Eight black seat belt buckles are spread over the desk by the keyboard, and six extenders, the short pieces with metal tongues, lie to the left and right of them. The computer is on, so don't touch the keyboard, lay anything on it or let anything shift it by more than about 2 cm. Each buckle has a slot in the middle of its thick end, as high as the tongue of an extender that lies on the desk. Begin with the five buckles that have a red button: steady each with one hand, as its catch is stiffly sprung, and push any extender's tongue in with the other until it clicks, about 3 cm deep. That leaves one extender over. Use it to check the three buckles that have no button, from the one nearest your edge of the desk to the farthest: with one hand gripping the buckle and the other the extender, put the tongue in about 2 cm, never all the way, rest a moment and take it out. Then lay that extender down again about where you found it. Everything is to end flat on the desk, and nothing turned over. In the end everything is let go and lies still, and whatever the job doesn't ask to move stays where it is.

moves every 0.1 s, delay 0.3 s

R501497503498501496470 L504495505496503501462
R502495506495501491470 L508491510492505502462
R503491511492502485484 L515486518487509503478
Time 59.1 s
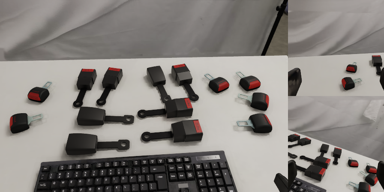C544 R556568287468507595593481532100 L414564287485506599598511514100

R504489514491502480500 L521483523484513505500
R505489518490501478500 L525485528483515506500
R506491520489501477500 L528488530483516506500
R506493522488499478500 L529492532484516506500
R506495523488498479500 L531495533485517506500
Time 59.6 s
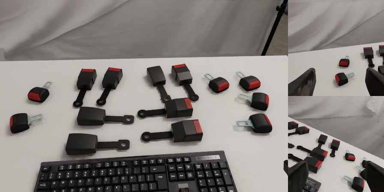C544 R557566290471521593589471534071 L418560293495520598599516502063

R505496517491498485500 L524497524489513503500
R504498517491497487500 L526498523490513502500
R503499519490496487500 L529500526490515502500
R502499518491496488500 L526500524491513502500
R503500520491496489500 L530501525492514502500
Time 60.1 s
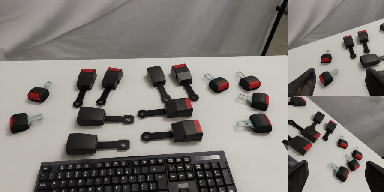C544 R559563299480543588578453541071 L429558304512541590595523477063

R504502522490496488500 L533503526492514501500
R504503521490496489500 L532504524492514502500
R505504522490495489500 L534505524493515502500
R507506523490494489500 L537507524493515501500
R507507523490494489500 L538508524493515501500
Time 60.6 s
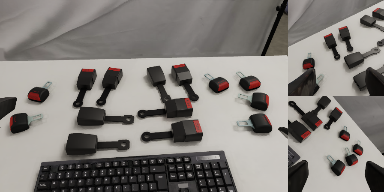C544 R560564307484558580567447552071 L440559315526553581588522457063

R506509523489493490500 L539511522493515500500
R506511523489493491500 L540511521494515500500
R507512524489493491500 L541513521494516500500
R505508516492495494500 L530508514496512500500
R506509516492495495500 L531510513496511499500
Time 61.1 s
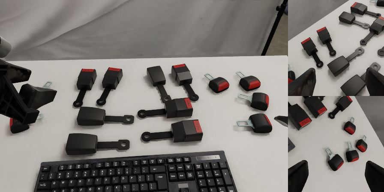C544 R562568316487572568554447566071 L453564325539562568577519439063

R508513519491493495500 L535512513496512499500
R509516522490492494500 L541515516495514499500
R506512516492494496500 L532511511496511499500
R506513516492493496500 L532513509497511498500
R508517518491492496500 L535515509497512498500
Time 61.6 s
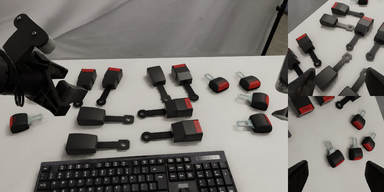C544 R565573324489582556543453577071 L465570332548567556565515426063

R509521521490491496500 L541518511497514498500
R507515515492493497500 L532513507497511498500
R507517514492493498500 L532514505497511497500
R509521515491492499500 L535517505497512497500
R511526518489490498500 L541520506497513497500
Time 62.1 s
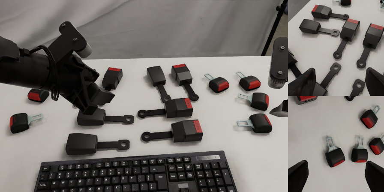C544 R568581332489589544531461587071 L478577337556569545553512416063

R508519512492492499500 L532515503498510497500
R508520511492492500500 L532516501498510497500
R509524512491491500500 L535518501498511496500
R511530514490490501500 L540522502497513496500
R508523509492492501500 L532516499498510497500
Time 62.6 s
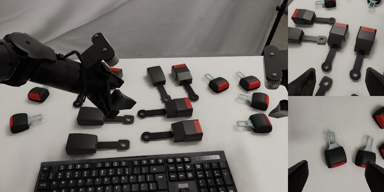C544 R571590338488594531520471594071 L489585340563570535541508409063

R507519506493493501500 L532517498498510496500
R507518505494493502500 L534519497498511496500
R508520506493493502500 L538523497498512495500
R506515504495495502500 L530517496498509496500
R504512502495495502500 L527515495499508496500
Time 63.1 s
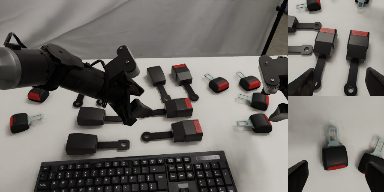C544 R575601343485597519510482598071 L500595341568569525529505405063

R503510502496496502500 L526512495499507496500
R503510502496496502500 L525512495499508496500
R503508501497497502500 L521509494499507496500
R502506500498497502500 L518507494499506496500
R502505500498498502500 L517505494499505496500
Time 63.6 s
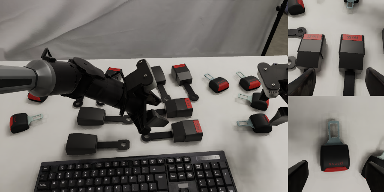C544 R577607345483598512503489599071 L510604341572567516519503402063

R501504500498498501500 L516504495499504497500
R501504500 L515503495499504497500
R501502500 L513501495499503497500
L512501495499503497500
L512502495499503497500
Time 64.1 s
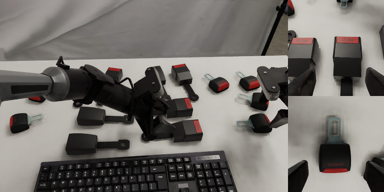C544 R578611346482598509500491600071 L514608340574566512514502401063

L513503495499504497500
L512501494499503497500
L510498495499503497500
L508497495499502497500
L507497496499502498500
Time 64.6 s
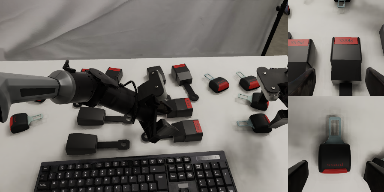C544 R578611346481598508499491600071 L516611340575565511512502401063

L507497496
L507497496
L506498496
L504498497
L502499499
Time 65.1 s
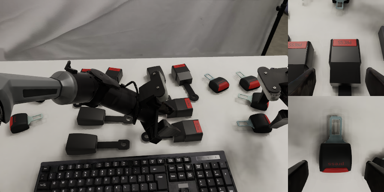C544 R578611346481598508499492600071 L517610340576565510511502401063

hold
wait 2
R499508500498499501500 L500508500
R499515500496499502500 L501515500500501501500
R499518500495499502500 L501519500
R499516500496499501500 L501518500500501502500
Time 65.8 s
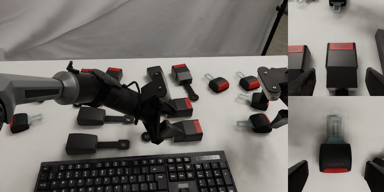C544 R578611346481598508499492600071 L519610339576564508510501400063

R499512500 L500514501
R499510500498500500500 L500510502500500502500
R500509501 L499509502
R500506501 L499506502
R500506501499500500500 L499508502500500502500
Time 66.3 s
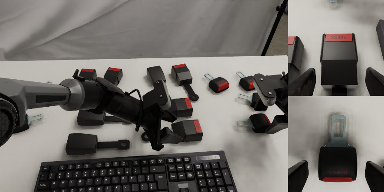C544 R578618345479598502498498600071 L519617338576565506508499400063

R500507502 L499509502
R500507502499500500500 L499509502
R500505501 L498507501
R500502501 L498504501
L499502502
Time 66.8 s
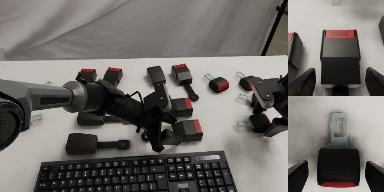C544 R578621345478598500498500600071 L519619338576565505508499400063

L499501502
L499501502
L498502501
L498502501
hold
R500500501500500500475 L499501500500500501477
R499500501500500500475 L499501500500500500477
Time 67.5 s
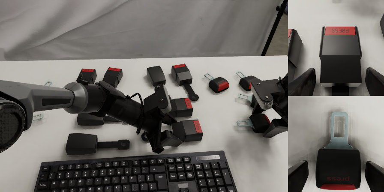C544 R578622345478598499498501600071 L519620339575566505508498400063

R500500500500500500489 L499500499500500500490
R500500500500500500494 L499500500500500500495
R499500500500500500494 L500500500499500500495
R499500500500500500494 L500500500499500500495
R500500500500500500504 L500500500500500500505
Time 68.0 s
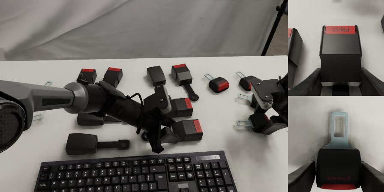C544 R578621346478598499498500600053 L519620339575566506508499400045

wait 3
R497490499502500500500
R494480499504500499500
R480481496504499499500
R467486495503498499500
R464492495502498499500
R463496494501498499500
R466497495501498499500
R470497496
R476500497501499499500
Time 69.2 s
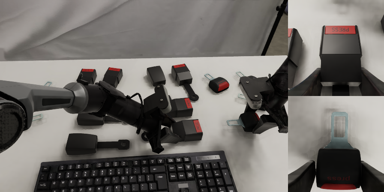C544 R568618343479598500495499600053 L519620339575566506508499400045

R482503499500500499500
R487504499
R492503500
R494505500500500499500
R495506500
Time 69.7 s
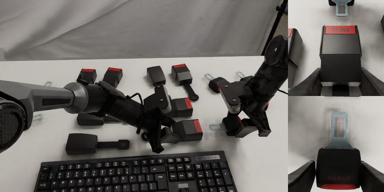C544 R557618341480598498493500600053 L519620339575566506508499400045

R494507500499500500500
R496505501
R495502501
R493500502
R493499503
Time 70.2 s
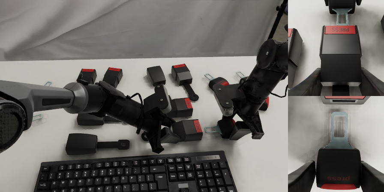C544 R554621340480598497492502600053 L519620339575566506508499400045

R495499503
R497499502
R498499503
R499499503
R499499502
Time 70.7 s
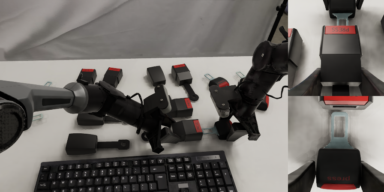C544 R553621340480598496492502600053 L519620339575566506508499400045

R499499502
hold
hold
hold
R499499502
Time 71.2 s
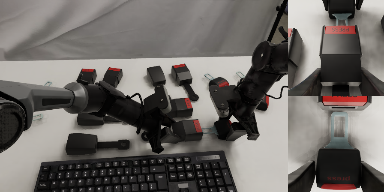C544 R552621341481598497492502600053 L519620339575566506508499400045

R499498504
R499499503
hold
hold
R500501498
R500501498
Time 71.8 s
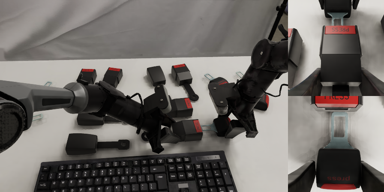C544 R552621342480598499493500600053 L519620339575566506508499400045

hold
R500501497
R500501496498499500500
R500501496
R500501497
R500500498
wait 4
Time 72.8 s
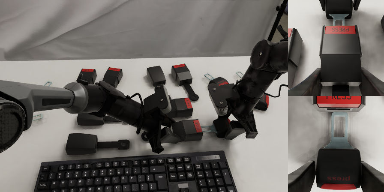C544 R552621342480598497493501600053 L519620339575566506508499400045

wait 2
R498500500
R496500500
R495500500
R495500500
R494500500
R494500500
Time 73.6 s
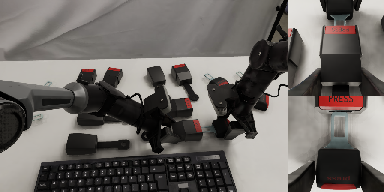C544 R551621341480598497492502600053 L519620339575566506508499400045

R491500501
R489500501
R486500501
R485500501
R484500500
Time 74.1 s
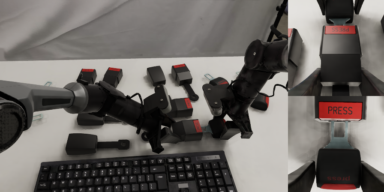C544 R548621341480598497491502600053 L519620339575566506508499400045

R481500499
R482500498
R481500497 L502500498
R480501497 L502500498
R482501497 L502500498
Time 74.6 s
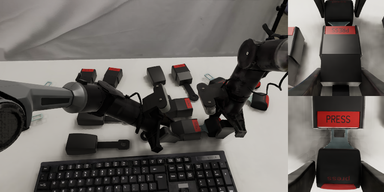C544 R546621342482598497492502600053 L518620339575566506509499400045

R484500498 L502500498
R491500498 L502500498
R494501497 L502500498
R495501497 L501500498
R497501497 L501501498
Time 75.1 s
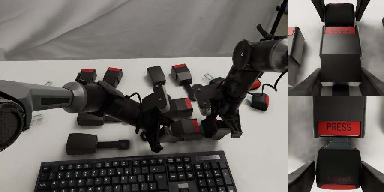C544 R543621342482598497492502600053 L518620339575566506509499400045

R499501498 L501500499
R499501497 L501500499
R499501498
R498501498
R498501498
R498501498
R498501498
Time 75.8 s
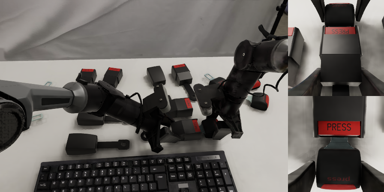C544 R544621341481598496493502600053 L518620339575566506509499400045

R498501498
R498501498
R498501498
R498501498
R498501498
R498501498
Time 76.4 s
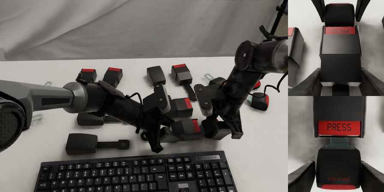C544 R544621341481598497493501600053 L518620339575566506509499400045

R498500499
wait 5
R501500499
R503500499
R502500499
R501500499
R496500499
R491500498
R487500498
R484500498
R487499499
R487499500
R488499500
R491499500
R494499500
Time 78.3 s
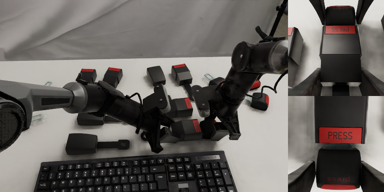C544 R542621341482598497492502600053 L518620339575566506508499400045

R496499501
R498499501
R500499501
hold
hold
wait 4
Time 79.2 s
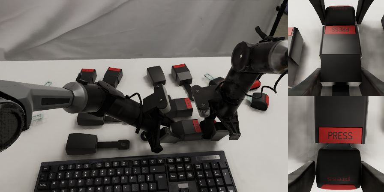C544 R542621341482598497492502600053 L518620339575566506508499400045

hold
hold
R500499500500500500514 L500500500500500500515
R500499501500500500512 L501500500500500500515
R501499502501500499506 L499500501500500500508
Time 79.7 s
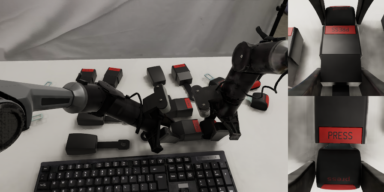C544 R542621341481598497492502600053 L518620339575566506508499400045

R508500504 L496500504
R509500505 L495499506
R508500505 L496499505
R507487504505501499500 L497487504502499499500
R505473504507501500500 L497474503504499498500
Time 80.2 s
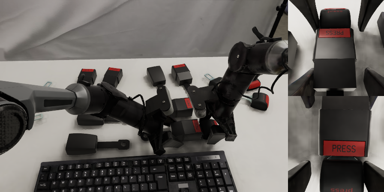C544 R539621339479598495491503600064 L520621337575566504507499400059

R513465508509504501506 L497460505506499497500
R522463513510507501506 L497450508508499496500
R533476517507510501500 L496460519508499498500
R538488519504512500500 L494475527506499500500
R539495521502513500500 L493485534505498501500
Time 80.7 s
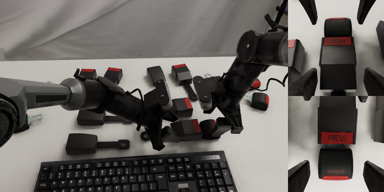C544 R542612342479598503493495600068 L520614339576564508508503400059

R526498515501509500500 L495493524503499501500
R525501514501509500500 L495500519502499501500
R529503515500510500500 L496503517
R535504519501512501500 L497503520501499502500
R527504513500508500500 L497502515
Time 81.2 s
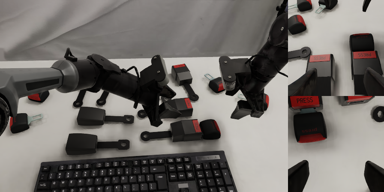C544 R556606350480597514508488599069 L518604349577562515510511401059

R527505513500508500500 L496503513
R529505516500510500500 L497504511501499501500
R532506517500511501500 L497504512
R524506511499508500500 L497502509
R520506509499507500500 L498502507501499501500
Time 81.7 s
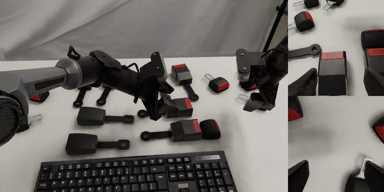C544 R568606357481596519521485597069 L518606355576563516510512401059

R518506508499506500500 L498502506
R517506508500506500500 L498502506
R515506506500505500500 L498502505
R513506505499505500500 L498501504
R511505505499504500500 L498499503
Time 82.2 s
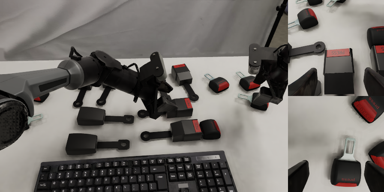C544 R578607363484596523531483593069 L517608358576563517511513401059

R510505505499504501500 L498499503
R509505504499503501500 L498498503
R506505501 L498499503
R505504501499503500500 L498499502
R505504502499503500500
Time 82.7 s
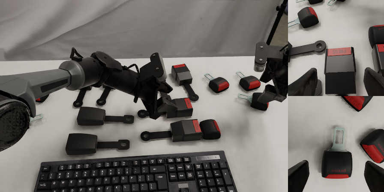C544 R583608366485596524536483591069 L517609359576563517511513401059

R506504503499503500500
R505505502
R503505499
R501504498
R501504498
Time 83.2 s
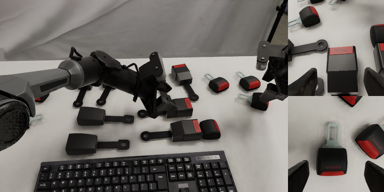C544 R585608367485596525539482590069 L517609359575563517511513402059

R501504498
R501504498
R500503498
R500503499
hold
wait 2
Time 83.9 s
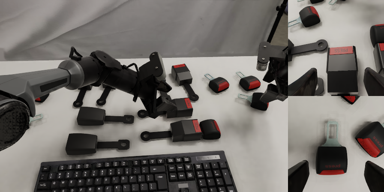C544 R585609367486596525540483590069 L517609359575563517511513402059

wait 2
R501508500499500500500 L500508501
R501515500498500501500 L500515501499500501500
R501518501497500501500 L499519502498500502500
R501517501 L499519502
R501513502498500500500 L499516501498500501500
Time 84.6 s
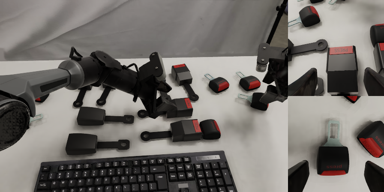C544 R585611367485596523540484590069 L517609359575564517511513402059

R501510502 L499513501
R501509502 L500511501
R500506501 L500509500
R500506502500501500500 L500508500499501501500
R500507501499501500500 L501509500
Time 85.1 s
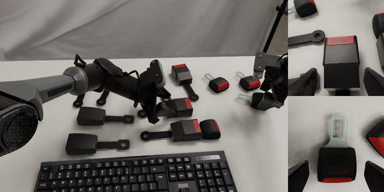C544 R586618366485597519541488591069 L516616360574565516511511401059

R500508502 L500509500
R500505502 L500507499
R500501502 L500505499
R500499502 L500502499
R500499502
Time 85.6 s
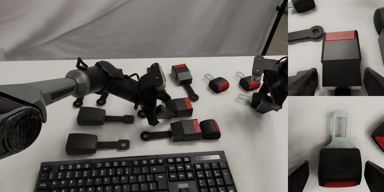C544 R586621366484597517541491591069 L517618360574566515511510401059

R500499502
R500499502
R500499502
R500499502
R500499502501500500477 L500502500499500500481
R500499502501500500477 L500502500499500500481
R500500501500499500489 L500501500500500500491
R500500501500499500494 L500501500500500500494
R500500501500500500494 L500501500500500500494
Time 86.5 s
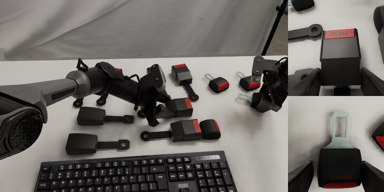C544 R586621366485597517542490590055 L516619360574566514511510401048

R500500500500500500494 L500501500500499500494
R500500500500500500504 L500501500500500500504
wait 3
R494490499501497500500
R489479499503495499500
R475481497503488499500
R463485496502483499500
R465493495500484499500
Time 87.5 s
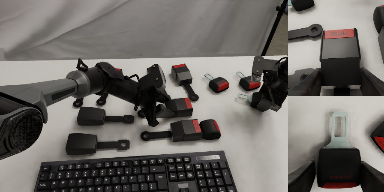C544 R586620366485597518541490591053 L516619360574566514510510401046

R463497493499483499500
R460497492499482499500
R467497493499485500500
R464496492499484500500
R463496492499483499500
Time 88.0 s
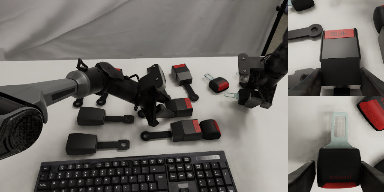C544 R574617366483597517522486597053 L517619360574566514510510401046

R468496494499485500500
R470498495499487500500
R475501495498489500500
R478503495498490500500
R486503495498493500500
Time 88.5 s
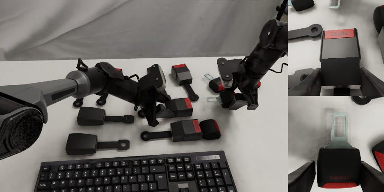C544 R560616365481597513500487599053 L517619360574566514510510401046

R489504496498496500500
R491506497
R492507497
R492507497498499500500
R494504498
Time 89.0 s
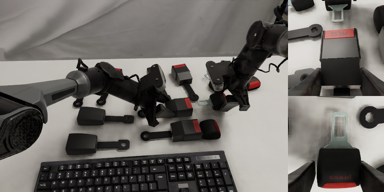C544 R553618364481598510490488599053 L517619360574566514510510401046

R493502498
R492500499
R491499499
R493499499
R496499499
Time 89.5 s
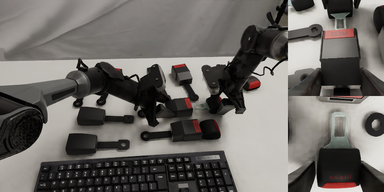C544 R551621363481598508489490599053 L517619360574566514510510401046

R498499500
hold
hold
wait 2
R498499500
R497499500499500501500
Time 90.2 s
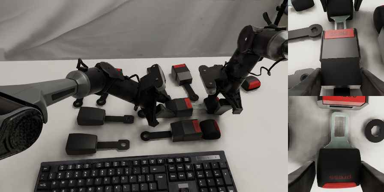C544 R549621363481598508489490599053 L517619360574566514510510401046

R496499500
R495500499
R494501497
R493501497
R492501497
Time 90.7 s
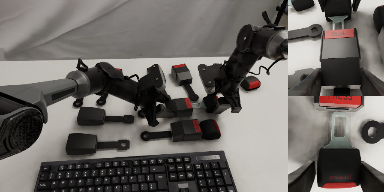C544 R549620364480598508489489599053 L517619360574566514510510401046

R492500497
R490500497
R488500498
R485500498
R484500498
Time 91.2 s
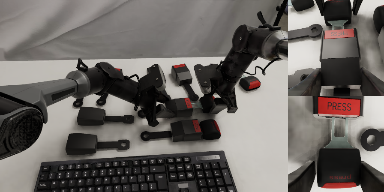C544 R546620364480598508489490599053 L517619360574566514510510401046

R483500497
R479500496
R477500496
R474501495
R476501494 L502500498
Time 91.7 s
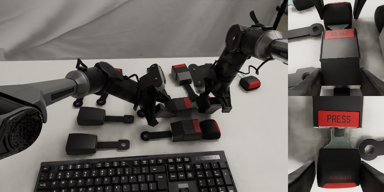C544 R543620364482598508490490599053 L516619360574566515511510401046

R478501493498499503500 L503500497
R482502493498498503500 L504500497
R485502493498498503500 L504500497
R487503492498498503500 L503500497
R487503492498498503500 L503500497
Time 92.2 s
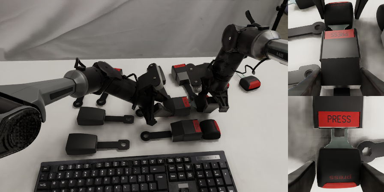C544 R542620364483598509491490599053 L515619361574566515512510401046

R490503492498498503500 L503500498
R493503492498498503500 L503500497
R493503493498498503500 L503500498
R493503493498498502500 L503500498
R493502493498498502500 L503500498
R493503493498498502500 L502500498
R493503493498498502500 L502500498
R492503493498498502500 L502500499
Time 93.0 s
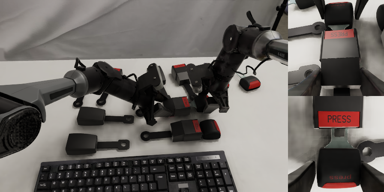C544 R542620364482598509491489599053 L515619361574566515512510401046

R492502494498498502500
R493502494498498501500
R493502494
R494502495
R494501496
R496501497499499500490
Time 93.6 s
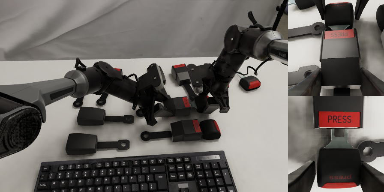C544 R542620364481598509491489599053 L515619361574566515511510401046

R497501497
R498500498499500500504
R502500501
R505499502
R505499502
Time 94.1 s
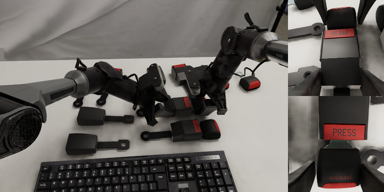C544 R540620362480598507489491599053 L516619360574566515511510401046

R504499502
R504499502
R503499503
R503499503 L498500501
R503499503 L498500501
R502499502 L498500501
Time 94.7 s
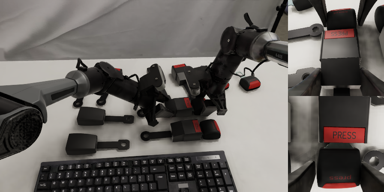C544 R540621362480598506489492599053 L516619360574566515511510401046

R502499502
R502499502501500500514 L498500501499499500514
R502499502501500500512 L499500501500499500514
R502500502501500500506 L498499501500499500508
R502500502 L495496505
R502499502 L494495506
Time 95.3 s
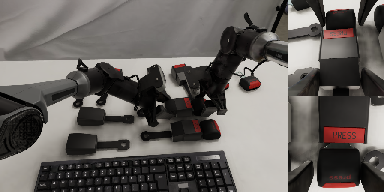C544 R540621362480598506489492599061 L517620359574566514510509401055

R502500502 L494496505
R501486501503500501500 L495483504502499499500
R501472501506500501500 L496470503504499498500
R504467505506506504506 L493458507506496498509
R508467510505512506506 L490452510506493498509
R512480514502518509500 L482464518503486499500
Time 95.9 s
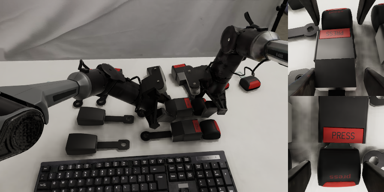C544 R540619362480598507489491599064 L517619359574566514510509401059

R515490517500521510500 L474478524500480500500
R515495518499523511500 L469491528497477501500
R514498520500523511500 L466497529496476501500
R513501519500523511500 L466498528496476501500
R513502520500523511500 L467497528497477501500
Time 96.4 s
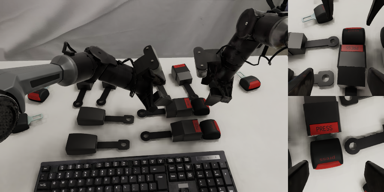C544 R543609366474595515508487599069 L512605363572564527524513404068

R514502520501523511500 L468496528497477501500
R514503519502523511500 L467495528497477500500
R515503519503523511500 L466495528497476500500
R515504518503523511500 L466493529497476500500
R515501518504523511500 L467491530498476499500
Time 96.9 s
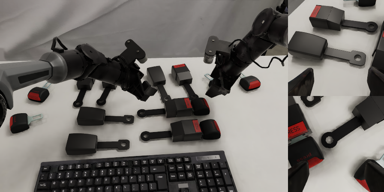C544 R548608373466591525540490591069 L499606373559569543553508416068

R515500519504523511500 L467490531498476499500
R516498519505523510500 L467492531498476498500
R516496519506523509500 L467496530498476498500
R512496513505516506500 L477499521498483499500
R510496511504513505500 L479501518498485499500
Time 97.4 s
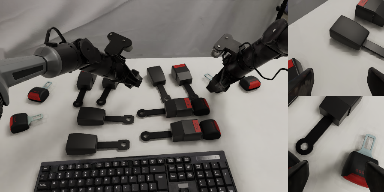C544 R553611379464585539567494574069 L486605383542572555577504437068

R509497509504511504500 L481502517498486499500
R509497508504510504500 L482502516498486499500
R508497507503509503500 L483502515499488499500
R508497507503508502500 L485503513499490499500
R507497506502506502500 L488503511500491499500
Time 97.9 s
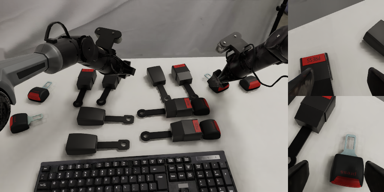C544 R556611383466580550580497559069 L477606391529574561590500457068

R506497504502505501500 L491501509500493500500
R505497503502505501500 L492501508500494500500
R506497504502505501500 L493502508500495500500
R505497504502504501500 L494502507501495499500
R504497503501503501500 L494502507501495500500
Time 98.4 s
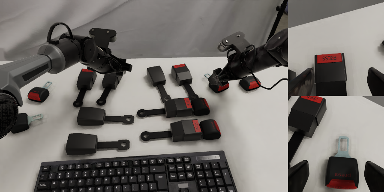C544 R557611385468578554585497553069 L473608394521575562595499469068

R504497502 L494502507501495500500
R504498502 L495500506501497500500
R504498502 L497499504
R504498502 L498498504
R503498501 L498497504
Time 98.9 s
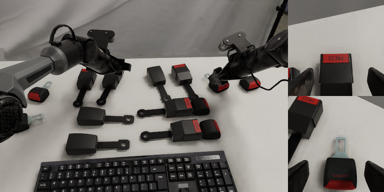C544 R558610385469577556586498551069 L471610395518576563597498475068

R503498501 L498497504
R502498501 L498497504
L498498503
L498499502
hold
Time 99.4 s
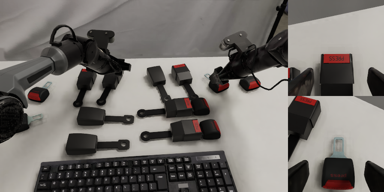C544 R559610386469577556587498550069 L471610396517576563597498475068

hold
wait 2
R501509500499501500500 L500509501
R501516501498502500500 L500516502499500501500
R501520501497502500500 L500519503
R500523499496501500500 L500518503498500500500
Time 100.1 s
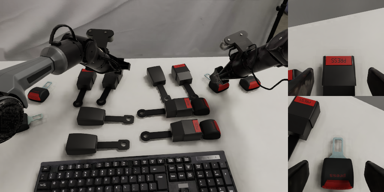C544 R559610386470576557587498550069 L470610396517576563597499476068

R499521499497500500500 L500513502
R499517500 L500509501
R499515501498500499500 L501508500499500500500
R498512500 L502506500
R498512500 L502507500
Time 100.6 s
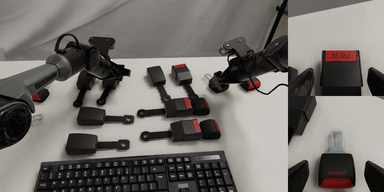C544 R560615386471578555588499547069 L470617397516577562597499476068

R498512500498499499500 L502507500499500500500
R498513500 L502507500
R498511500 L503505500
R498508500 L502503499
R498506500 L502500499
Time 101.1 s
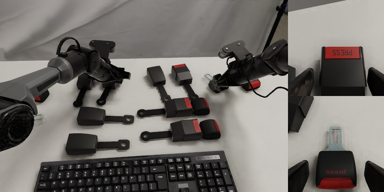C544 R560618386471579555589500546069 L470620397515578561597499476068

R498505500 L502499499
R499505500 L502499499
R499505500 L502500499
R499504500 L502500500
R499503500
R499502499499499500476 L501499500500501500476
R498500499500499500476 L501499500500501500476
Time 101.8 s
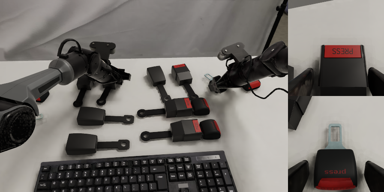C544 R560620386471579554589500546069 L470621397515578560597499477068

R498500499500499501489 L501500500500501500489
R499501499499500501494 L501500500500500500494
R499501499499500500494 L500500500500500500494
R499500499499500501494 L500499500500500500494
R499500499500500500504 L500500500500500500504
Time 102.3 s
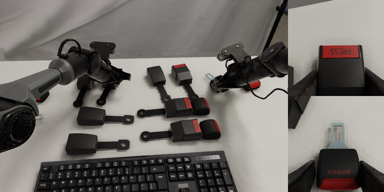C544 R560621386472579554588500547052 L470621397515578560597499476051

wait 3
R499490499501499500500 L500486499501501500500
R499480498503499500500 L500473498503501499500
R495471494504496500500 L503465489504507499500
R491463492506493500500 L506457482505512498500
R485464488506489500500 L510459478506518498500
R480469483505487500500 L509465476506520498500
R477478479503484500500 L509474473505522498500
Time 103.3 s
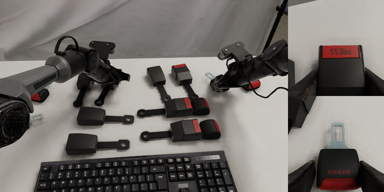C544 R559617384470579553587499549052 L470618393518579558596499472051

R475484477502482501500 L508481472504522499500
R474488477501482501500 L508485471504522499500
R474489476501482501500 L508486471503522500500
R474490476501482500500 L509487469502522500500
R474490476501481500500 L509489467502522500500
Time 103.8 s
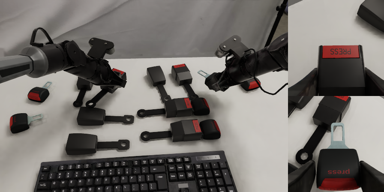C544 R551609377460578549575498566052 L474611381537578551583497444051

R474491476501481500500 L509491466502522500500
R474492475501482501500 L509492466502523500500
R474493475500482501500 L508493466501523500500
R474494475500482501500 L509493465500523500500
R474494475501482500500 L508494464500522500500
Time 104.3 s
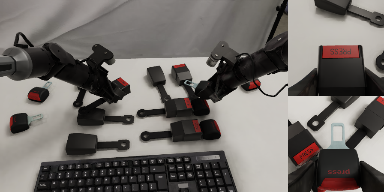C544 R541609366449579535555498584052 L478610367551578537561498421051

R474495474501481500500 L509495463500522499500
R474496474501481500500 L509496464500522499500
R475498473500481500500 L508497466500521499500
R477499473500481499500 L507497470500518499500
R478499474500481499500 L507496473500516499500
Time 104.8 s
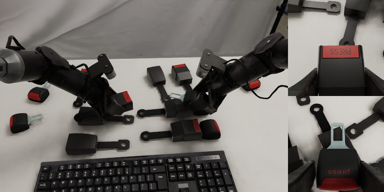C544 R530609356442579520532500595052 L481610354559579520533499406051

R478500477501483499500 L506495477500513499500
R479500481501486500500 L505495481499510499500
R485499488501491500500 L504495486499507499500
R487500491500494500500 L504494488499506499500
R487500493500495500500 L504495489500505500500
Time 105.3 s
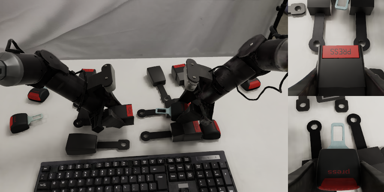C544 R520609346439579505508500600052 L482611345561579507512499401051

R488500495500496500500 L503495489500505500500
R489499497500497500500 L503495491499504500500
R490498498 L503495492
R491498499 L504494493
R493498500 L504494494
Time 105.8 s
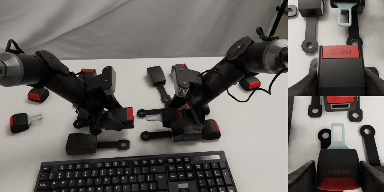C544 R514610343440580500500500600052 L483612343561579504507499400051

R493498502 L504494494
R493498502 L503494496
R494498502 L502495497
R497498503 L501498498
R499498504
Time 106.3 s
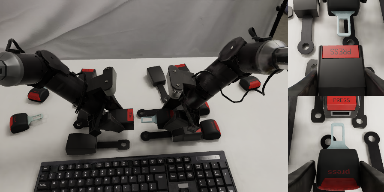C544 R511610342440580499498500600052 L483611342562579502504499400051

R500498504
R500498504
R500498504
R500498504
R500499503
hold
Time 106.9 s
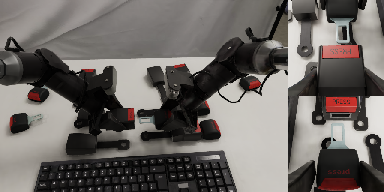C544 R510610341440580498498500600052 L483610341562579501504499400051

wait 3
R499499500
R498499500
R497499500
R497499500
R496500500
R496500499499500500500
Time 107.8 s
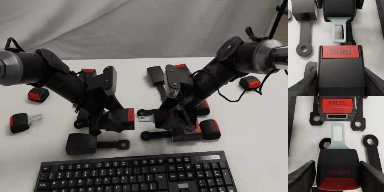C544 R510610342440580500499500600052 L483610341562579501504499400051

R496500499
R496500499
R498500499
hold
hold
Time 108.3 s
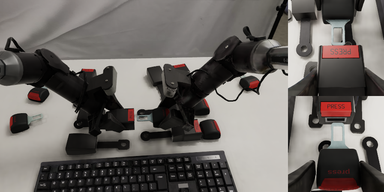C544 R508609343439580500499500600052 L483610341562579501504499400051

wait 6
R500500498
R499501498499500501500
R499501498
R499501498498499501500
R499501498
R499500498
hold
hold
hold
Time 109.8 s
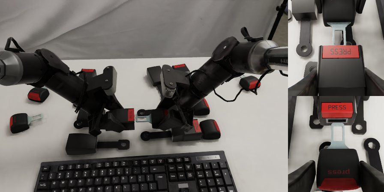C544 R508610342439579498499501600052 L483610341562579501504499400051

hold
hold
hold
hold
R500499501
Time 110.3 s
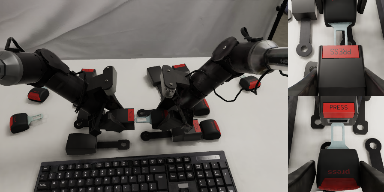C544 R508610342439579497498502600052 L483610341562579501504499400051

R499499500
R498499500
R497499500
R496499501
R495500501
R494500500
R494500500
R494501500
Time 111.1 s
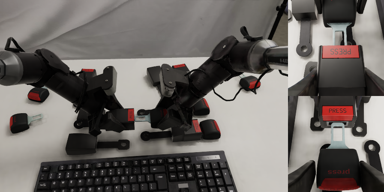C544 R507609342439579498498502600052 L483610341562579501504499400051

R497501501
R499500501
hold
hold
R495501501501501501500
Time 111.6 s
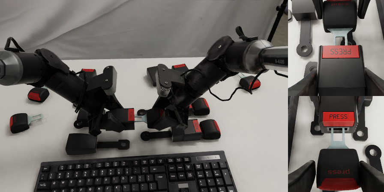C544 R505609342439579497498502600052 L483610341562579501504499400051

R489500501502501502500
R485500500
R483499500
R483499499
R480499499
R478498498 L503499500
R477497497 L505499499
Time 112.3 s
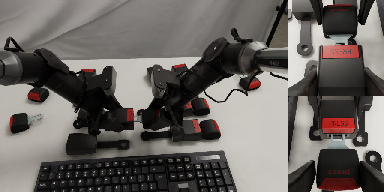C544 R502610342438578498498501600052 L483610341562579501504499400051

R480497496 L506498498
R483496496 L506498498
R489497498 L503499499
R493497498 L503498499
R496498499 L503499499
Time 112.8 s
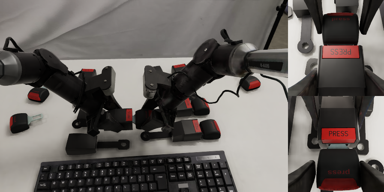C544 R497610342438579499499501600053 L482610341561579502504499400051

R498498499 L503499499
R499498499 L503499499
R501499498 L502499500
R502498498
R501498498
R500497499 L497500501
R499497499 L497500502
R499496498 L497500501
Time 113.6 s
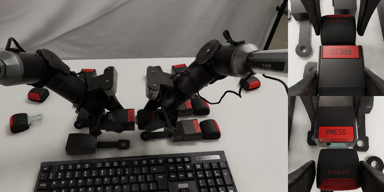C544 R499611342438579499499501600053 L484610341562579501503499400051

R499496498 L497501501
R498497498 L497501501
R498497499 L497501502
R498497500 L497501502
R498497500 L497501503
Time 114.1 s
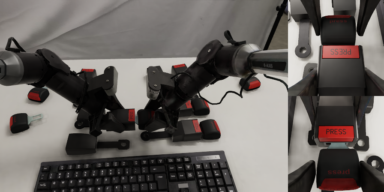C544 R499610342438578499499501600053 L484610340562578501503498400051

R499498500 L497501502
L498501502
L498501501
L498501501
hold
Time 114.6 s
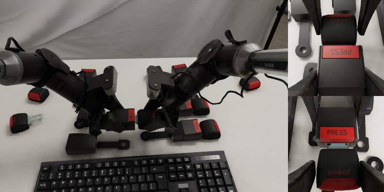C544 R499610341437578499499501600053 L484610341562578501503498400051

hold
R500500500500500500518
R500500500500500500518
R501501500500500500510
R503504501
R504504501
R503504501
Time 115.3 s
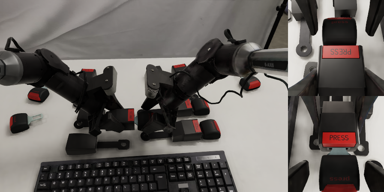C544 R498609341437577499499500600069 L483610341562579501504498400051

R511493500
R520483501
R532483507499505499500
R539487512499510499500
R537494513499511499500
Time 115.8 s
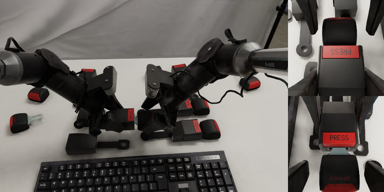C544 R499608341436577499499500600069 L483610341562579501504499400051

R538500516499513499500 L499499505500496499500
R538502520499516499500 L498498510500493499500
R538502521500517500500 L498497513500491499500
R539502523500518500500 L497496519500487499500
R539502524501518500500 L495494524500484498500
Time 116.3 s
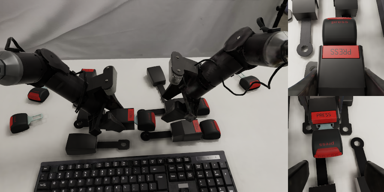C544 R512603346437577507511500599069 L483610341562579502504499400051

R537501523500517501500 L495493527500482498500
R537501523500517501500 L494491530501482497500
R538501523500518501500 L495491531501481497500
R537502522500518501500 L495492530501482497500
R538503523500518500500 L495492530501482498500
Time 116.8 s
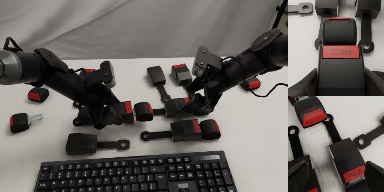C544 R528605355441577521533499594069 L482610348560579512521499402051

R539504523500519500500 L494492531501481498500
R538504522500518501500 L494492530501482498500
R540505523500518501500 L493493531502482498500
R540506524500518501500 L493494531502482499500
R539505525500518501500 L493494529502483499500
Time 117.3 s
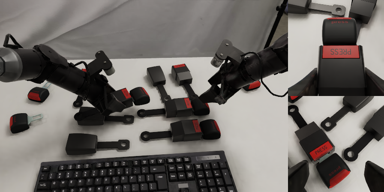C544 R543605363447577535554498584069 L480608358558578526543497410051

R539504525501518500500 L493493530502483499500
R540504525501518500500 L495492530502483499500
R540504524501517500500 L496492530503483499500
R541504524500518500500 L496492530503483499500
R543505523500518499500 L496492532504482499500
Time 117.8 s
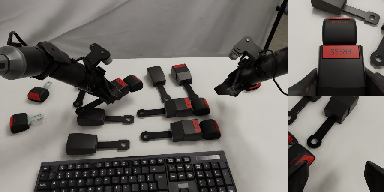C544 R558606372456576547572499570069 L476608368551577538563496423051

R539505521500516499500 L496492530504483499500
R538505520500516499500 L494492534504481499500
R538505520500516499500 L493491538505478499500
R534504518500514499500 L492490542505476499500
R529504515501511499500 L492489544506475499500
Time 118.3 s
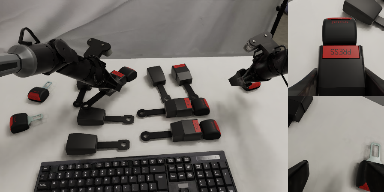C544 R572608381467576556586499552069 L474609378541578548580496439051

R523503511501509499500 L493493541506478499500
R518502509501507499500 L495498536505480500500
R513502506500505499500 L498505524503487500500
R509501505500503499500 L501509514502493500500
R507501503 L503507509
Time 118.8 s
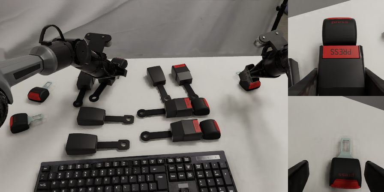C544 R582609386476576560593499538069 L470611392522578559595497468051

R506501502 L505503508503500500500
R506501502 L506498508504501500500
R506501502 L506496508504501500500
R505501501 L505498507504501501500
R503501501 L505497506503501501500
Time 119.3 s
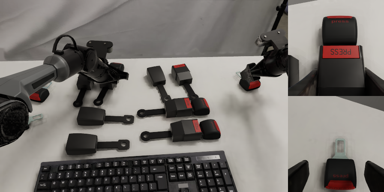C544 R584609387478576561593499536069 L468619395516580558597498477051

R502500501 L505498505503501501500
L504499505503501500500
L504501505
L504500505
L504500504
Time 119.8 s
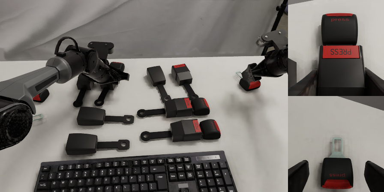C544 R585610387479576561594498535069 L469621396515580558597498477051

L504500504
L503500504
L503500504
L504500504
L503500503
L502500501
L502500500
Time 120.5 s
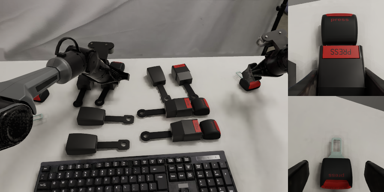C544 R585609387479576561594498535069 L469621396516579559597498477051

hold
hold
hold
hold
hold
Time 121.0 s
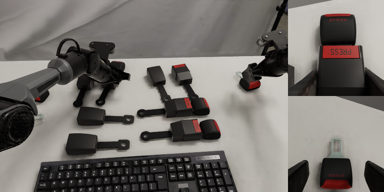C544 R585609387479576561594498535069 L470621397516578560597499476051

L500500500499500500514
L500500500499500500514
L500500500499500500508
L498503499
L498504498
L498504498
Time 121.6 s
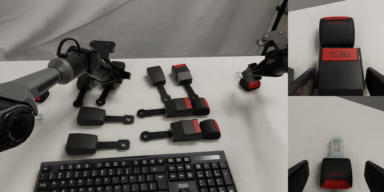C544 R585609387479576561594498535069 L470620397516577561597499476064

L499490498501499500500
L499476499503499499500
L494462499505499499505
L491450500507498498505
L476459501506496499500
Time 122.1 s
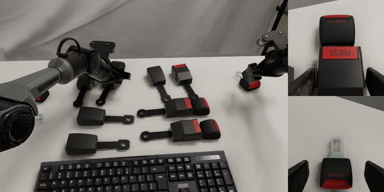C544 R585609387479576561594498535069 L470620397516578560597499476064

L464474501504493499500
L458488501502492500500
L459497501500492500500
L466499501501494500500
L473498501501495500500
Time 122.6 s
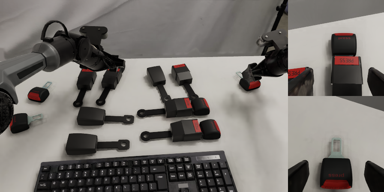C544 R585609387479576561594498535069 L465607396515575565598498479068

L481496501502496500500
L484497501502497500500
L486497501502497499500
L486498502502497499500
L486498502501497499500
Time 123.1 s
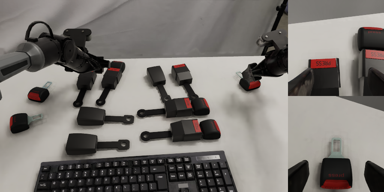C544 R585609387479576561594498535069 L454608396510576564599499486068

L487499501501497500500
L488500501501497500500
L489501501501497500500
L491499501
L493499501
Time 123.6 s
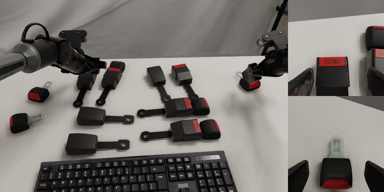C544 R585609387479576561594498535069 L451610396509576565599498489068

L494499501
L494498501
L494498500
L494498500
L495498501
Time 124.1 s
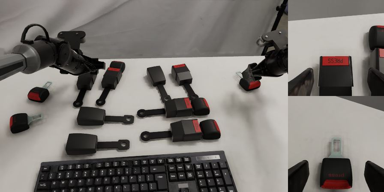C544 R585609387479576561594498535069 L450610396508576565600498490068

L497496501
L499496501
L500497501
hold
hold
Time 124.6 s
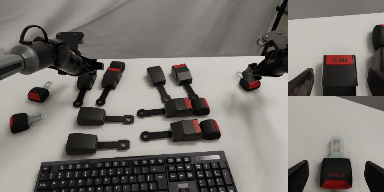C544 R585609387479576561594498535069 L448610396507576565600498491068

hold
R500509500499500500500 L500509500
R500517500498500500500 L500516500498500500500
R500520500497500500500 L500520500
R500519501 L499523500497500500500
R499514501498500501500 L499522501497500500500
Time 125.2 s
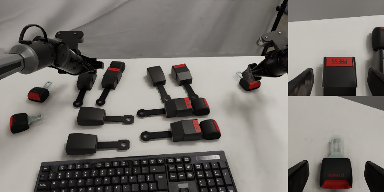C544 R585611387479577561594498535069 L448610396507575566600498491068

R499511501 L500518501
R499510501498501500500 L501515502498501500500
R499507500 L501510502
R499507500 L501510502
R499508500 L501512502
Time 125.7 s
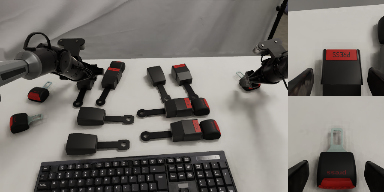C544 R586617387479579558594500534069 L448616396507577564600499492068

R498509500499500501500 L501512502498500500500
R498507500 L501510502
R497504500 L501507501
R497501501 L501506499
R497500501 L501506499
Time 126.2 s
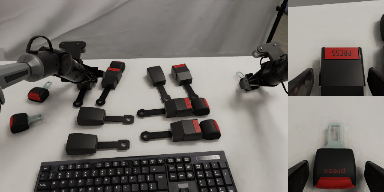C544 R586620387480580557594500533069 L448619396507577563600499491068

R496500500 L501506499
R496500500 L500506499
R497501499 L500506499
R497501499 L500504499
R498501499499499500476 L500502500500500500476
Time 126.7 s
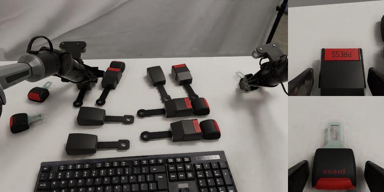C544 R586621387480579557594500533069 L448619397507577563600499491068

R498501499499499500476 L500500500500500500476
R499501499499500500489 L500500500500500500488
R500501499500500500494 L500500500500500500494
R500501499500500500494 L500500500500500500494
R500501499500500500494 L500499500500500500494
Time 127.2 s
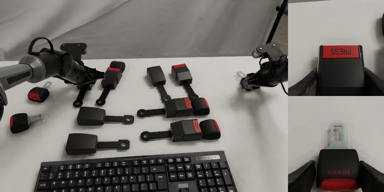C544 R586621388480579557594500533052 L448621396507578562600498491051

R500500499500500500504 L500500500500500500504
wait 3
R499490499501499500500 L500486499502501500500
R499479499503499499500 L501473498504501500500
R492470495504496499500 L506465490505507499500
R486462493506493499500 L512457484506513499500
R478463489506489499500 L518459481506518499500
R471468487505486500500 L521465479506521499500
R464477483503483500500 L522474477505522499500
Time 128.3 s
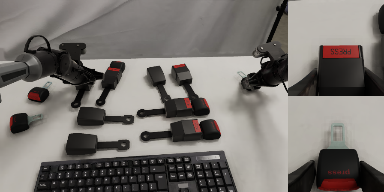C544 R585618385479579557593500535052 L448618393509579560599499487051

R462483481502481500500 L521481475504523499500
R461487479501480500500 L520484474504522500500
R460488479501480500500 L520486472503522500500
R460488479501481500500 L520487471503523500500
R460489479501481501500 L521488471502523500500
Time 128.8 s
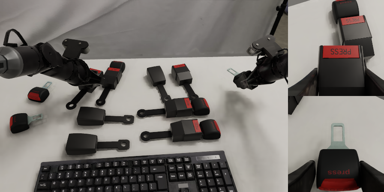C544 R573610378467578554584498554052 L457611382529578556590497457051

R461489479501480501500 L521489470502523501500
R461490478501480501500 L521490469502523501500
R461491478501480500500 L521491468501523500500
R460491477501481500500 L522492468501523500500
R460492477501481501500 L522493467501523500500
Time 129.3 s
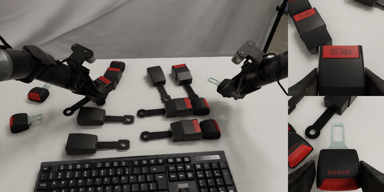C544 R558609369454578541566499575052 L465610370545578544572497430051

R461493477501480501500 L523493467501523500500
R461493477501480501500 L524494466500524500500
R461494476500480500500 L525494465500524500500
R461495476500480500500 L525495465500524500500
R462496475500480500500 L523497465500523500500
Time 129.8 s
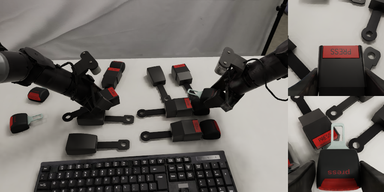C544 R542609359445579527543499590052 L471610359555578529547499412051

R463497476501480500500 L520497468500521500500
R464498477501480499500 L518498471500518501500
R466499480500482499500 L515498476500515501500
R470499483500485499500 L512498481500511500500
R479498489500490500500 L509498486499508500500
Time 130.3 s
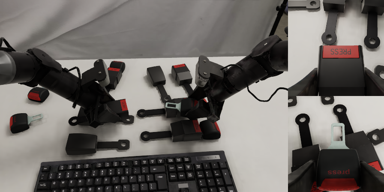C544 R526609349439579511518500598052 L479610348561578511520499402051

R482498493501493500500 L507498488499506500500
R483498496501495500500 L506498489499505500500
R485498497501496500500 L506498490499505500500
R490497499 L506497491499504500500
R491497501 L505497492499503499500
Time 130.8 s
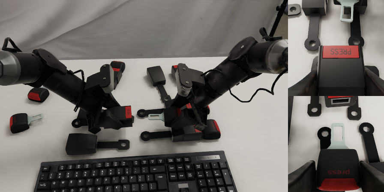C544 R516610343439579500502501600052 L482611343561579505509499400051

R491497502 L505497493
R490497503 L505497494
R491497503 L505497494
R491497504 L504497495
R491497504 L503498496
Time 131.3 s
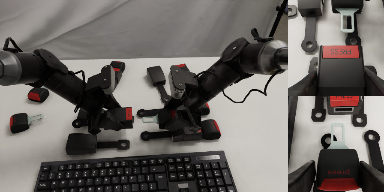C544 R512610342439579498498501600052 L482611342561579503507499400051

R493497505 L502498498
R495497505 L501498499
R497497505 L501498500
R498497505
R498497505
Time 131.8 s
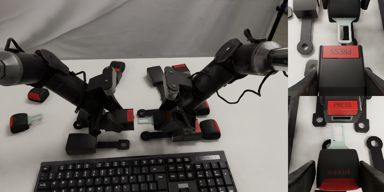C544 R509610341439579498498501600052 L483611341562579502505498400051

R499497504
R499498502
hold
hold
hold
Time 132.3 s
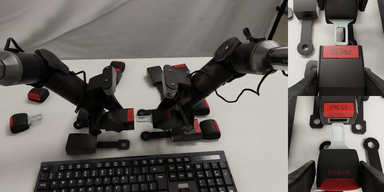C544 R508610342439579499499500600052 L483610341562579502505498400051

hold
R499501501499499500500
R498502502
R497502500
R497501497
R495500496
R495499496
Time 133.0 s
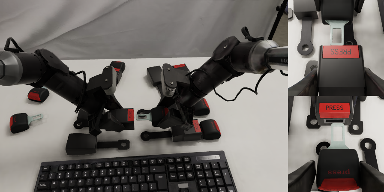C544 R508610344439579500499499600052 L483610341562579502505498400051

R494499497
R494500498
R493500498
R492499497
R492499496
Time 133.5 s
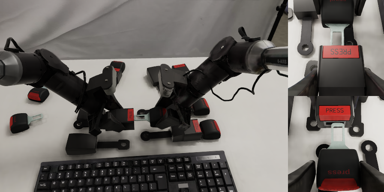C544 R507610343439579499499500600052 L483610341562579502505498400051

R493499496
R493499496
R493499496
R493499496
R494499496
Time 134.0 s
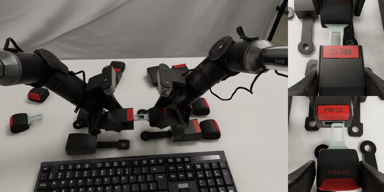C544 R506610344440580500499500600052 L483610341562579502506498400051

R495498496
R495498496
R495498496 L502499499
R496498496
R496499497
R497499497 L502499500
R497498497
R497499497
R497499497
R497499498
R497499498
R498499498
R498499498
R498499498
R498499498
R498499498
R498499498
R498499498
R502499499
R506499500500500500500
R506499500
R509499500
R511499498
R511499498
R511499499
R511499500 L499500502
R510499500 L498500502
R508499501 L498500503
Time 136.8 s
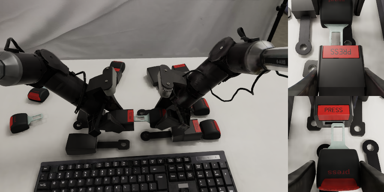C544 R507610343440580499499501600052 L483610340562579501504498400051

R507499501 L498500503
R506499501 L498500502
R506499501 L498500502
R506499502 L498500502
R506499502 L498500502
R506499501 L498500502
R506499501 L498500502
R505500501 L498500502
R505500502 L498500501
R508502506 L496501500
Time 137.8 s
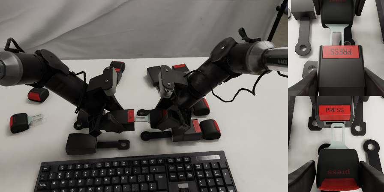C544 R507610342439579499499501600052 L483610340562579501505498400051

R509503506 L496502500
R507503505 L496502500
R506503504 L496501500
R505502503 L497501500
R503502503 L498501499
R502501502
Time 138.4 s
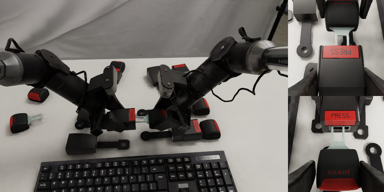C544 R506609342438579498497501600052 L484610341563578502506498400051

R501501502
R500501502
hold
hold
hold
hold
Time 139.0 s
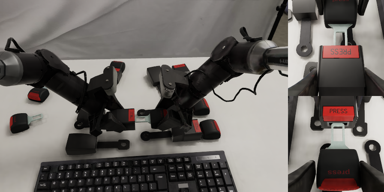C544 R507610342439579498498501600052 L484610341562578502505498400051

hold
R498500500
R496500499
R494500499
R491500499
R487500499
R484499499499499500500
R481500499
R480500499499499501500
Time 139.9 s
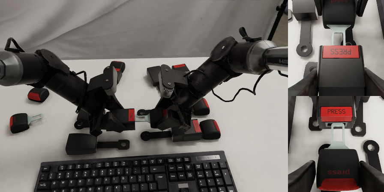C544 R506610342439579499499500600052 L484610341562578502505498400051

R480500498
R479501497498499501500
R478501496 L503500499
R476500495498498501500 L505499498
R479500494498498502500 L507499497
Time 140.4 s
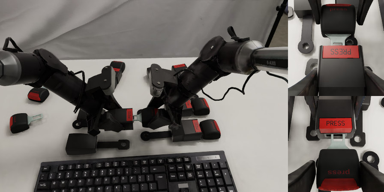C544 R501610343439579499498500600052 L482610341561579502505498400051

R482499492498498502500 L509499496
R483499491498499502500 L509498495
R487499491498499502500 L509498495
R490499492498499502500 L508498495
R492499492 L507498496
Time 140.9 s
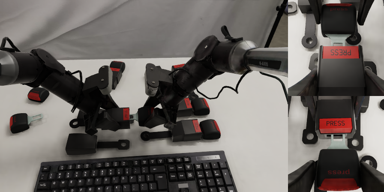C544 R499610344440580499498500600052 L480611342560580504507499400051

R492499493498499502490 L504499497
R495499494 L501499499
R497499495499500501504 L498500500
R498499496 L498500500
R497500497 L497500501
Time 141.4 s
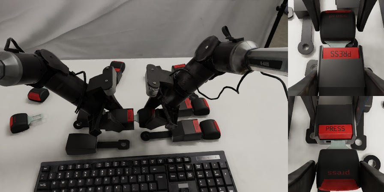C544 R499610343440580497497501600052 L483610341561579502505499400051

R496500497 L497500502
R495500497 L497501502
R495500497 L497501502
R496500497 L497500502
R495500497 L497500502
R495500498 L497500502
R496500498 L497500503
R496500498 L498501503
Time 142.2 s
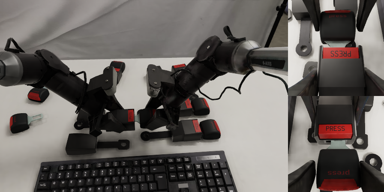C544 R500610342440580497498502600052 L484610341562578501505498400051

R497500499 L498500502
R497500499 L498500503
R497500499 L498500502
R498500499 L499500502
hold
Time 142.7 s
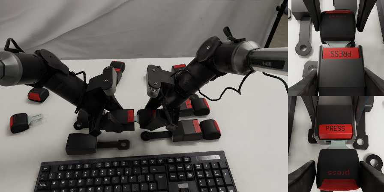C544 R500610342440580497498502600052 L483610340562578501505497400051

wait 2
R502500498
R504500497
R503500496
R503499496
R498499496499498500500
R493499496
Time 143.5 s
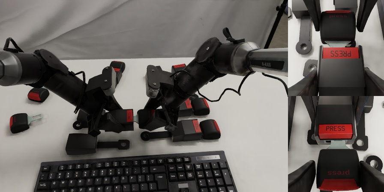C544 R499610342439579498499502600052 L483610341562579501505498400051

R489499496
R486498495
R486498494 L502500500
R488498493499497500500 L504499499
R490498493499497500500 L505499498
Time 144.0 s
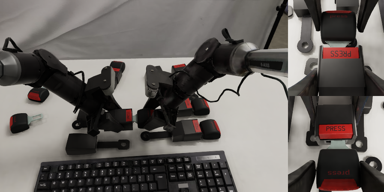C544 R498610343439579498499501600052 L482610341561579502505498400051

R496498494 L503500498
R499498495 L503500498
R499498495 L503500498
R502498495 L503500498
R504498495 L503500498
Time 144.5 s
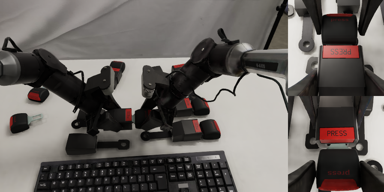C544 R497611343439579498499501600052 L482610341561579502505499400051

R503498495 L502500498
R502498495
R500497496
R500497495
R500497496
R500497496
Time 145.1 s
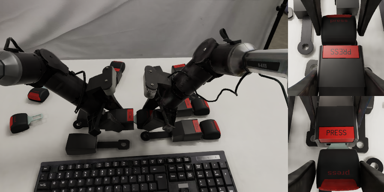C544 R498611342439579497498502600052 L483610341561579502505499400051

R499498496 L498501500
R499498497 L498501501
R499498498 L498501501
R499498498 L498501502
R499498498 L498501502
R499498498 L498501502
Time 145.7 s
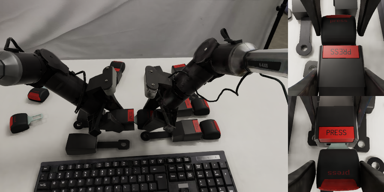C544 R498611342439579497498503600052 L483610341562579501505498400051

R499498499 L498501502
L498500502
L498500501
L498501501
R499500500501500500518 L498501501
R499500500501500500518
R502501503501501500510 L498501501
R510506509501504499500 L496501501
R512506511501504498500 L496501500
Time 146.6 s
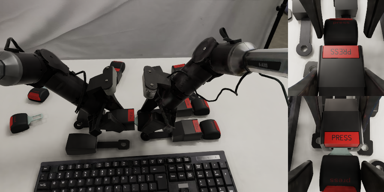C544 R496609340438579494495503600064 L484610341562578501505498400051

R510506509501504498500 L497501500
R515494507501503499500 L497501501
R522483504 L497500500
R528475509500505499500 L498500500
R531472513500508499500
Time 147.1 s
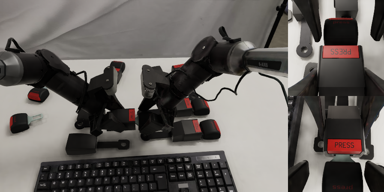C544 R497609340438578495495503600069 L484610341562578502505498400051

R522481509499506499500
R516491517499511500500 L495499507500496500500
R513499525500517501500 L491498513500491500500
R514502534500522501500 L485496523500484499500
R515504540501525502500 L481494531501478499500
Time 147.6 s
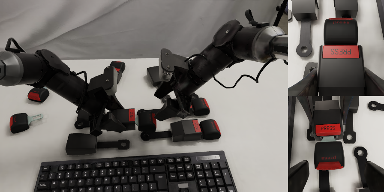C544 R507601345438578502505502600069 L484610341562578502505498400051

R515506540500526502500 L480492535501475498500
R515506541500526503500 L480491535501474497500
R515506541501526503500 L481489535501474497500
R515505541501526503500 L481489535501474497500
R515505542501527502500 L481489535501473497500
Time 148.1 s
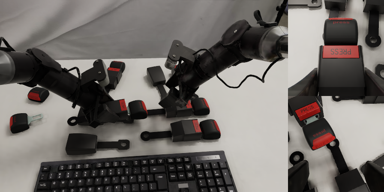C544 R513602357440578519533502594069 L477610350560579516527499404051

R516504542501527502500 L480488537502473497500
R517505541502526501500 L480487538502473497500
R517505540502525501500 L478487540503473498500
R517505540502525501500 L477489540503474498500
R516505540502525501500 L476493540503474499500
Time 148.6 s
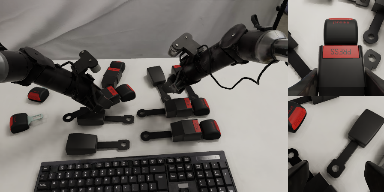C544 R519605373449576540564503576069 L470609362553578534558496418051

R516505540503525501500 L476495540503474499500
R515504539503525500500 L475495540504474500500
R512503534503522500500 L476494540504474500500
R510502530503519500500 L476493540505474499500
R507501523503514500500 L477492540505474499500
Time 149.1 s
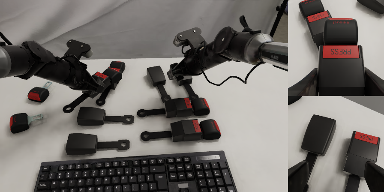C544 R527608388466575556587503549069 L461608375539577550582495443051

R506500518502511500500 L479491540506474499500
R503500513501507500500 L483495538506477500500
R502500509501505500500 L487498534506480500500
R500500505501503499500 L494506524504488500500
R499500503 L501510515502494500500
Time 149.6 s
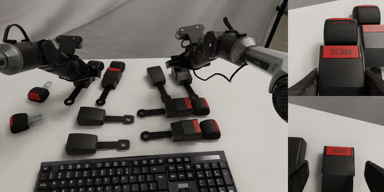C544 R531609399480574565596502527069 L450610388517578560597496477051

R497500501 L505509510
R497499501 L507505509503501501500
R497499501 L507500509504501500500
R497499501 L507497509504501500500
R498500501 L506499508504501500500
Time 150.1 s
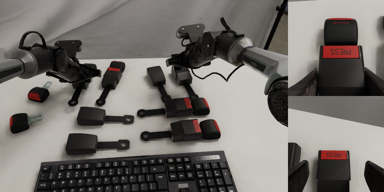C544 R532610400483574565597502523069 L446618393507580560600497493051

L507499507504502500500
L506500507503502501500
L506500508503502501500
L506501507503502501500
L506501505503502501500
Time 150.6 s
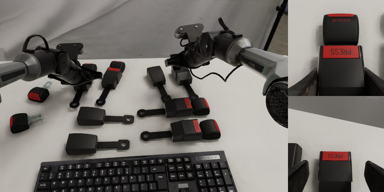C544 R531610400483573566597501524069 L446620394506580559600497493051

L506501504503502501500
L506501504503502501500
L506501504502502501500
L506501504502502501500
L506501504503502501500
L505500503
L504500502
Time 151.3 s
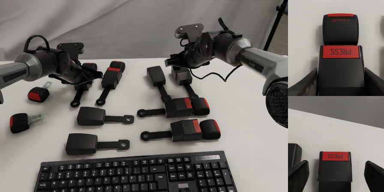C544 R531610400484573566597501524069 L446620395506580560600497493051

L502500500
L501500500
hold
hold
L500500499499500499514
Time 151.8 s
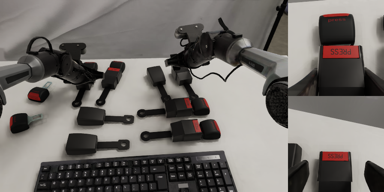C544 R531610400484573566597501524069 L447621396507579562600499491051

L500500499500500500514
L500500499500500500508
hold
L499501498
L499501499
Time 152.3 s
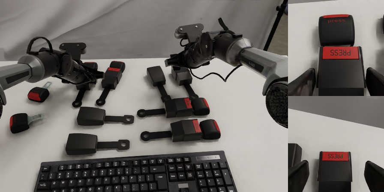C544 R531610400484573566597501524069 L447620396507578562600498491064

L498487499501499500500
L498474498503500499500
L498459498505500499500
L497450499507500499500
L485460493505502499507
L473472487503504500507
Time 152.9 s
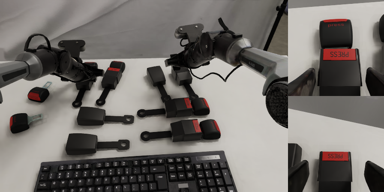C544 R531610400484573566597501524069 L448616396507577563600498491064

L469485487501504501500
L462495486499504501500
L460499484499504502500
L459500482499506502500
L458501482499506502500
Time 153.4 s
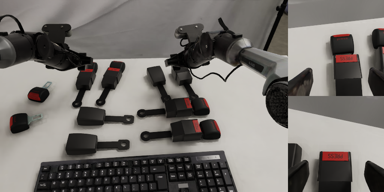C544 R531610400484573566597501524069 L442602392511574567599498486070

L458502483499506502500
L461503483499506502500
L475503488499504501500
L481507490499504501500
L484510491498503500500
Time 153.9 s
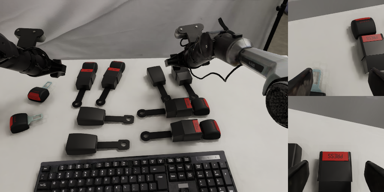C544 R531610400484573566597501524069 L425602384514575564598500478070

L484512490498504501500
L486510492498503500500
L488510493
L491510494
L492511494498502499500
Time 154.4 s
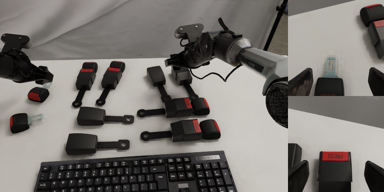C544 R531610400484573566597501524069 L418604381516576563596502473070

L492511495
L494509496
L495512496
L495514495497501499500
L495515495497501499500
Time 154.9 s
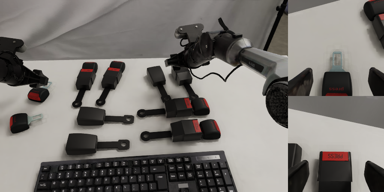C544 R531610400484573566597501524069 L414606380517576563596503471070

L495513495
L497511496
L498510497
L499510497
L499510497
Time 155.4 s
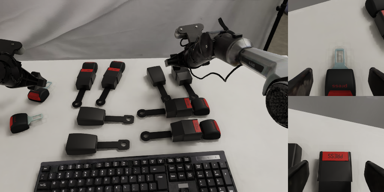C544 R531610400484573566597501524069 L413607379517576563595503470070

L499508497
L499504498
hold
hold
hold
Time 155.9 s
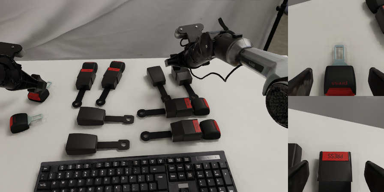C544 R531610400484573566597501524069 L413609378518577561595502470070

hold
R499509500499500500500 L500510500499500500500
R499516500498500500500 L500517501498500500500
R499519500497500500500 L499520501497500500500
R499518500 L499517502
R499514500498500500500 L498511503499500500500
R499510500 L498505505
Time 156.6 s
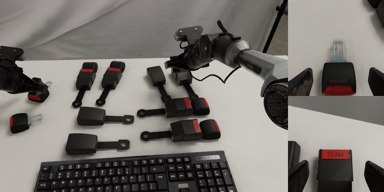C544 R531613400484574565597500524069 L413613377519578559595500470070

R498508501 L497503506501500501500
R498506500 L497500506
R498505501499500501500 L498500506501500501500
R498506501 L498501506
R498506501 L498502506501499501500
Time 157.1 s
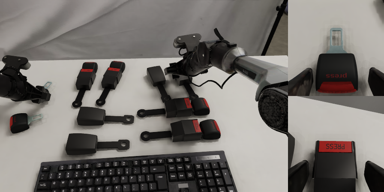C544 R531619400484576563597500524069 L413620376520581556595498469070

R499505499 L498500505
R498502500 L498496506
L497494507
L498494507
L498494506
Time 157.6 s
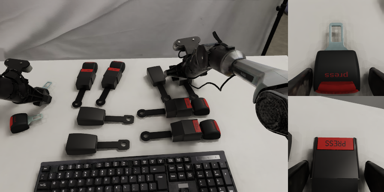C544 R531621400485577562597500524069 L413622376520581555595498469070

L498495506
L498495505
L499497503
R499499500500500500473 L499499501500500500477
R500499500500500500473 L500499500500500500477
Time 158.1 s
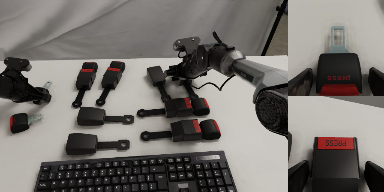C544 R531621400484577562597501524069 L413622377519581556595499469070

R500500500500500500487 L500499500500500500489
R500500500500500499492 L501500500500500500495
R500500500500500499492 L500500500500500500495
R500500500500500500492 L500500500500500499495
L500500500500500500505
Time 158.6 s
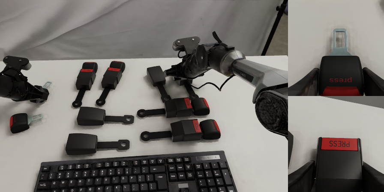C544 R531621400484577562597501524051 L412621378518580556595499470052

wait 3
R500486500501500500490 L500489499502500500500
R500472501503500501490 L500478499503501500500
R496465492504495501490 L507469494504505501500
R492458485505489501490 L515461491506509501500
R486462479505482501490 L523466485505514501500
R482470475505478501490 L528474482503516500500
R481478471505477501490 L532484479501519499500
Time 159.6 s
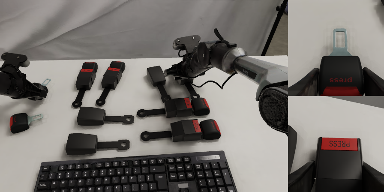C544 R530618397483578560596501527051 L413616377519579558595501468052

R483482471504477501490 L536489477500520499500
R485482472504477501490 L538491476499522499500
R485482471504477501490 L539492475499522500500
R484484468503476500490 L539492475499522500500
R483486467502476500490 L538493475500522500500
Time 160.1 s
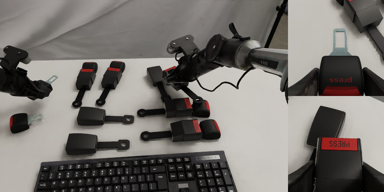C544 R522612384463577552583502556051 L422609371531578554585502448052

R483488466502476500490 L538494475499522500500
R482489465502476501490 L537495474499522500500
R481490464501475501490 L537496474499522500500
R480490463501475501490 L537497473499522500500
R480491462501475501490 L536498472499522500500
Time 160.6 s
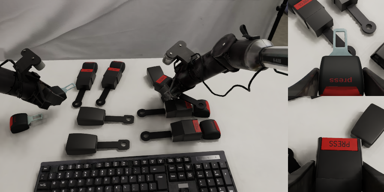C544 R515610371448577537559501581051 L435608362545579542567501426052

R479492461501475501490 L536499472499522500500
R479494461500475501490 L536499472499523501500
R479494461500475501490 L536500472499523501500
R482494465500478501490 L535501472499522501500
R484495469500480501490 L534501474500522500500
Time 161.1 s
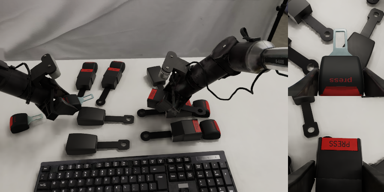C544 R508611357440578518529500596051 L449609354554580527544500410052

R488495475500484501490 L533501477500520500500
R492495480500488501490 L531502480499518500500
R495495487500492501490 L523501486499512500500
R497495490500494501490 L520501489499509500500
R498496491499495501490 L518500491500507499500
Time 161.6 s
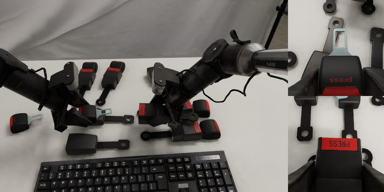C544 R502611346437577501502500600051 L462609345558581511518500402052

R498496491499495501490 L518500492500507499500
R498496492499496501490 L514499493499505499500
R498496494499497501490 L513499495499504499500
R499496495 L512499496499503499500
R499495496 L513499496
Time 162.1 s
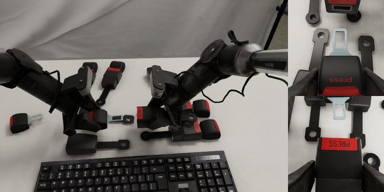C544 R501611343437577498497500600051 L468610342558581505509500400052

R499496496 L512499496
R499496497 L512498497
R499496499 L512498498
R500497500 L510499498
R500497501 L507499498
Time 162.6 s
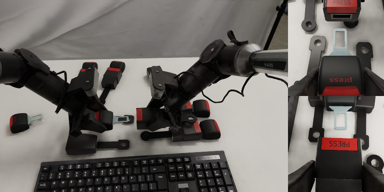C544 R500611342436577496495501600051 L472611341559581503506500400052

R500497501 L504499499
R499497501 L503499499
R499498501 L503499499
L503499499
L503499499
L503499499
L502499500
hold
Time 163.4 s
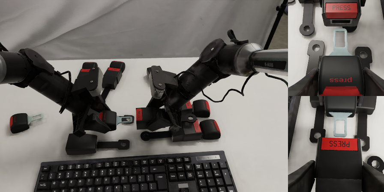C544 R500610342436577495494501600051 L474611341559581502505499400052

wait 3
L502499499
L503499499
L504499499
L505499499
L505499500
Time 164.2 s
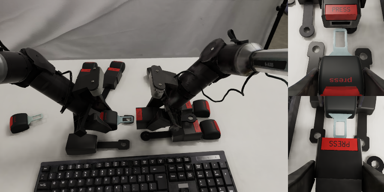C544 R500610342436577495494501600051 L475610341559581502505499400052

L505499501
L505499502
L505500502
L506500502
L506500501500500500500
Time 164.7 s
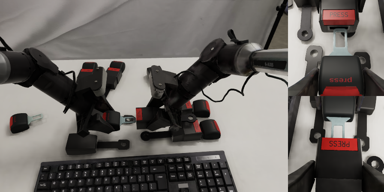C544 R500610342436577495494501600051 L477610340559581502505499400052

L504500502
L502500502
hold
hold
hold
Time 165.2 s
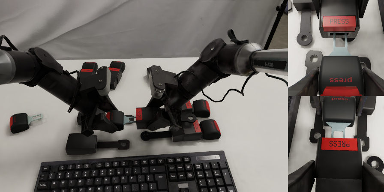C544 R500610342436577495494501600051 L479610341559581501504499400052

L504499501
L509499502500500499500
L513499502
L515500501499501499500
L517500501
L519501499
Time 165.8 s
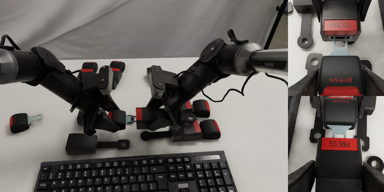C544 R500610342436577495494501600051 L481610341559581501504499400052

R497500497 L520501498
R494499496 L520500497
R494499496 L518500496
R494499497 L515499496
R498499499 L510498498
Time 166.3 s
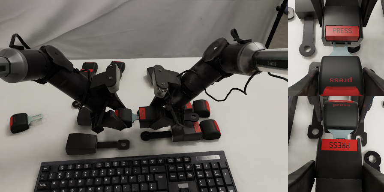C544 R502610343437577496495501600051 L484610343559580501505498400052

R498499499 L507498498
R498499499 L504498497
R498499499 L501498497
R498499499 L498498497
L496498497
L497498497
L499497497
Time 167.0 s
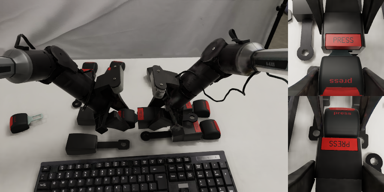C544 R501610342437577496494501600051 L486611342559581500504497400052

R503501500 L500497498
R503500500 L500497498
R503500501 L500497498
R502500501 L500497498
R502501501 L501497499
R502501501 L501497499
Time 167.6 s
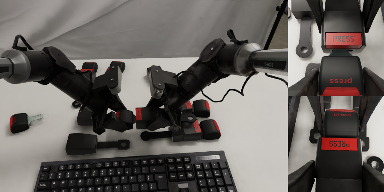C544 R500610342436577496494501600051 L485611342559581500504497400052

R502501502 L501498500
R502501502
R502501501
R502501501
R502501501
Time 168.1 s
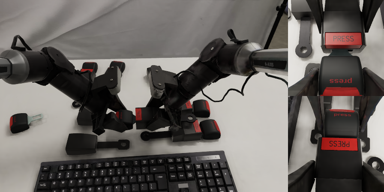C544 R500610342436577495494501600051 L485611342560580500504497400052

R502501501
R502501501 L500499499500500500518
R502501501 L500499499500500500518
L500500499500500500510
L498504499
L497505499
L497505499
L489494499
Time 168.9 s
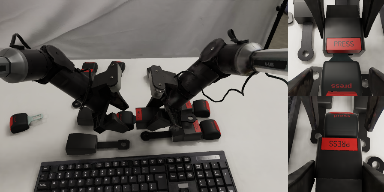C544 R500610342436577495494501600051 L486609342561579501504498400070

L481484498
L471477499500500502500
L462474501500498503500
L466480501500498503500
R502500505500503500490 L463492502500495504500
R504499510500507500490 L460502503501494505500
R506498514500509500490 L455507505501493506500
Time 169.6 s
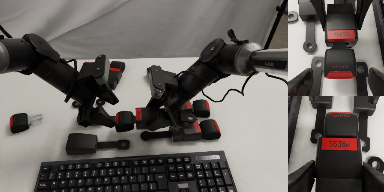C544 R500610342436577495494501600051 L478602342560580501503499400070

R509497520500513501490 L452508507503492507500
R512495525500516501490 L451507509504492508500
R513494528500518501490 L451506509504492508500
R513493528500518502490 L451506509503492507500
R513492529501518502490 L451507508503492507500
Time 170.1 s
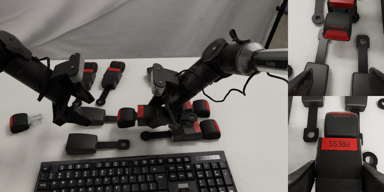C544 R502610345436577500502501600051 L462602342555584506512500401070

R512491529501518502490 L452507508503492508500
R513490530501518502490 L452507508503493508500
R513489531501518502490 L451507507503493508500
R513489532502518502490 L451506507503492508500
R514491533502519502490 L450506507503492508500
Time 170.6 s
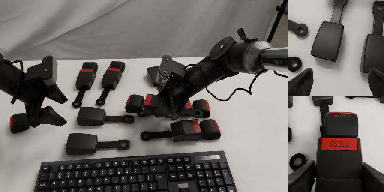C544 R507610354438577514524502597051 L444605345546588514522504402070

R515493533502519502490 L450506507503492508500
R514494531502518501490 L454506506502492507500
R517495534502521501490 L456506506502493507500
R519495538502523501490 L457506506502493507500
R522495542502525501490 L462506507501494506500
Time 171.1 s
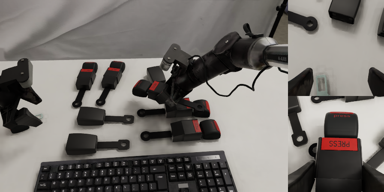C544 R511608364441576528545502589051 L426607347536591520530509405070

R523494544503526500490 L467506507501494506500
R524494545503526500490 L474505506501496505500
R524494545503526500490 L478504506501496504500
R523494544504526501490 L484503506501496502500
R523494544504526501490 L488502505501497502500
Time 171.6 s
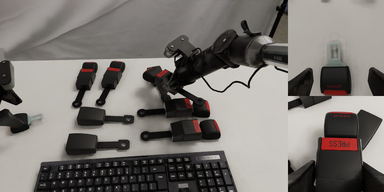C544 R517608376451576544570503572051 L413609347529593523536512407070

R522493544505525500490 L491502504
R521492545506525500490 L492502504
R519496540505522500490 L493502504
R515501534504519500490 L493502504
R510509522502512499490 L494502504
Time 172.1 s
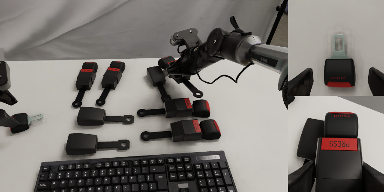C544 R526610391470576557590503543051 L410609348527593524537513408070

R505511514502506499490 L496501502
R502510509502502498490 L498500501
R500505508503501499490
R500500509504501499490
R500498509504500499490
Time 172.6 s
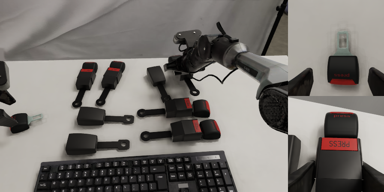C544 R530616400482578560597503524051 L409610349525594525538514409070

R501500509504500499490
R501499507503500499490
R501500506503500499490
R501501507503500499490
R501501507503500498490
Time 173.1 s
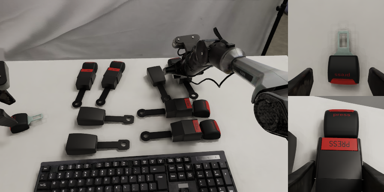C544 R530620400483578560597503524051 L409610349525594525538514409070

R501500506503500498490
R502500505
R502500504
R502500504
R502500504
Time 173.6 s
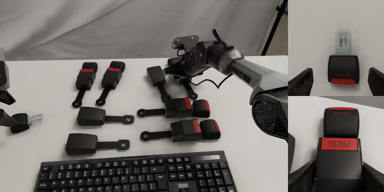C544 R530621401483578560597503524051 L409610349525594525538514409070

R501500504
R501500503
R501500502
hold
hold
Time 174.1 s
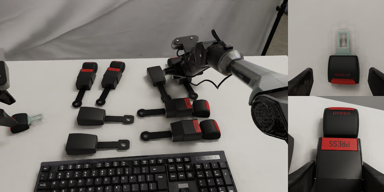C544 R530621401484578561597501524051 L409610349525594525538514409070

hold
hold
R500500500500500501514
R500499500499500500514
R500500499499500500509
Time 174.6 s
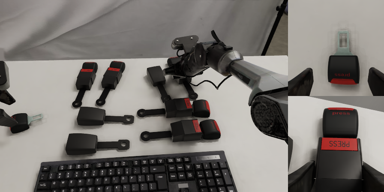C544 R530621402484577562597501524051 L409610349525594525538514409070

R499501498
R500505497
R501504497
R501490497500500500500
R500475498502500501500
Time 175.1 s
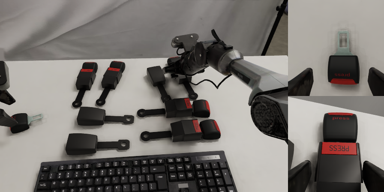C544 R530620403484576563597501524064 L409610349525594525538514409070

R491465489504495502500
R482462481504490502500
R474473474503485501500
R468485471502483501500
R470494473502484501500
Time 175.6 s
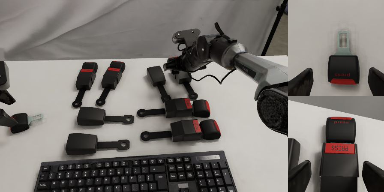C544 R530613400482576563596501526064 L409610349525594525538514409070

R470497472501484501500
R470497472501483501500
R473496474501484500500
R471495473502484500500
R470496471501483500500
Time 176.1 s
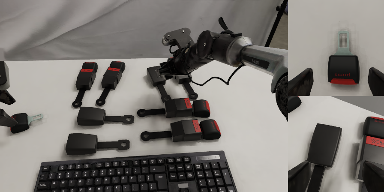C544 R518608388467576557588502547064 L409610349525594525538514409070

R472497473501485501500
R472498471500484501500
R471500468499483500500
R473500469499484500500
R471500467499483500500
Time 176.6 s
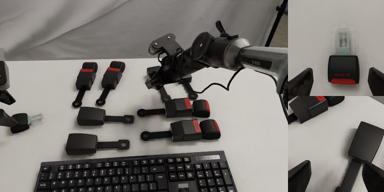C544 R507607377455575549575502566064 L409610349525594525538514409070

R470500466498483500500
R472501468498484500500
R472501467498483500500
R471501466499482500500
R473501468499484500500
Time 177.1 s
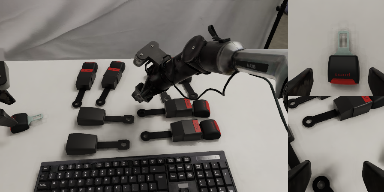C544 R495607365445575536558503582064 L409610349525594525538514409070

R472501467498483500500
R471502465498483500500
R473501467498484500500
R472502467499483500500
R472503468499483500500
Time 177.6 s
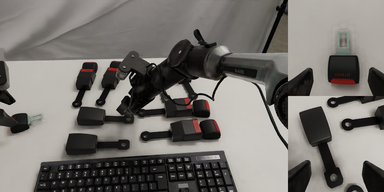C544 R484607353439576523538503593064 L409610349525594525538514409070

R474504471498484500500
R477505473498486500500
R481505477498488500500
R484505480498490500500
R488505485498493500500
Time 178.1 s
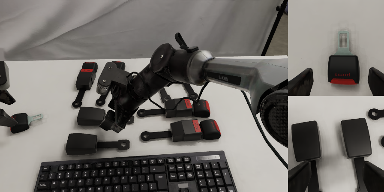C544 R473607341436577508516503599064 L409610349525594525538514409070

R490504487499494500500
R492504489499495500500
R492504490499495499500
R493504490498495499500
R493504490498495499500
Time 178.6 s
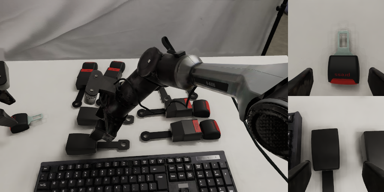C544 R467608335436577500505504600064 L409610349525594525538514409070

R494505490499495499500
R496506492499496499500
R498506494499497499500
R499505496
R500504497
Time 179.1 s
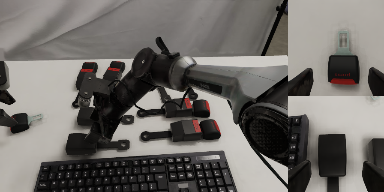C544 R465608332436577497500504600064 L409610349525594525538514409070

R500504497
R500504497
R500504497
R500503498
hold
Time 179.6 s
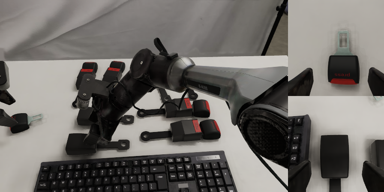C544 R464608332436577496499505600064 L409610349525594525538514409070

hold
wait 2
R500509500498500499500 L499509500498500499500
R500516500 L499517501497500499500
R500519500497500498500 L499520500496500499500
R500517500 L499519500496500499500
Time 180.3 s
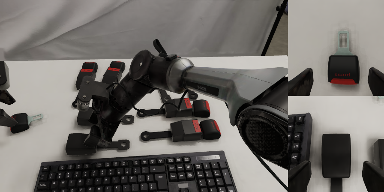C544 R464609331436577495498505600064 L409610349525594525538514409070

R499512501498500499500 L500515500497500499500
R499509501 L499511501
R499507501 L499510501498500499500
R499505501499500500500 L499507501
R499505501 L499507500
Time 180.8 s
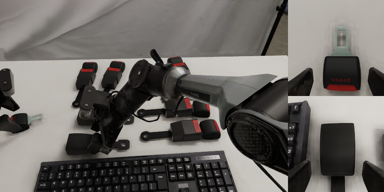C544 R464616331439578492497509600064 L409617349526594520539509408070

R499506501499501500500 L499508500
R499506500 L499508500499500499500
R499504501 L500507500
R499501501 L500504500
R499499502
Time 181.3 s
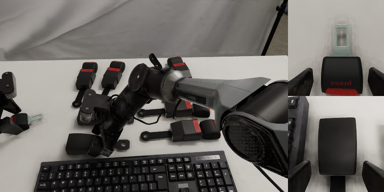C544 R465619330439579490497510599064 L408620349527595519539507408070

R499499502
R498499502
R498499502
R499499502
R499499501
R499499501499500500474 L500500501500500500477
R499500501499500500474 L500500500500500500477
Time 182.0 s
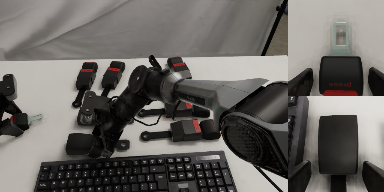C544 R465620330440579490497510599064 L408621349527595518539506408070

R500499500500500500487 L500500500500500500489
R500500500500500499492 L500500500500500500495
R500500500500500499492 L500500500500500500495
R501500500500500500492 L500500500500500500495
L500500500500500500505
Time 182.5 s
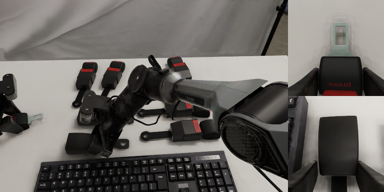C544 R464620331439579490497510599047 L408621349528594518539506408052

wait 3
L504489495502502501500
L508479491504504502500
L518482481503509502500
L526487475502513502500
L531494472501515502500
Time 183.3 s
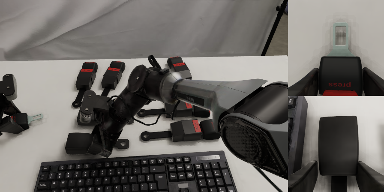C544 R464620331439579490497510599047 L408620348527594518538507408052

L534497470500517501500
L532497470501517501500
L530496473501515501500
L520496482501510501500
L518499486500508501500
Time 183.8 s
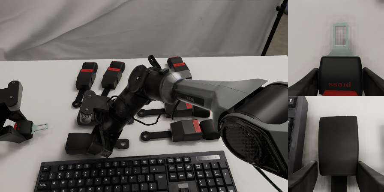C544 R464620331439579490497510599047 L417617338528595514522508403052

L516501487499507501500
L517502486498507501500
L513501489498506500500
L510502493499504500500
L509504495
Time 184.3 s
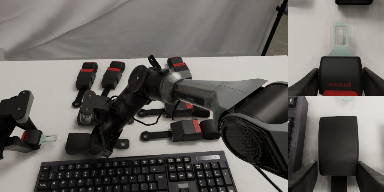C544 R464620331439579490497510599047 L425618332529595510509508401052

L510506495
L510507496
L511506496
L512504496
L512503496
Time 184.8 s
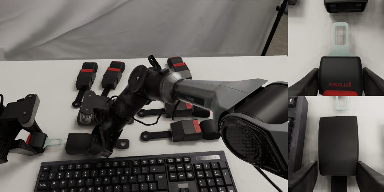C544 R464620331439579490497510599047 L428619330529595509506508400052

L509502496
L506502495
L505502495
L504502495
L504502495
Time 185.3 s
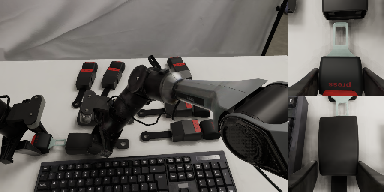C544 R464620331439579490497510599047 L430620331529595509504508400052

L504502496
L502501498
hold
hold
hold
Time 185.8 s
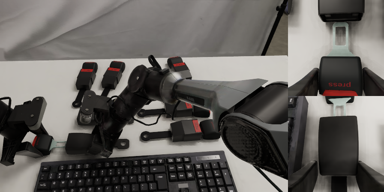C544 R464620331439579490497510599047 L431621330529595508504507400053

L501500500
L503500500
L505500500
L506500500499500500500
L506499500
L507500501
L506500501
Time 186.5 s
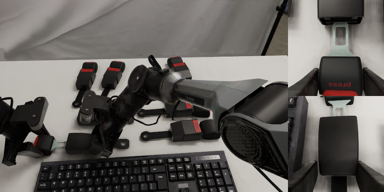C544 R464620331439579490497510599047 L432621330529595508504507400053

L506499502
L506499502500501500500
L506499502
L505499503
L504499503
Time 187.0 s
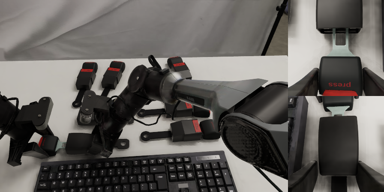C544 R464620331439579490497510599047 L435621329530595507505505400053

L502499503
L501499504
L500499504
L500499504
L500499503
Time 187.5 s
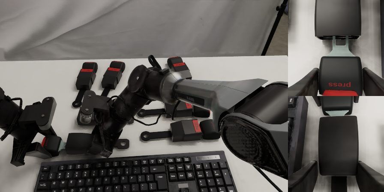C544 R464620331439579490497510599047 L437621329530595506504505400053

L500499502
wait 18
L497500499
L494499499501499500500
L489499499
L485500498
L480499497
L479499497
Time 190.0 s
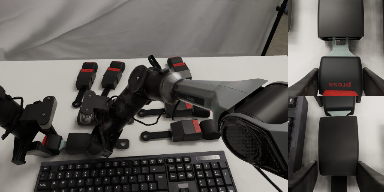C544 R464620331439579490497510599047 L437621330530595507504506400053

R500500500500500500514 L482494504
R500500500500500500513 L484489512500502500500
R500499500500500500507 L491488525501504500500
L496490533500504500500
L499493533500504500500
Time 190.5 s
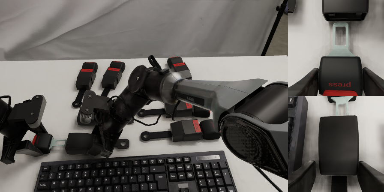C544 R464620330439579490497510599055 L430620332529595508505507400053

R499487500502500501500 L500494531499503500500
R500476500503500502500 L502494530499504500500
R501466510505501505500 L503495525499503500500
R502461519507502507500 L503496520499503500500
R504473530507504507500 L503498513
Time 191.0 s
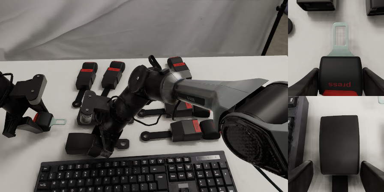C544 R464619330439579490497510599059 L428616347529595510500510401053

R505484538507504507500 L502499508
R505492537506504506500 L502499504
R504499532504503505500
R503501526503502504500
R503500522503502504500 L501500498
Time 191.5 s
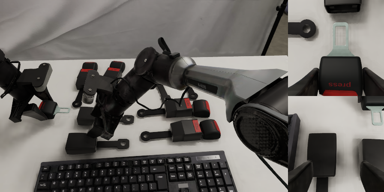C544 R465609339433574499500502600059 L429614355529595509497511401053

R502499515502502503500 L501501498
R502499513502501502500
R501499512502501502500
R502499512502501502500
R502499512
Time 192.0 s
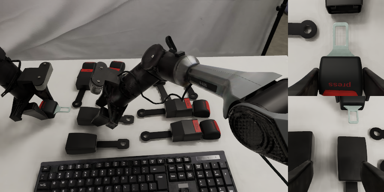C544 R466609347430571503503498600059 L429614355529595508497510401053

R502499512502501502500
R502499512502501502500
R502500510
R502499507
R502499505
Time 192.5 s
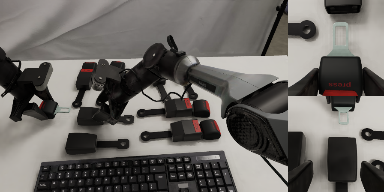C544 R466610351429570506504496600059 L429614355529595508497509400053

R501499503
R501499503
R501499503
R501499502
hold
hold
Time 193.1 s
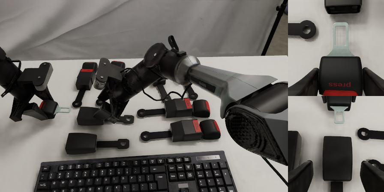C544 R466610353428569507505495600059 L429614355529595508497509400053

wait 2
R500509500498500500500 L502506500
R500516500 L503512499499500499500
R500519500497500499500 L503515499
R500518500 L504514500499500499500
R500514501498500499500 L506511500
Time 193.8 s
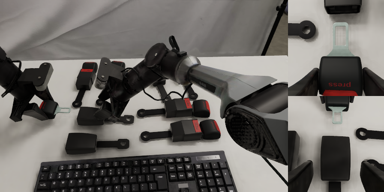C544 R466611353428569507505496600059 L429615355529595508497509400053

R501511501 L507509500499500499500
R501509500498500499500 L506507500
R501507500 L505506500
R500507500 L505503501
R501508500 L507502501
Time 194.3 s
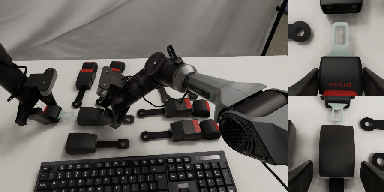C544 R467617353429570504505499600059 L431619355529595505496507400053

R501508499499500498500 L507502501
R501506500 L506502501
R500503500 L503502500
R501502499 L502502500
R501502499 L501502500
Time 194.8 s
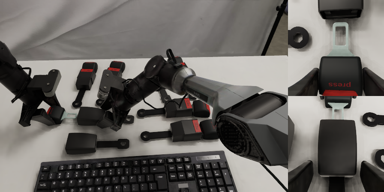C544 R466620354429570503504500600059 L433620355530595505495507400053

R501502499 L501502500
R501502499 L501502499
R501502499
R500501499
R500501499500500500479
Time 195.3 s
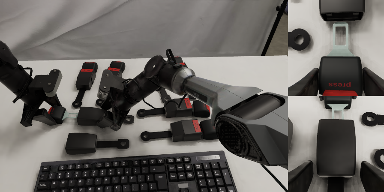C544 R467620354429570504505500600059 L433620355530595506496507400053

R500500499500500500479
R500501499500500500490
R500500499500500500492
R500500499500500500492
R500501499500500500492
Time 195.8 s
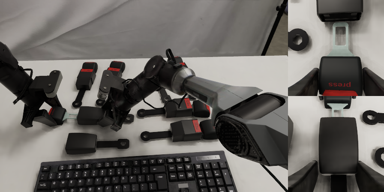C544 R467621354430571503505500600046 L433621355530595506497507400053

R500501500
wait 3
L501499501
L501499501
L503499501
L504499501
L505499501
L506499501
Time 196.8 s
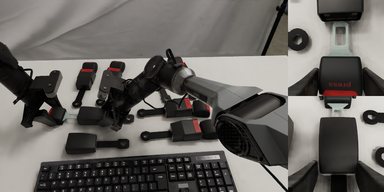C544 R467621353430571503505500600046 L433621355530595506497507400053

L507499501
L507499501
L508499501499500500500
L507499501
L507499501
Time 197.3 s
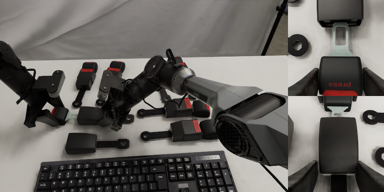C544 R467621353430571503505500600046 L436621355530595505497507400053

L507499501
L506499501
L504499501
L503500501
L501499502
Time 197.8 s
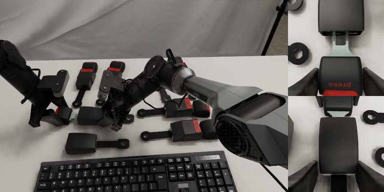C544 R467621353430571503505500600046 L438621354530595505497506400053

L501499502
hold
hold
hold
hold
hold
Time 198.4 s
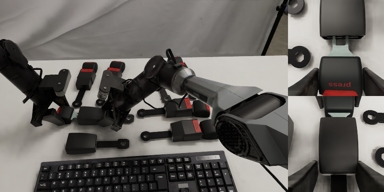C544 R467621353430571503505500600046 L439620355530595505497506400053

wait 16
L497500498501499500500
L495500497501498500500
L489500497
L485498499
L480498500
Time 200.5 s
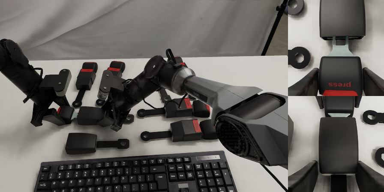C544 R467621354430571503504500600046 L439621355530595504497506400053

L477497500
R500500500500500500514 L483497499
R500500500500500500513 L490497498
R500499500500500500508 L495497499
R499496500 L497497499
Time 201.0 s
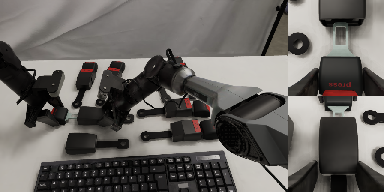C544 R467621353430571503504500600049 L434621355530595505499506400053

R499495501 L498497499
R499495501 L498497499
R500495501 L498498499
R500496501 L498498499
R500483501502500501500 L499499499
R500471500503500502500
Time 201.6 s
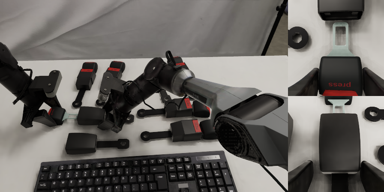C544 R467622353430571503504501600058 L433621354530595505498506400053

R505462505504505503510
R511461509503509502510
R519474518501516501500 L496490500501500500500
R525486526499521501500 L492481500503500500500
R529496529498524500500 L501471497504499500500
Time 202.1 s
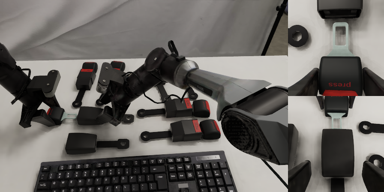C544 R467612354429570506505497600066 L432620354530595506498506400053

R530501529498524499500 L512466493505499500500
R522502522499517499500 L514476494504499500500
R520501520499515499500 L526488491501498500500
R520501519499515499500 L535497489499497499500
R521501519499517499500 L540501488498497499500
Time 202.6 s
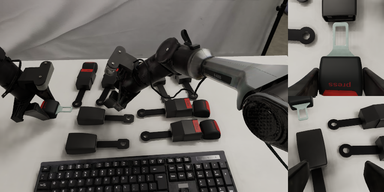C544 R476606362432569524532497595068 L432611353530595510499511401053

R523501522499518499500 L542501488499497499500
R525501523499519500500 L542500488499496498500
R523501521499517500500 L536500490499496498500
R525501523499519500500 L533500491499497498500
R528501526499521499500 L532500492499497499500
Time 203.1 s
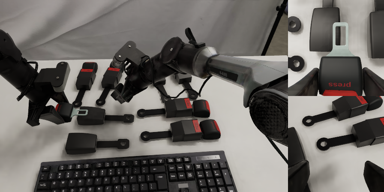C544 R482606369439570537550498586068 L445609347530595508500508400053

R531502529498523500500 L529500493500497499500
R532501531499524500500 L525500494500497499500
R532502532499525500500 L519500496
R532506531499525500500 L515500498
R523507521499517500500 L510500500
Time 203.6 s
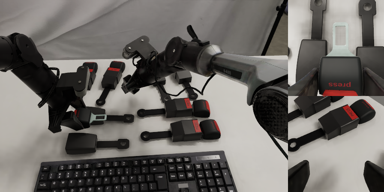C544 R491606377451572549571500570068 L458609342532595506503506400053

R521507520500515500500 L507500502
R519506519500514500500 L505500503
R519505518499514500500 L504500503
R519506515499513500500 L504500503
R517507512499511500500 L504500503
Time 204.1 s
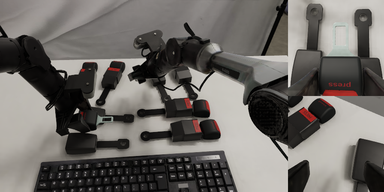C544 R500607386466573560588501548068 L461609340532595506504505400053

R515508511499509500500 L503500502
R512508508499507499500 L502500501
R511507507498506499500
R511506507499506499500
R511506507499505499500
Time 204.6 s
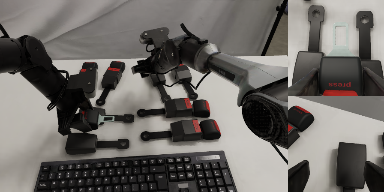C544 R505608392475573564594502534068 L462609341532594507505506400053

R511506507499505499500
R511506506499505499500
R509506505499504499500
R507506503
R506506502
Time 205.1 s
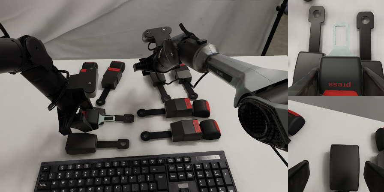C544 R507608394479573565596503528068 L462609341532594508505506400053

R506505502
R506505502
R506505502
R505505501
R503503501
hold
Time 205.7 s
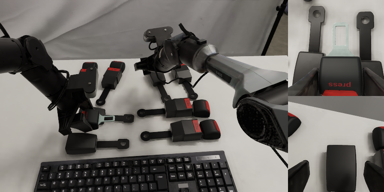C544 R508609394480573565597503526068 L462609341532594508505506400053

hold
hold
hold
hold
R500508500499500499500
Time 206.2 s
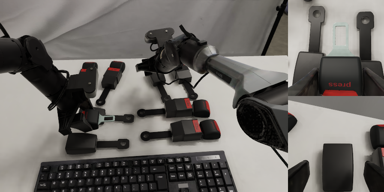C544 R509610395481574565597502525068 L462609341532594508505506400053

R500516500
R500519500498500499500
R499518500498500499500
R499514501
R499509501499499500500
R499507501
R498504502
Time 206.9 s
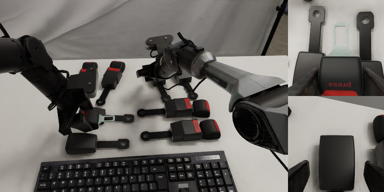C544 R510616394483576563597501525068 L462609341532594508505506400053

R498505501499500500500
R498506501
R498507499
R498505499
R498502499
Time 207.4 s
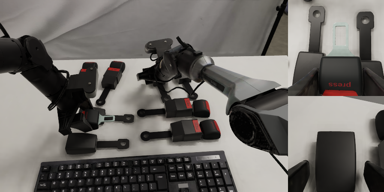C544 R510619395483576562597500525068 L462609341532594508505506400053

R498501499
R498500500
R498500500
R498500499
R498500500
hold
R498500500500499500472
R498500500500499500472
R499500500500499500485
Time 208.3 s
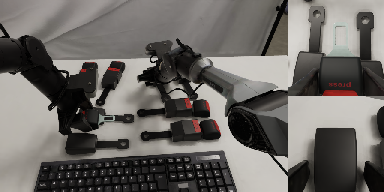C544 R510621395484577562597500525068 L462609341532594508505506400053

R499500500500500500491
R500500500500500500491
R500500500500500500491
hold
hold
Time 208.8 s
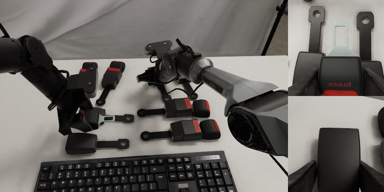C544 R510621395483577562597500526050 L462609341532594508505506400053

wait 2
R500486500501500500490
R499473500503500501490
R498465493504494501490
R496458487505489502490
R494460482506482503490
R494466479506479503490
R495475476505477502490
R496479475504477501490
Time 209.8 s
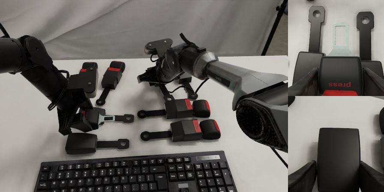C544 R510616390479578559594500533049 L462609341532594508505506400053

R496482474504476501490
R496481475505477501490
R496481473504476501490
R495484471503476501490
R496486470503476501490
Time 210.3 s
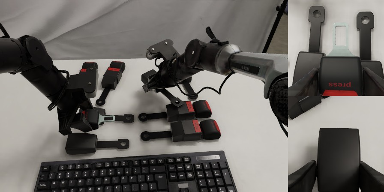C544 R507612378459577548578503562049 L462609341532594508505506400053

R496488469503476500490
R496489469502476500490
R496490468502476500490
R496491467501476501490
R496492466501475501490
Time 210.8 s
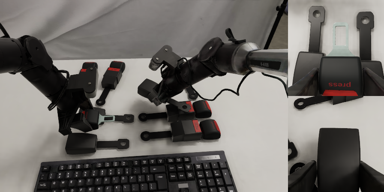C544 R506611366445577533553501585049 L462609341532594508505506400053

R496493466501476501490
R496494466500476501490
R496494470500479501490
R497493474500482501490
R498494479500486501490
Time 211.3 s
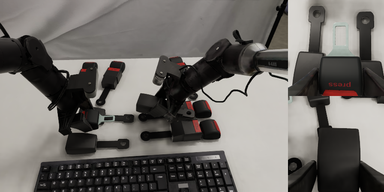C544 R504611353438577513521500598049 L462609341532594508505506400053

R499495482500488500490
R499496485500491500490
R500496487500493500490
R499495490499495501490 L509501501
R499494492499496501490 L517501501
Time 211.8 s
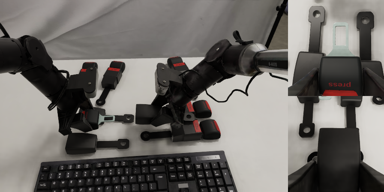C544 R503611346436577500501500600049 L462609341532594508505506400053

R499493493499497501490 L520501502
R499493494 L518502504
R499494495 L514502505
R499494496 L510503504
R499495497 L508503504
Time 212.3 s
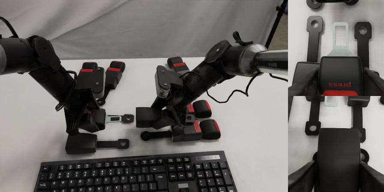C544 R503612344436577497497501600049 L467609340533594507505506400053

R500497499 L506502504
L506502504
L507502504
L507502504
L504502504
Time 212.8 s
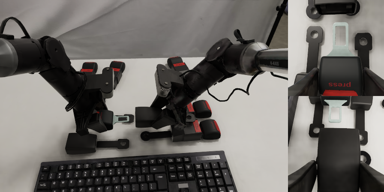C544 R503610343436576496495501600049 L472609340533594507505506400053

L501502504
L500502504
L500502505
L500502504
L499501503
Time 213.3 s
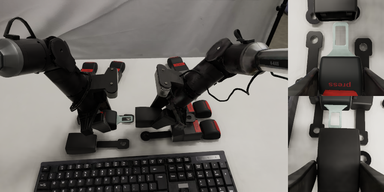C544 R503610343436576496495501600049 L474609340533594507505506400053

hold
hold
hold
hold
hold
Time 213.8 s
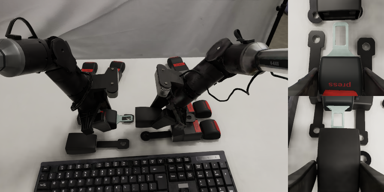C544 R503610343436576496495501600049 L474610341532594508505506400053

L500502501
L501503502
L501503502
L502502501
L503500501499500499500
L503500500
L504500499
L505500498
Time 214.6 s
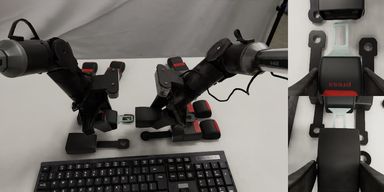C544 R503610343436576496495501600049 L474611342532594508505506400053

L506500498
L507500498
L508500498
L508500497
L509500497
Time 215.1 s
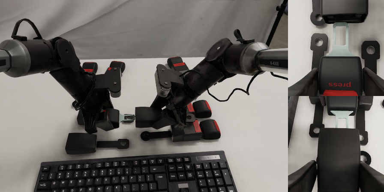C544 R503610343436576496495501600049 L475611343532594508505507400053

L510500497
L510500497
R498499499 L511500496
R497499498 L511500495
R496499498 L511499495
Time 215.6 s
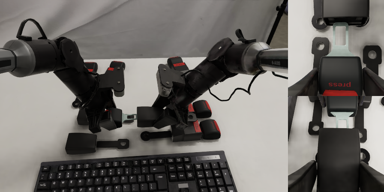C544 R504610344436577497496501600049 L477611344532594508506507400053

R496499499 L511499496
R496498499 L511499496
R496498499 L510499496
R497498499 L510499496
R497498499 L510499496
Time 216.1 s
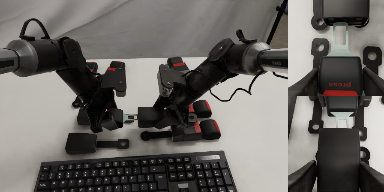C544 R505611344436577497496501600049 L478611344531595508506506400053

R497499499 L510499496
R497499499 L510499496
R497499499 L509499496
R497499499 L509499496
R497498499 L508499497
R497498499 L507498497
R497498500 L507498497
R497498500 L507498497
R497498500 L507498497
R497498499 L507498497
R497498500 L507498497
R497498500 L507498497
R497498500 L507498497
R497498499 L507498497
R497498500 L502498497
R497498500 L496498497
R497498500 L497498497
R497498499 L494498496
R497498500 L490498496
R498498500 L489498496
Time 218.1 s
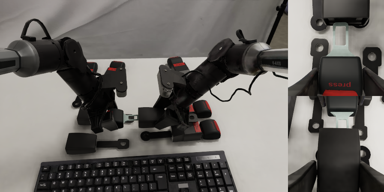C544 R505611343437577496496501600049 L478612343531595507506506400053

R500498501 L490497498
R501499502 L489497498
R502499502 L487498498
R503499502 L487498498
R503500502 L489498499
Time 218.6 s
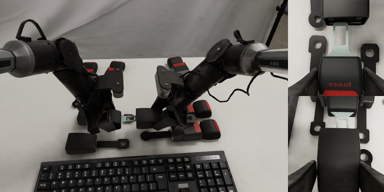C544 R504611343436577496495501600049 L476612343532595507506505400053

R504500503 L490499499
R503500503 L491499499
R503500503 L491499499
R503500503 L491499499
R503500502 L491499499
R503501502 L491499499
R502501501 L491499499
R502502501 L492500500
R503502500 L492501501
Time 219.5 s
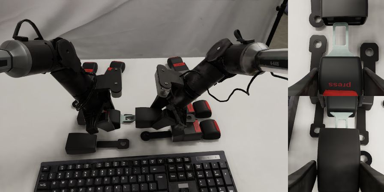C544 R503610343435576496495501600049 L476611342533594507505506400053

R503502500 L493500502
R502502499 L494500502
R501502499 L495500502
R501502499 L497500501
R501502499
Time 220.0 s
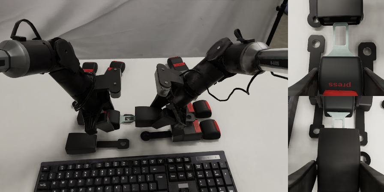C544 R503610343435576496495501600049 L475611342533594507505505400053

R501502499
R501502499
R501502499
R501502499
hold
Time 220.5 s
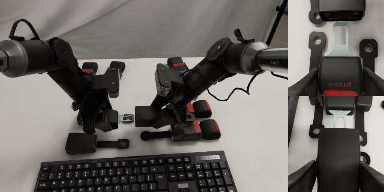C544 R503610343435576496495501600049 L474611342533594507505506400053

L501499500
hold
L501498500
L502498500
L501498500
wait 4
L501500499
L501500498
L502499499
L502500499
L503501499
L505501499
L506501499
L508501499
L509501500
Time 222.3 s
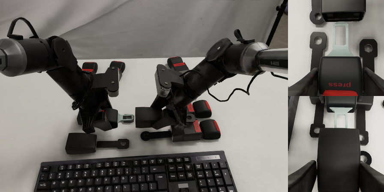C544 R503610343436576496495501600049 L474610342533594508505506400053

L509501501
L507502501
L505503501
L504503500
L504503500
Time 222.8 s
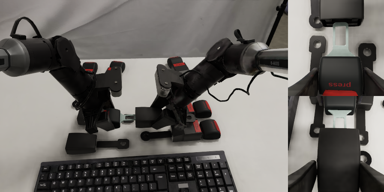C544 R503610343436576496495501600049 L476610342533594508505506400053

L504503501
L503503501
L501503500
L500502500
hold
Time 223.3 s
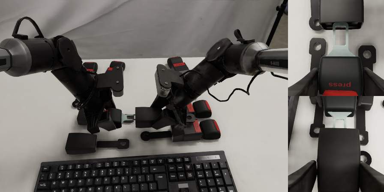C544 R503610343436576496495501600049 L477610342533594508505506400053

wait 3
L502500500
L504500500
L506500500
L507500500
L507500500
L506500501
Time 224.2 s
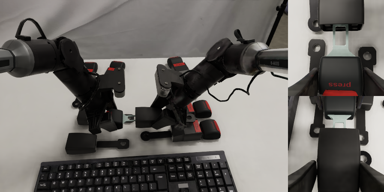C544 R503610343436576496495501600049 L478610342533594507505506400053

L504500501
L503500501
L502500500
hold
hold
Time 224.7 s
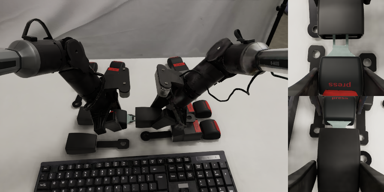C544 R503610343436576496495501600049 L480611342533594507505506400053

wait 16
L497499500
L494499500
L489499500
L485499499
L479498499
L476497498
R500498507500505500490 L470496498501499500500
R501497514500510500490 L466494498
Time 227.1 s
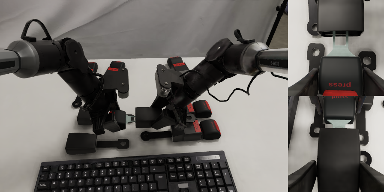C544 R503610343436576496495501600049 L479611342532594507505506400053

R501495521500515501490 L460494501501497500500
R502494525500518502490 L457495504501495499500
R502492526500518502490 L457497504501494499500
R502491526500519503490 L457499504502493499500
R502490527500519503490 L457499504502493499500
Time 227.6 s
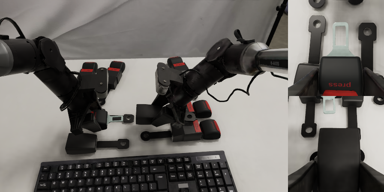C544 R504611346436577502504501600049 L466610342531595508507506400053

R502489528500519503490 L456499506502492499500
R502489529500519503490 L455499507503492499500
R502489529501520503490 L455499507503492499500
R502491528501519503490 L456500506503493499500
R502493528501519502490 L456500506503493500500
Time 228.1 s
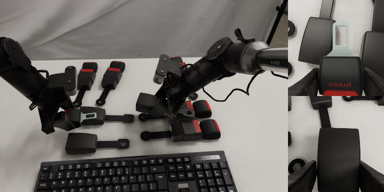C544 R505609355438577516526501596049 L448611343530595511517506402053

R502492528501519502490 L455501505503492500500
R502494527501518502490 L456502505502492500500
R502497527500518501490 L455504505502492499500
R503498529500519501490 L455505505502492499500
R503497528501518501490 L459505506502493499500
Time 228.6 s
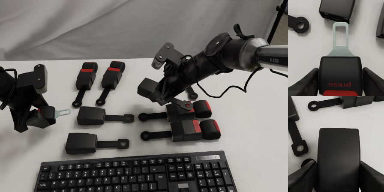C544 R506607365442575532550502587049 L430611346528594517527509404053

R503497531502521502490 L463509507501494499500
R504496535502523502490 L467512507500495499500
R504497538502526502490 L478517505499496499500
R505497540503527502490 L487519503498498499500
R506496540503527502490 L494517502498499499500
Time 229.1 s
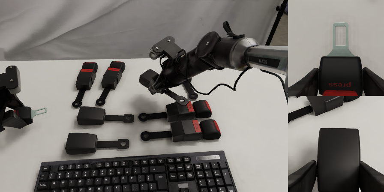C544 R507607374451575544570503571049 L413613348526594521537510407053

R506496540503526502490 L497513502498499498500
R505499538503525501490 L498507502
R505503534502523501490 L498503502
R503512523501516500490 L498501502
R502517513500509499490 L498500502
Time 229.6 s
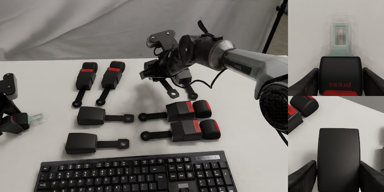C544 R509608388470575559591503542049 L409620348527595518539506408053

R501516508500504499490 L498500502
R500513506 L498500501
R499507506501501500490
R499503506
R499501506
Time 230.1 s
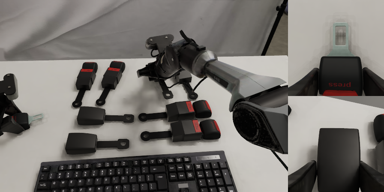C544 R510616394482577561597502526049 L409621349527595518540506408053

R499499505
R498500506503500500490
R499501506
R498502506502500500490
R499502505
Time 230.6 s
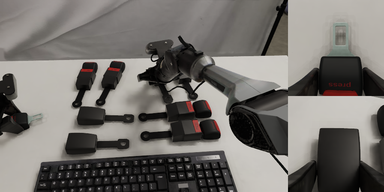C544 R510620394483578560597502526049 L408621349528594518540506408053

R499502504
R500501503
R500501502
R500501502
R500501502
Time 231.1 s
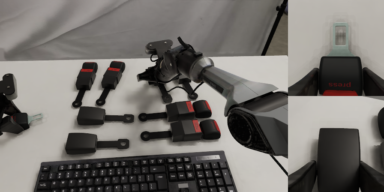C544 R510621395483578561597502526049 L408621349528594518540506408053

R500501502
hold
hold
hold
hold
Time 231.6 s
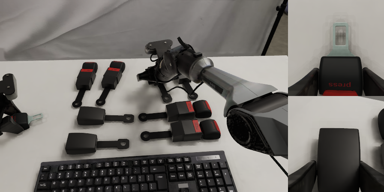C544 R510621396483577561597502526049 L408621349528594518540506408053

R500501500500501500516 L500500500500500500514
R500501500500501500516 L500500500500500501512
R500501500500500500509 L500500500500500500506
hold
hold
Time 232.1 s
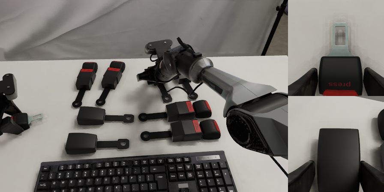C544 R510621396483577561597501525059 L408621349528594518540506408061

R500502499
R500489499501500501500 L500488500503500501500
R500475499503500501500 L500476500505500502500
R503460491504500502516 L501462494507500502516
R506449485505500502516 L502455489506501502516
R508453479504500502508 L503461482504501501507
R510461476503500501500 L503468478
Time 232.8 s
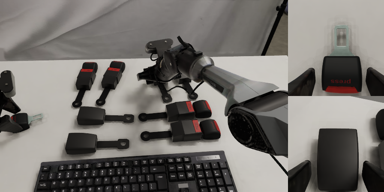C544 R510618395483577562597501525068 L408616349527594521540509409068

R509473478 L504479476
R508480482 L504485478
R506485487 L503489482
R504487489 L502492484
R502490494 L501496488
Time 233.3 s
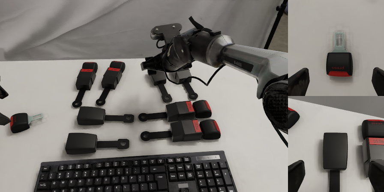C544 R514603387482574564597502526079 L409601345525593528539517410080

R501493497 L501499490
R500495499 L501501492
R501496499 L500502492
R500496499 L500502492
R500496499 L500501492
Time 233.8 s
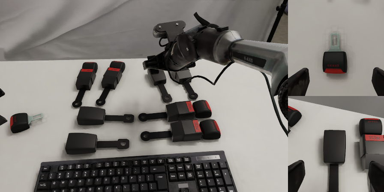C544 R515600384482574564597502526079 L409598342525592528539517409080

R500496499 L501501494
R500497499 L501500497
hold
hold
hold
hold
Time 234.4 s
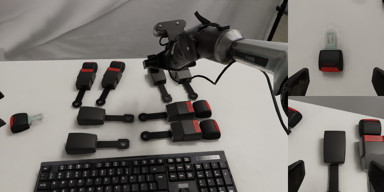C544 R515599383482574565597502525079 L410598341525593526539515409080

hold
hold
hold
hold
hold
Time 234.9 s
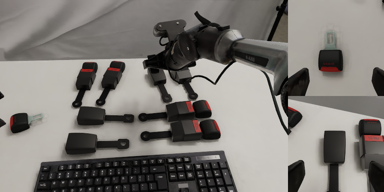C544 R515599383482574565597502525079 L410598340525593526539515409080

hold
hold
hold
hold
hold
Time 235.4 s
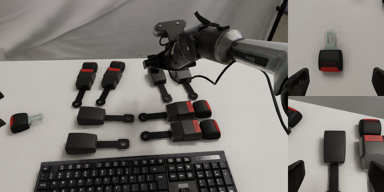C544 R515599383482574565597502525079 L410598340525593526539515409080

done
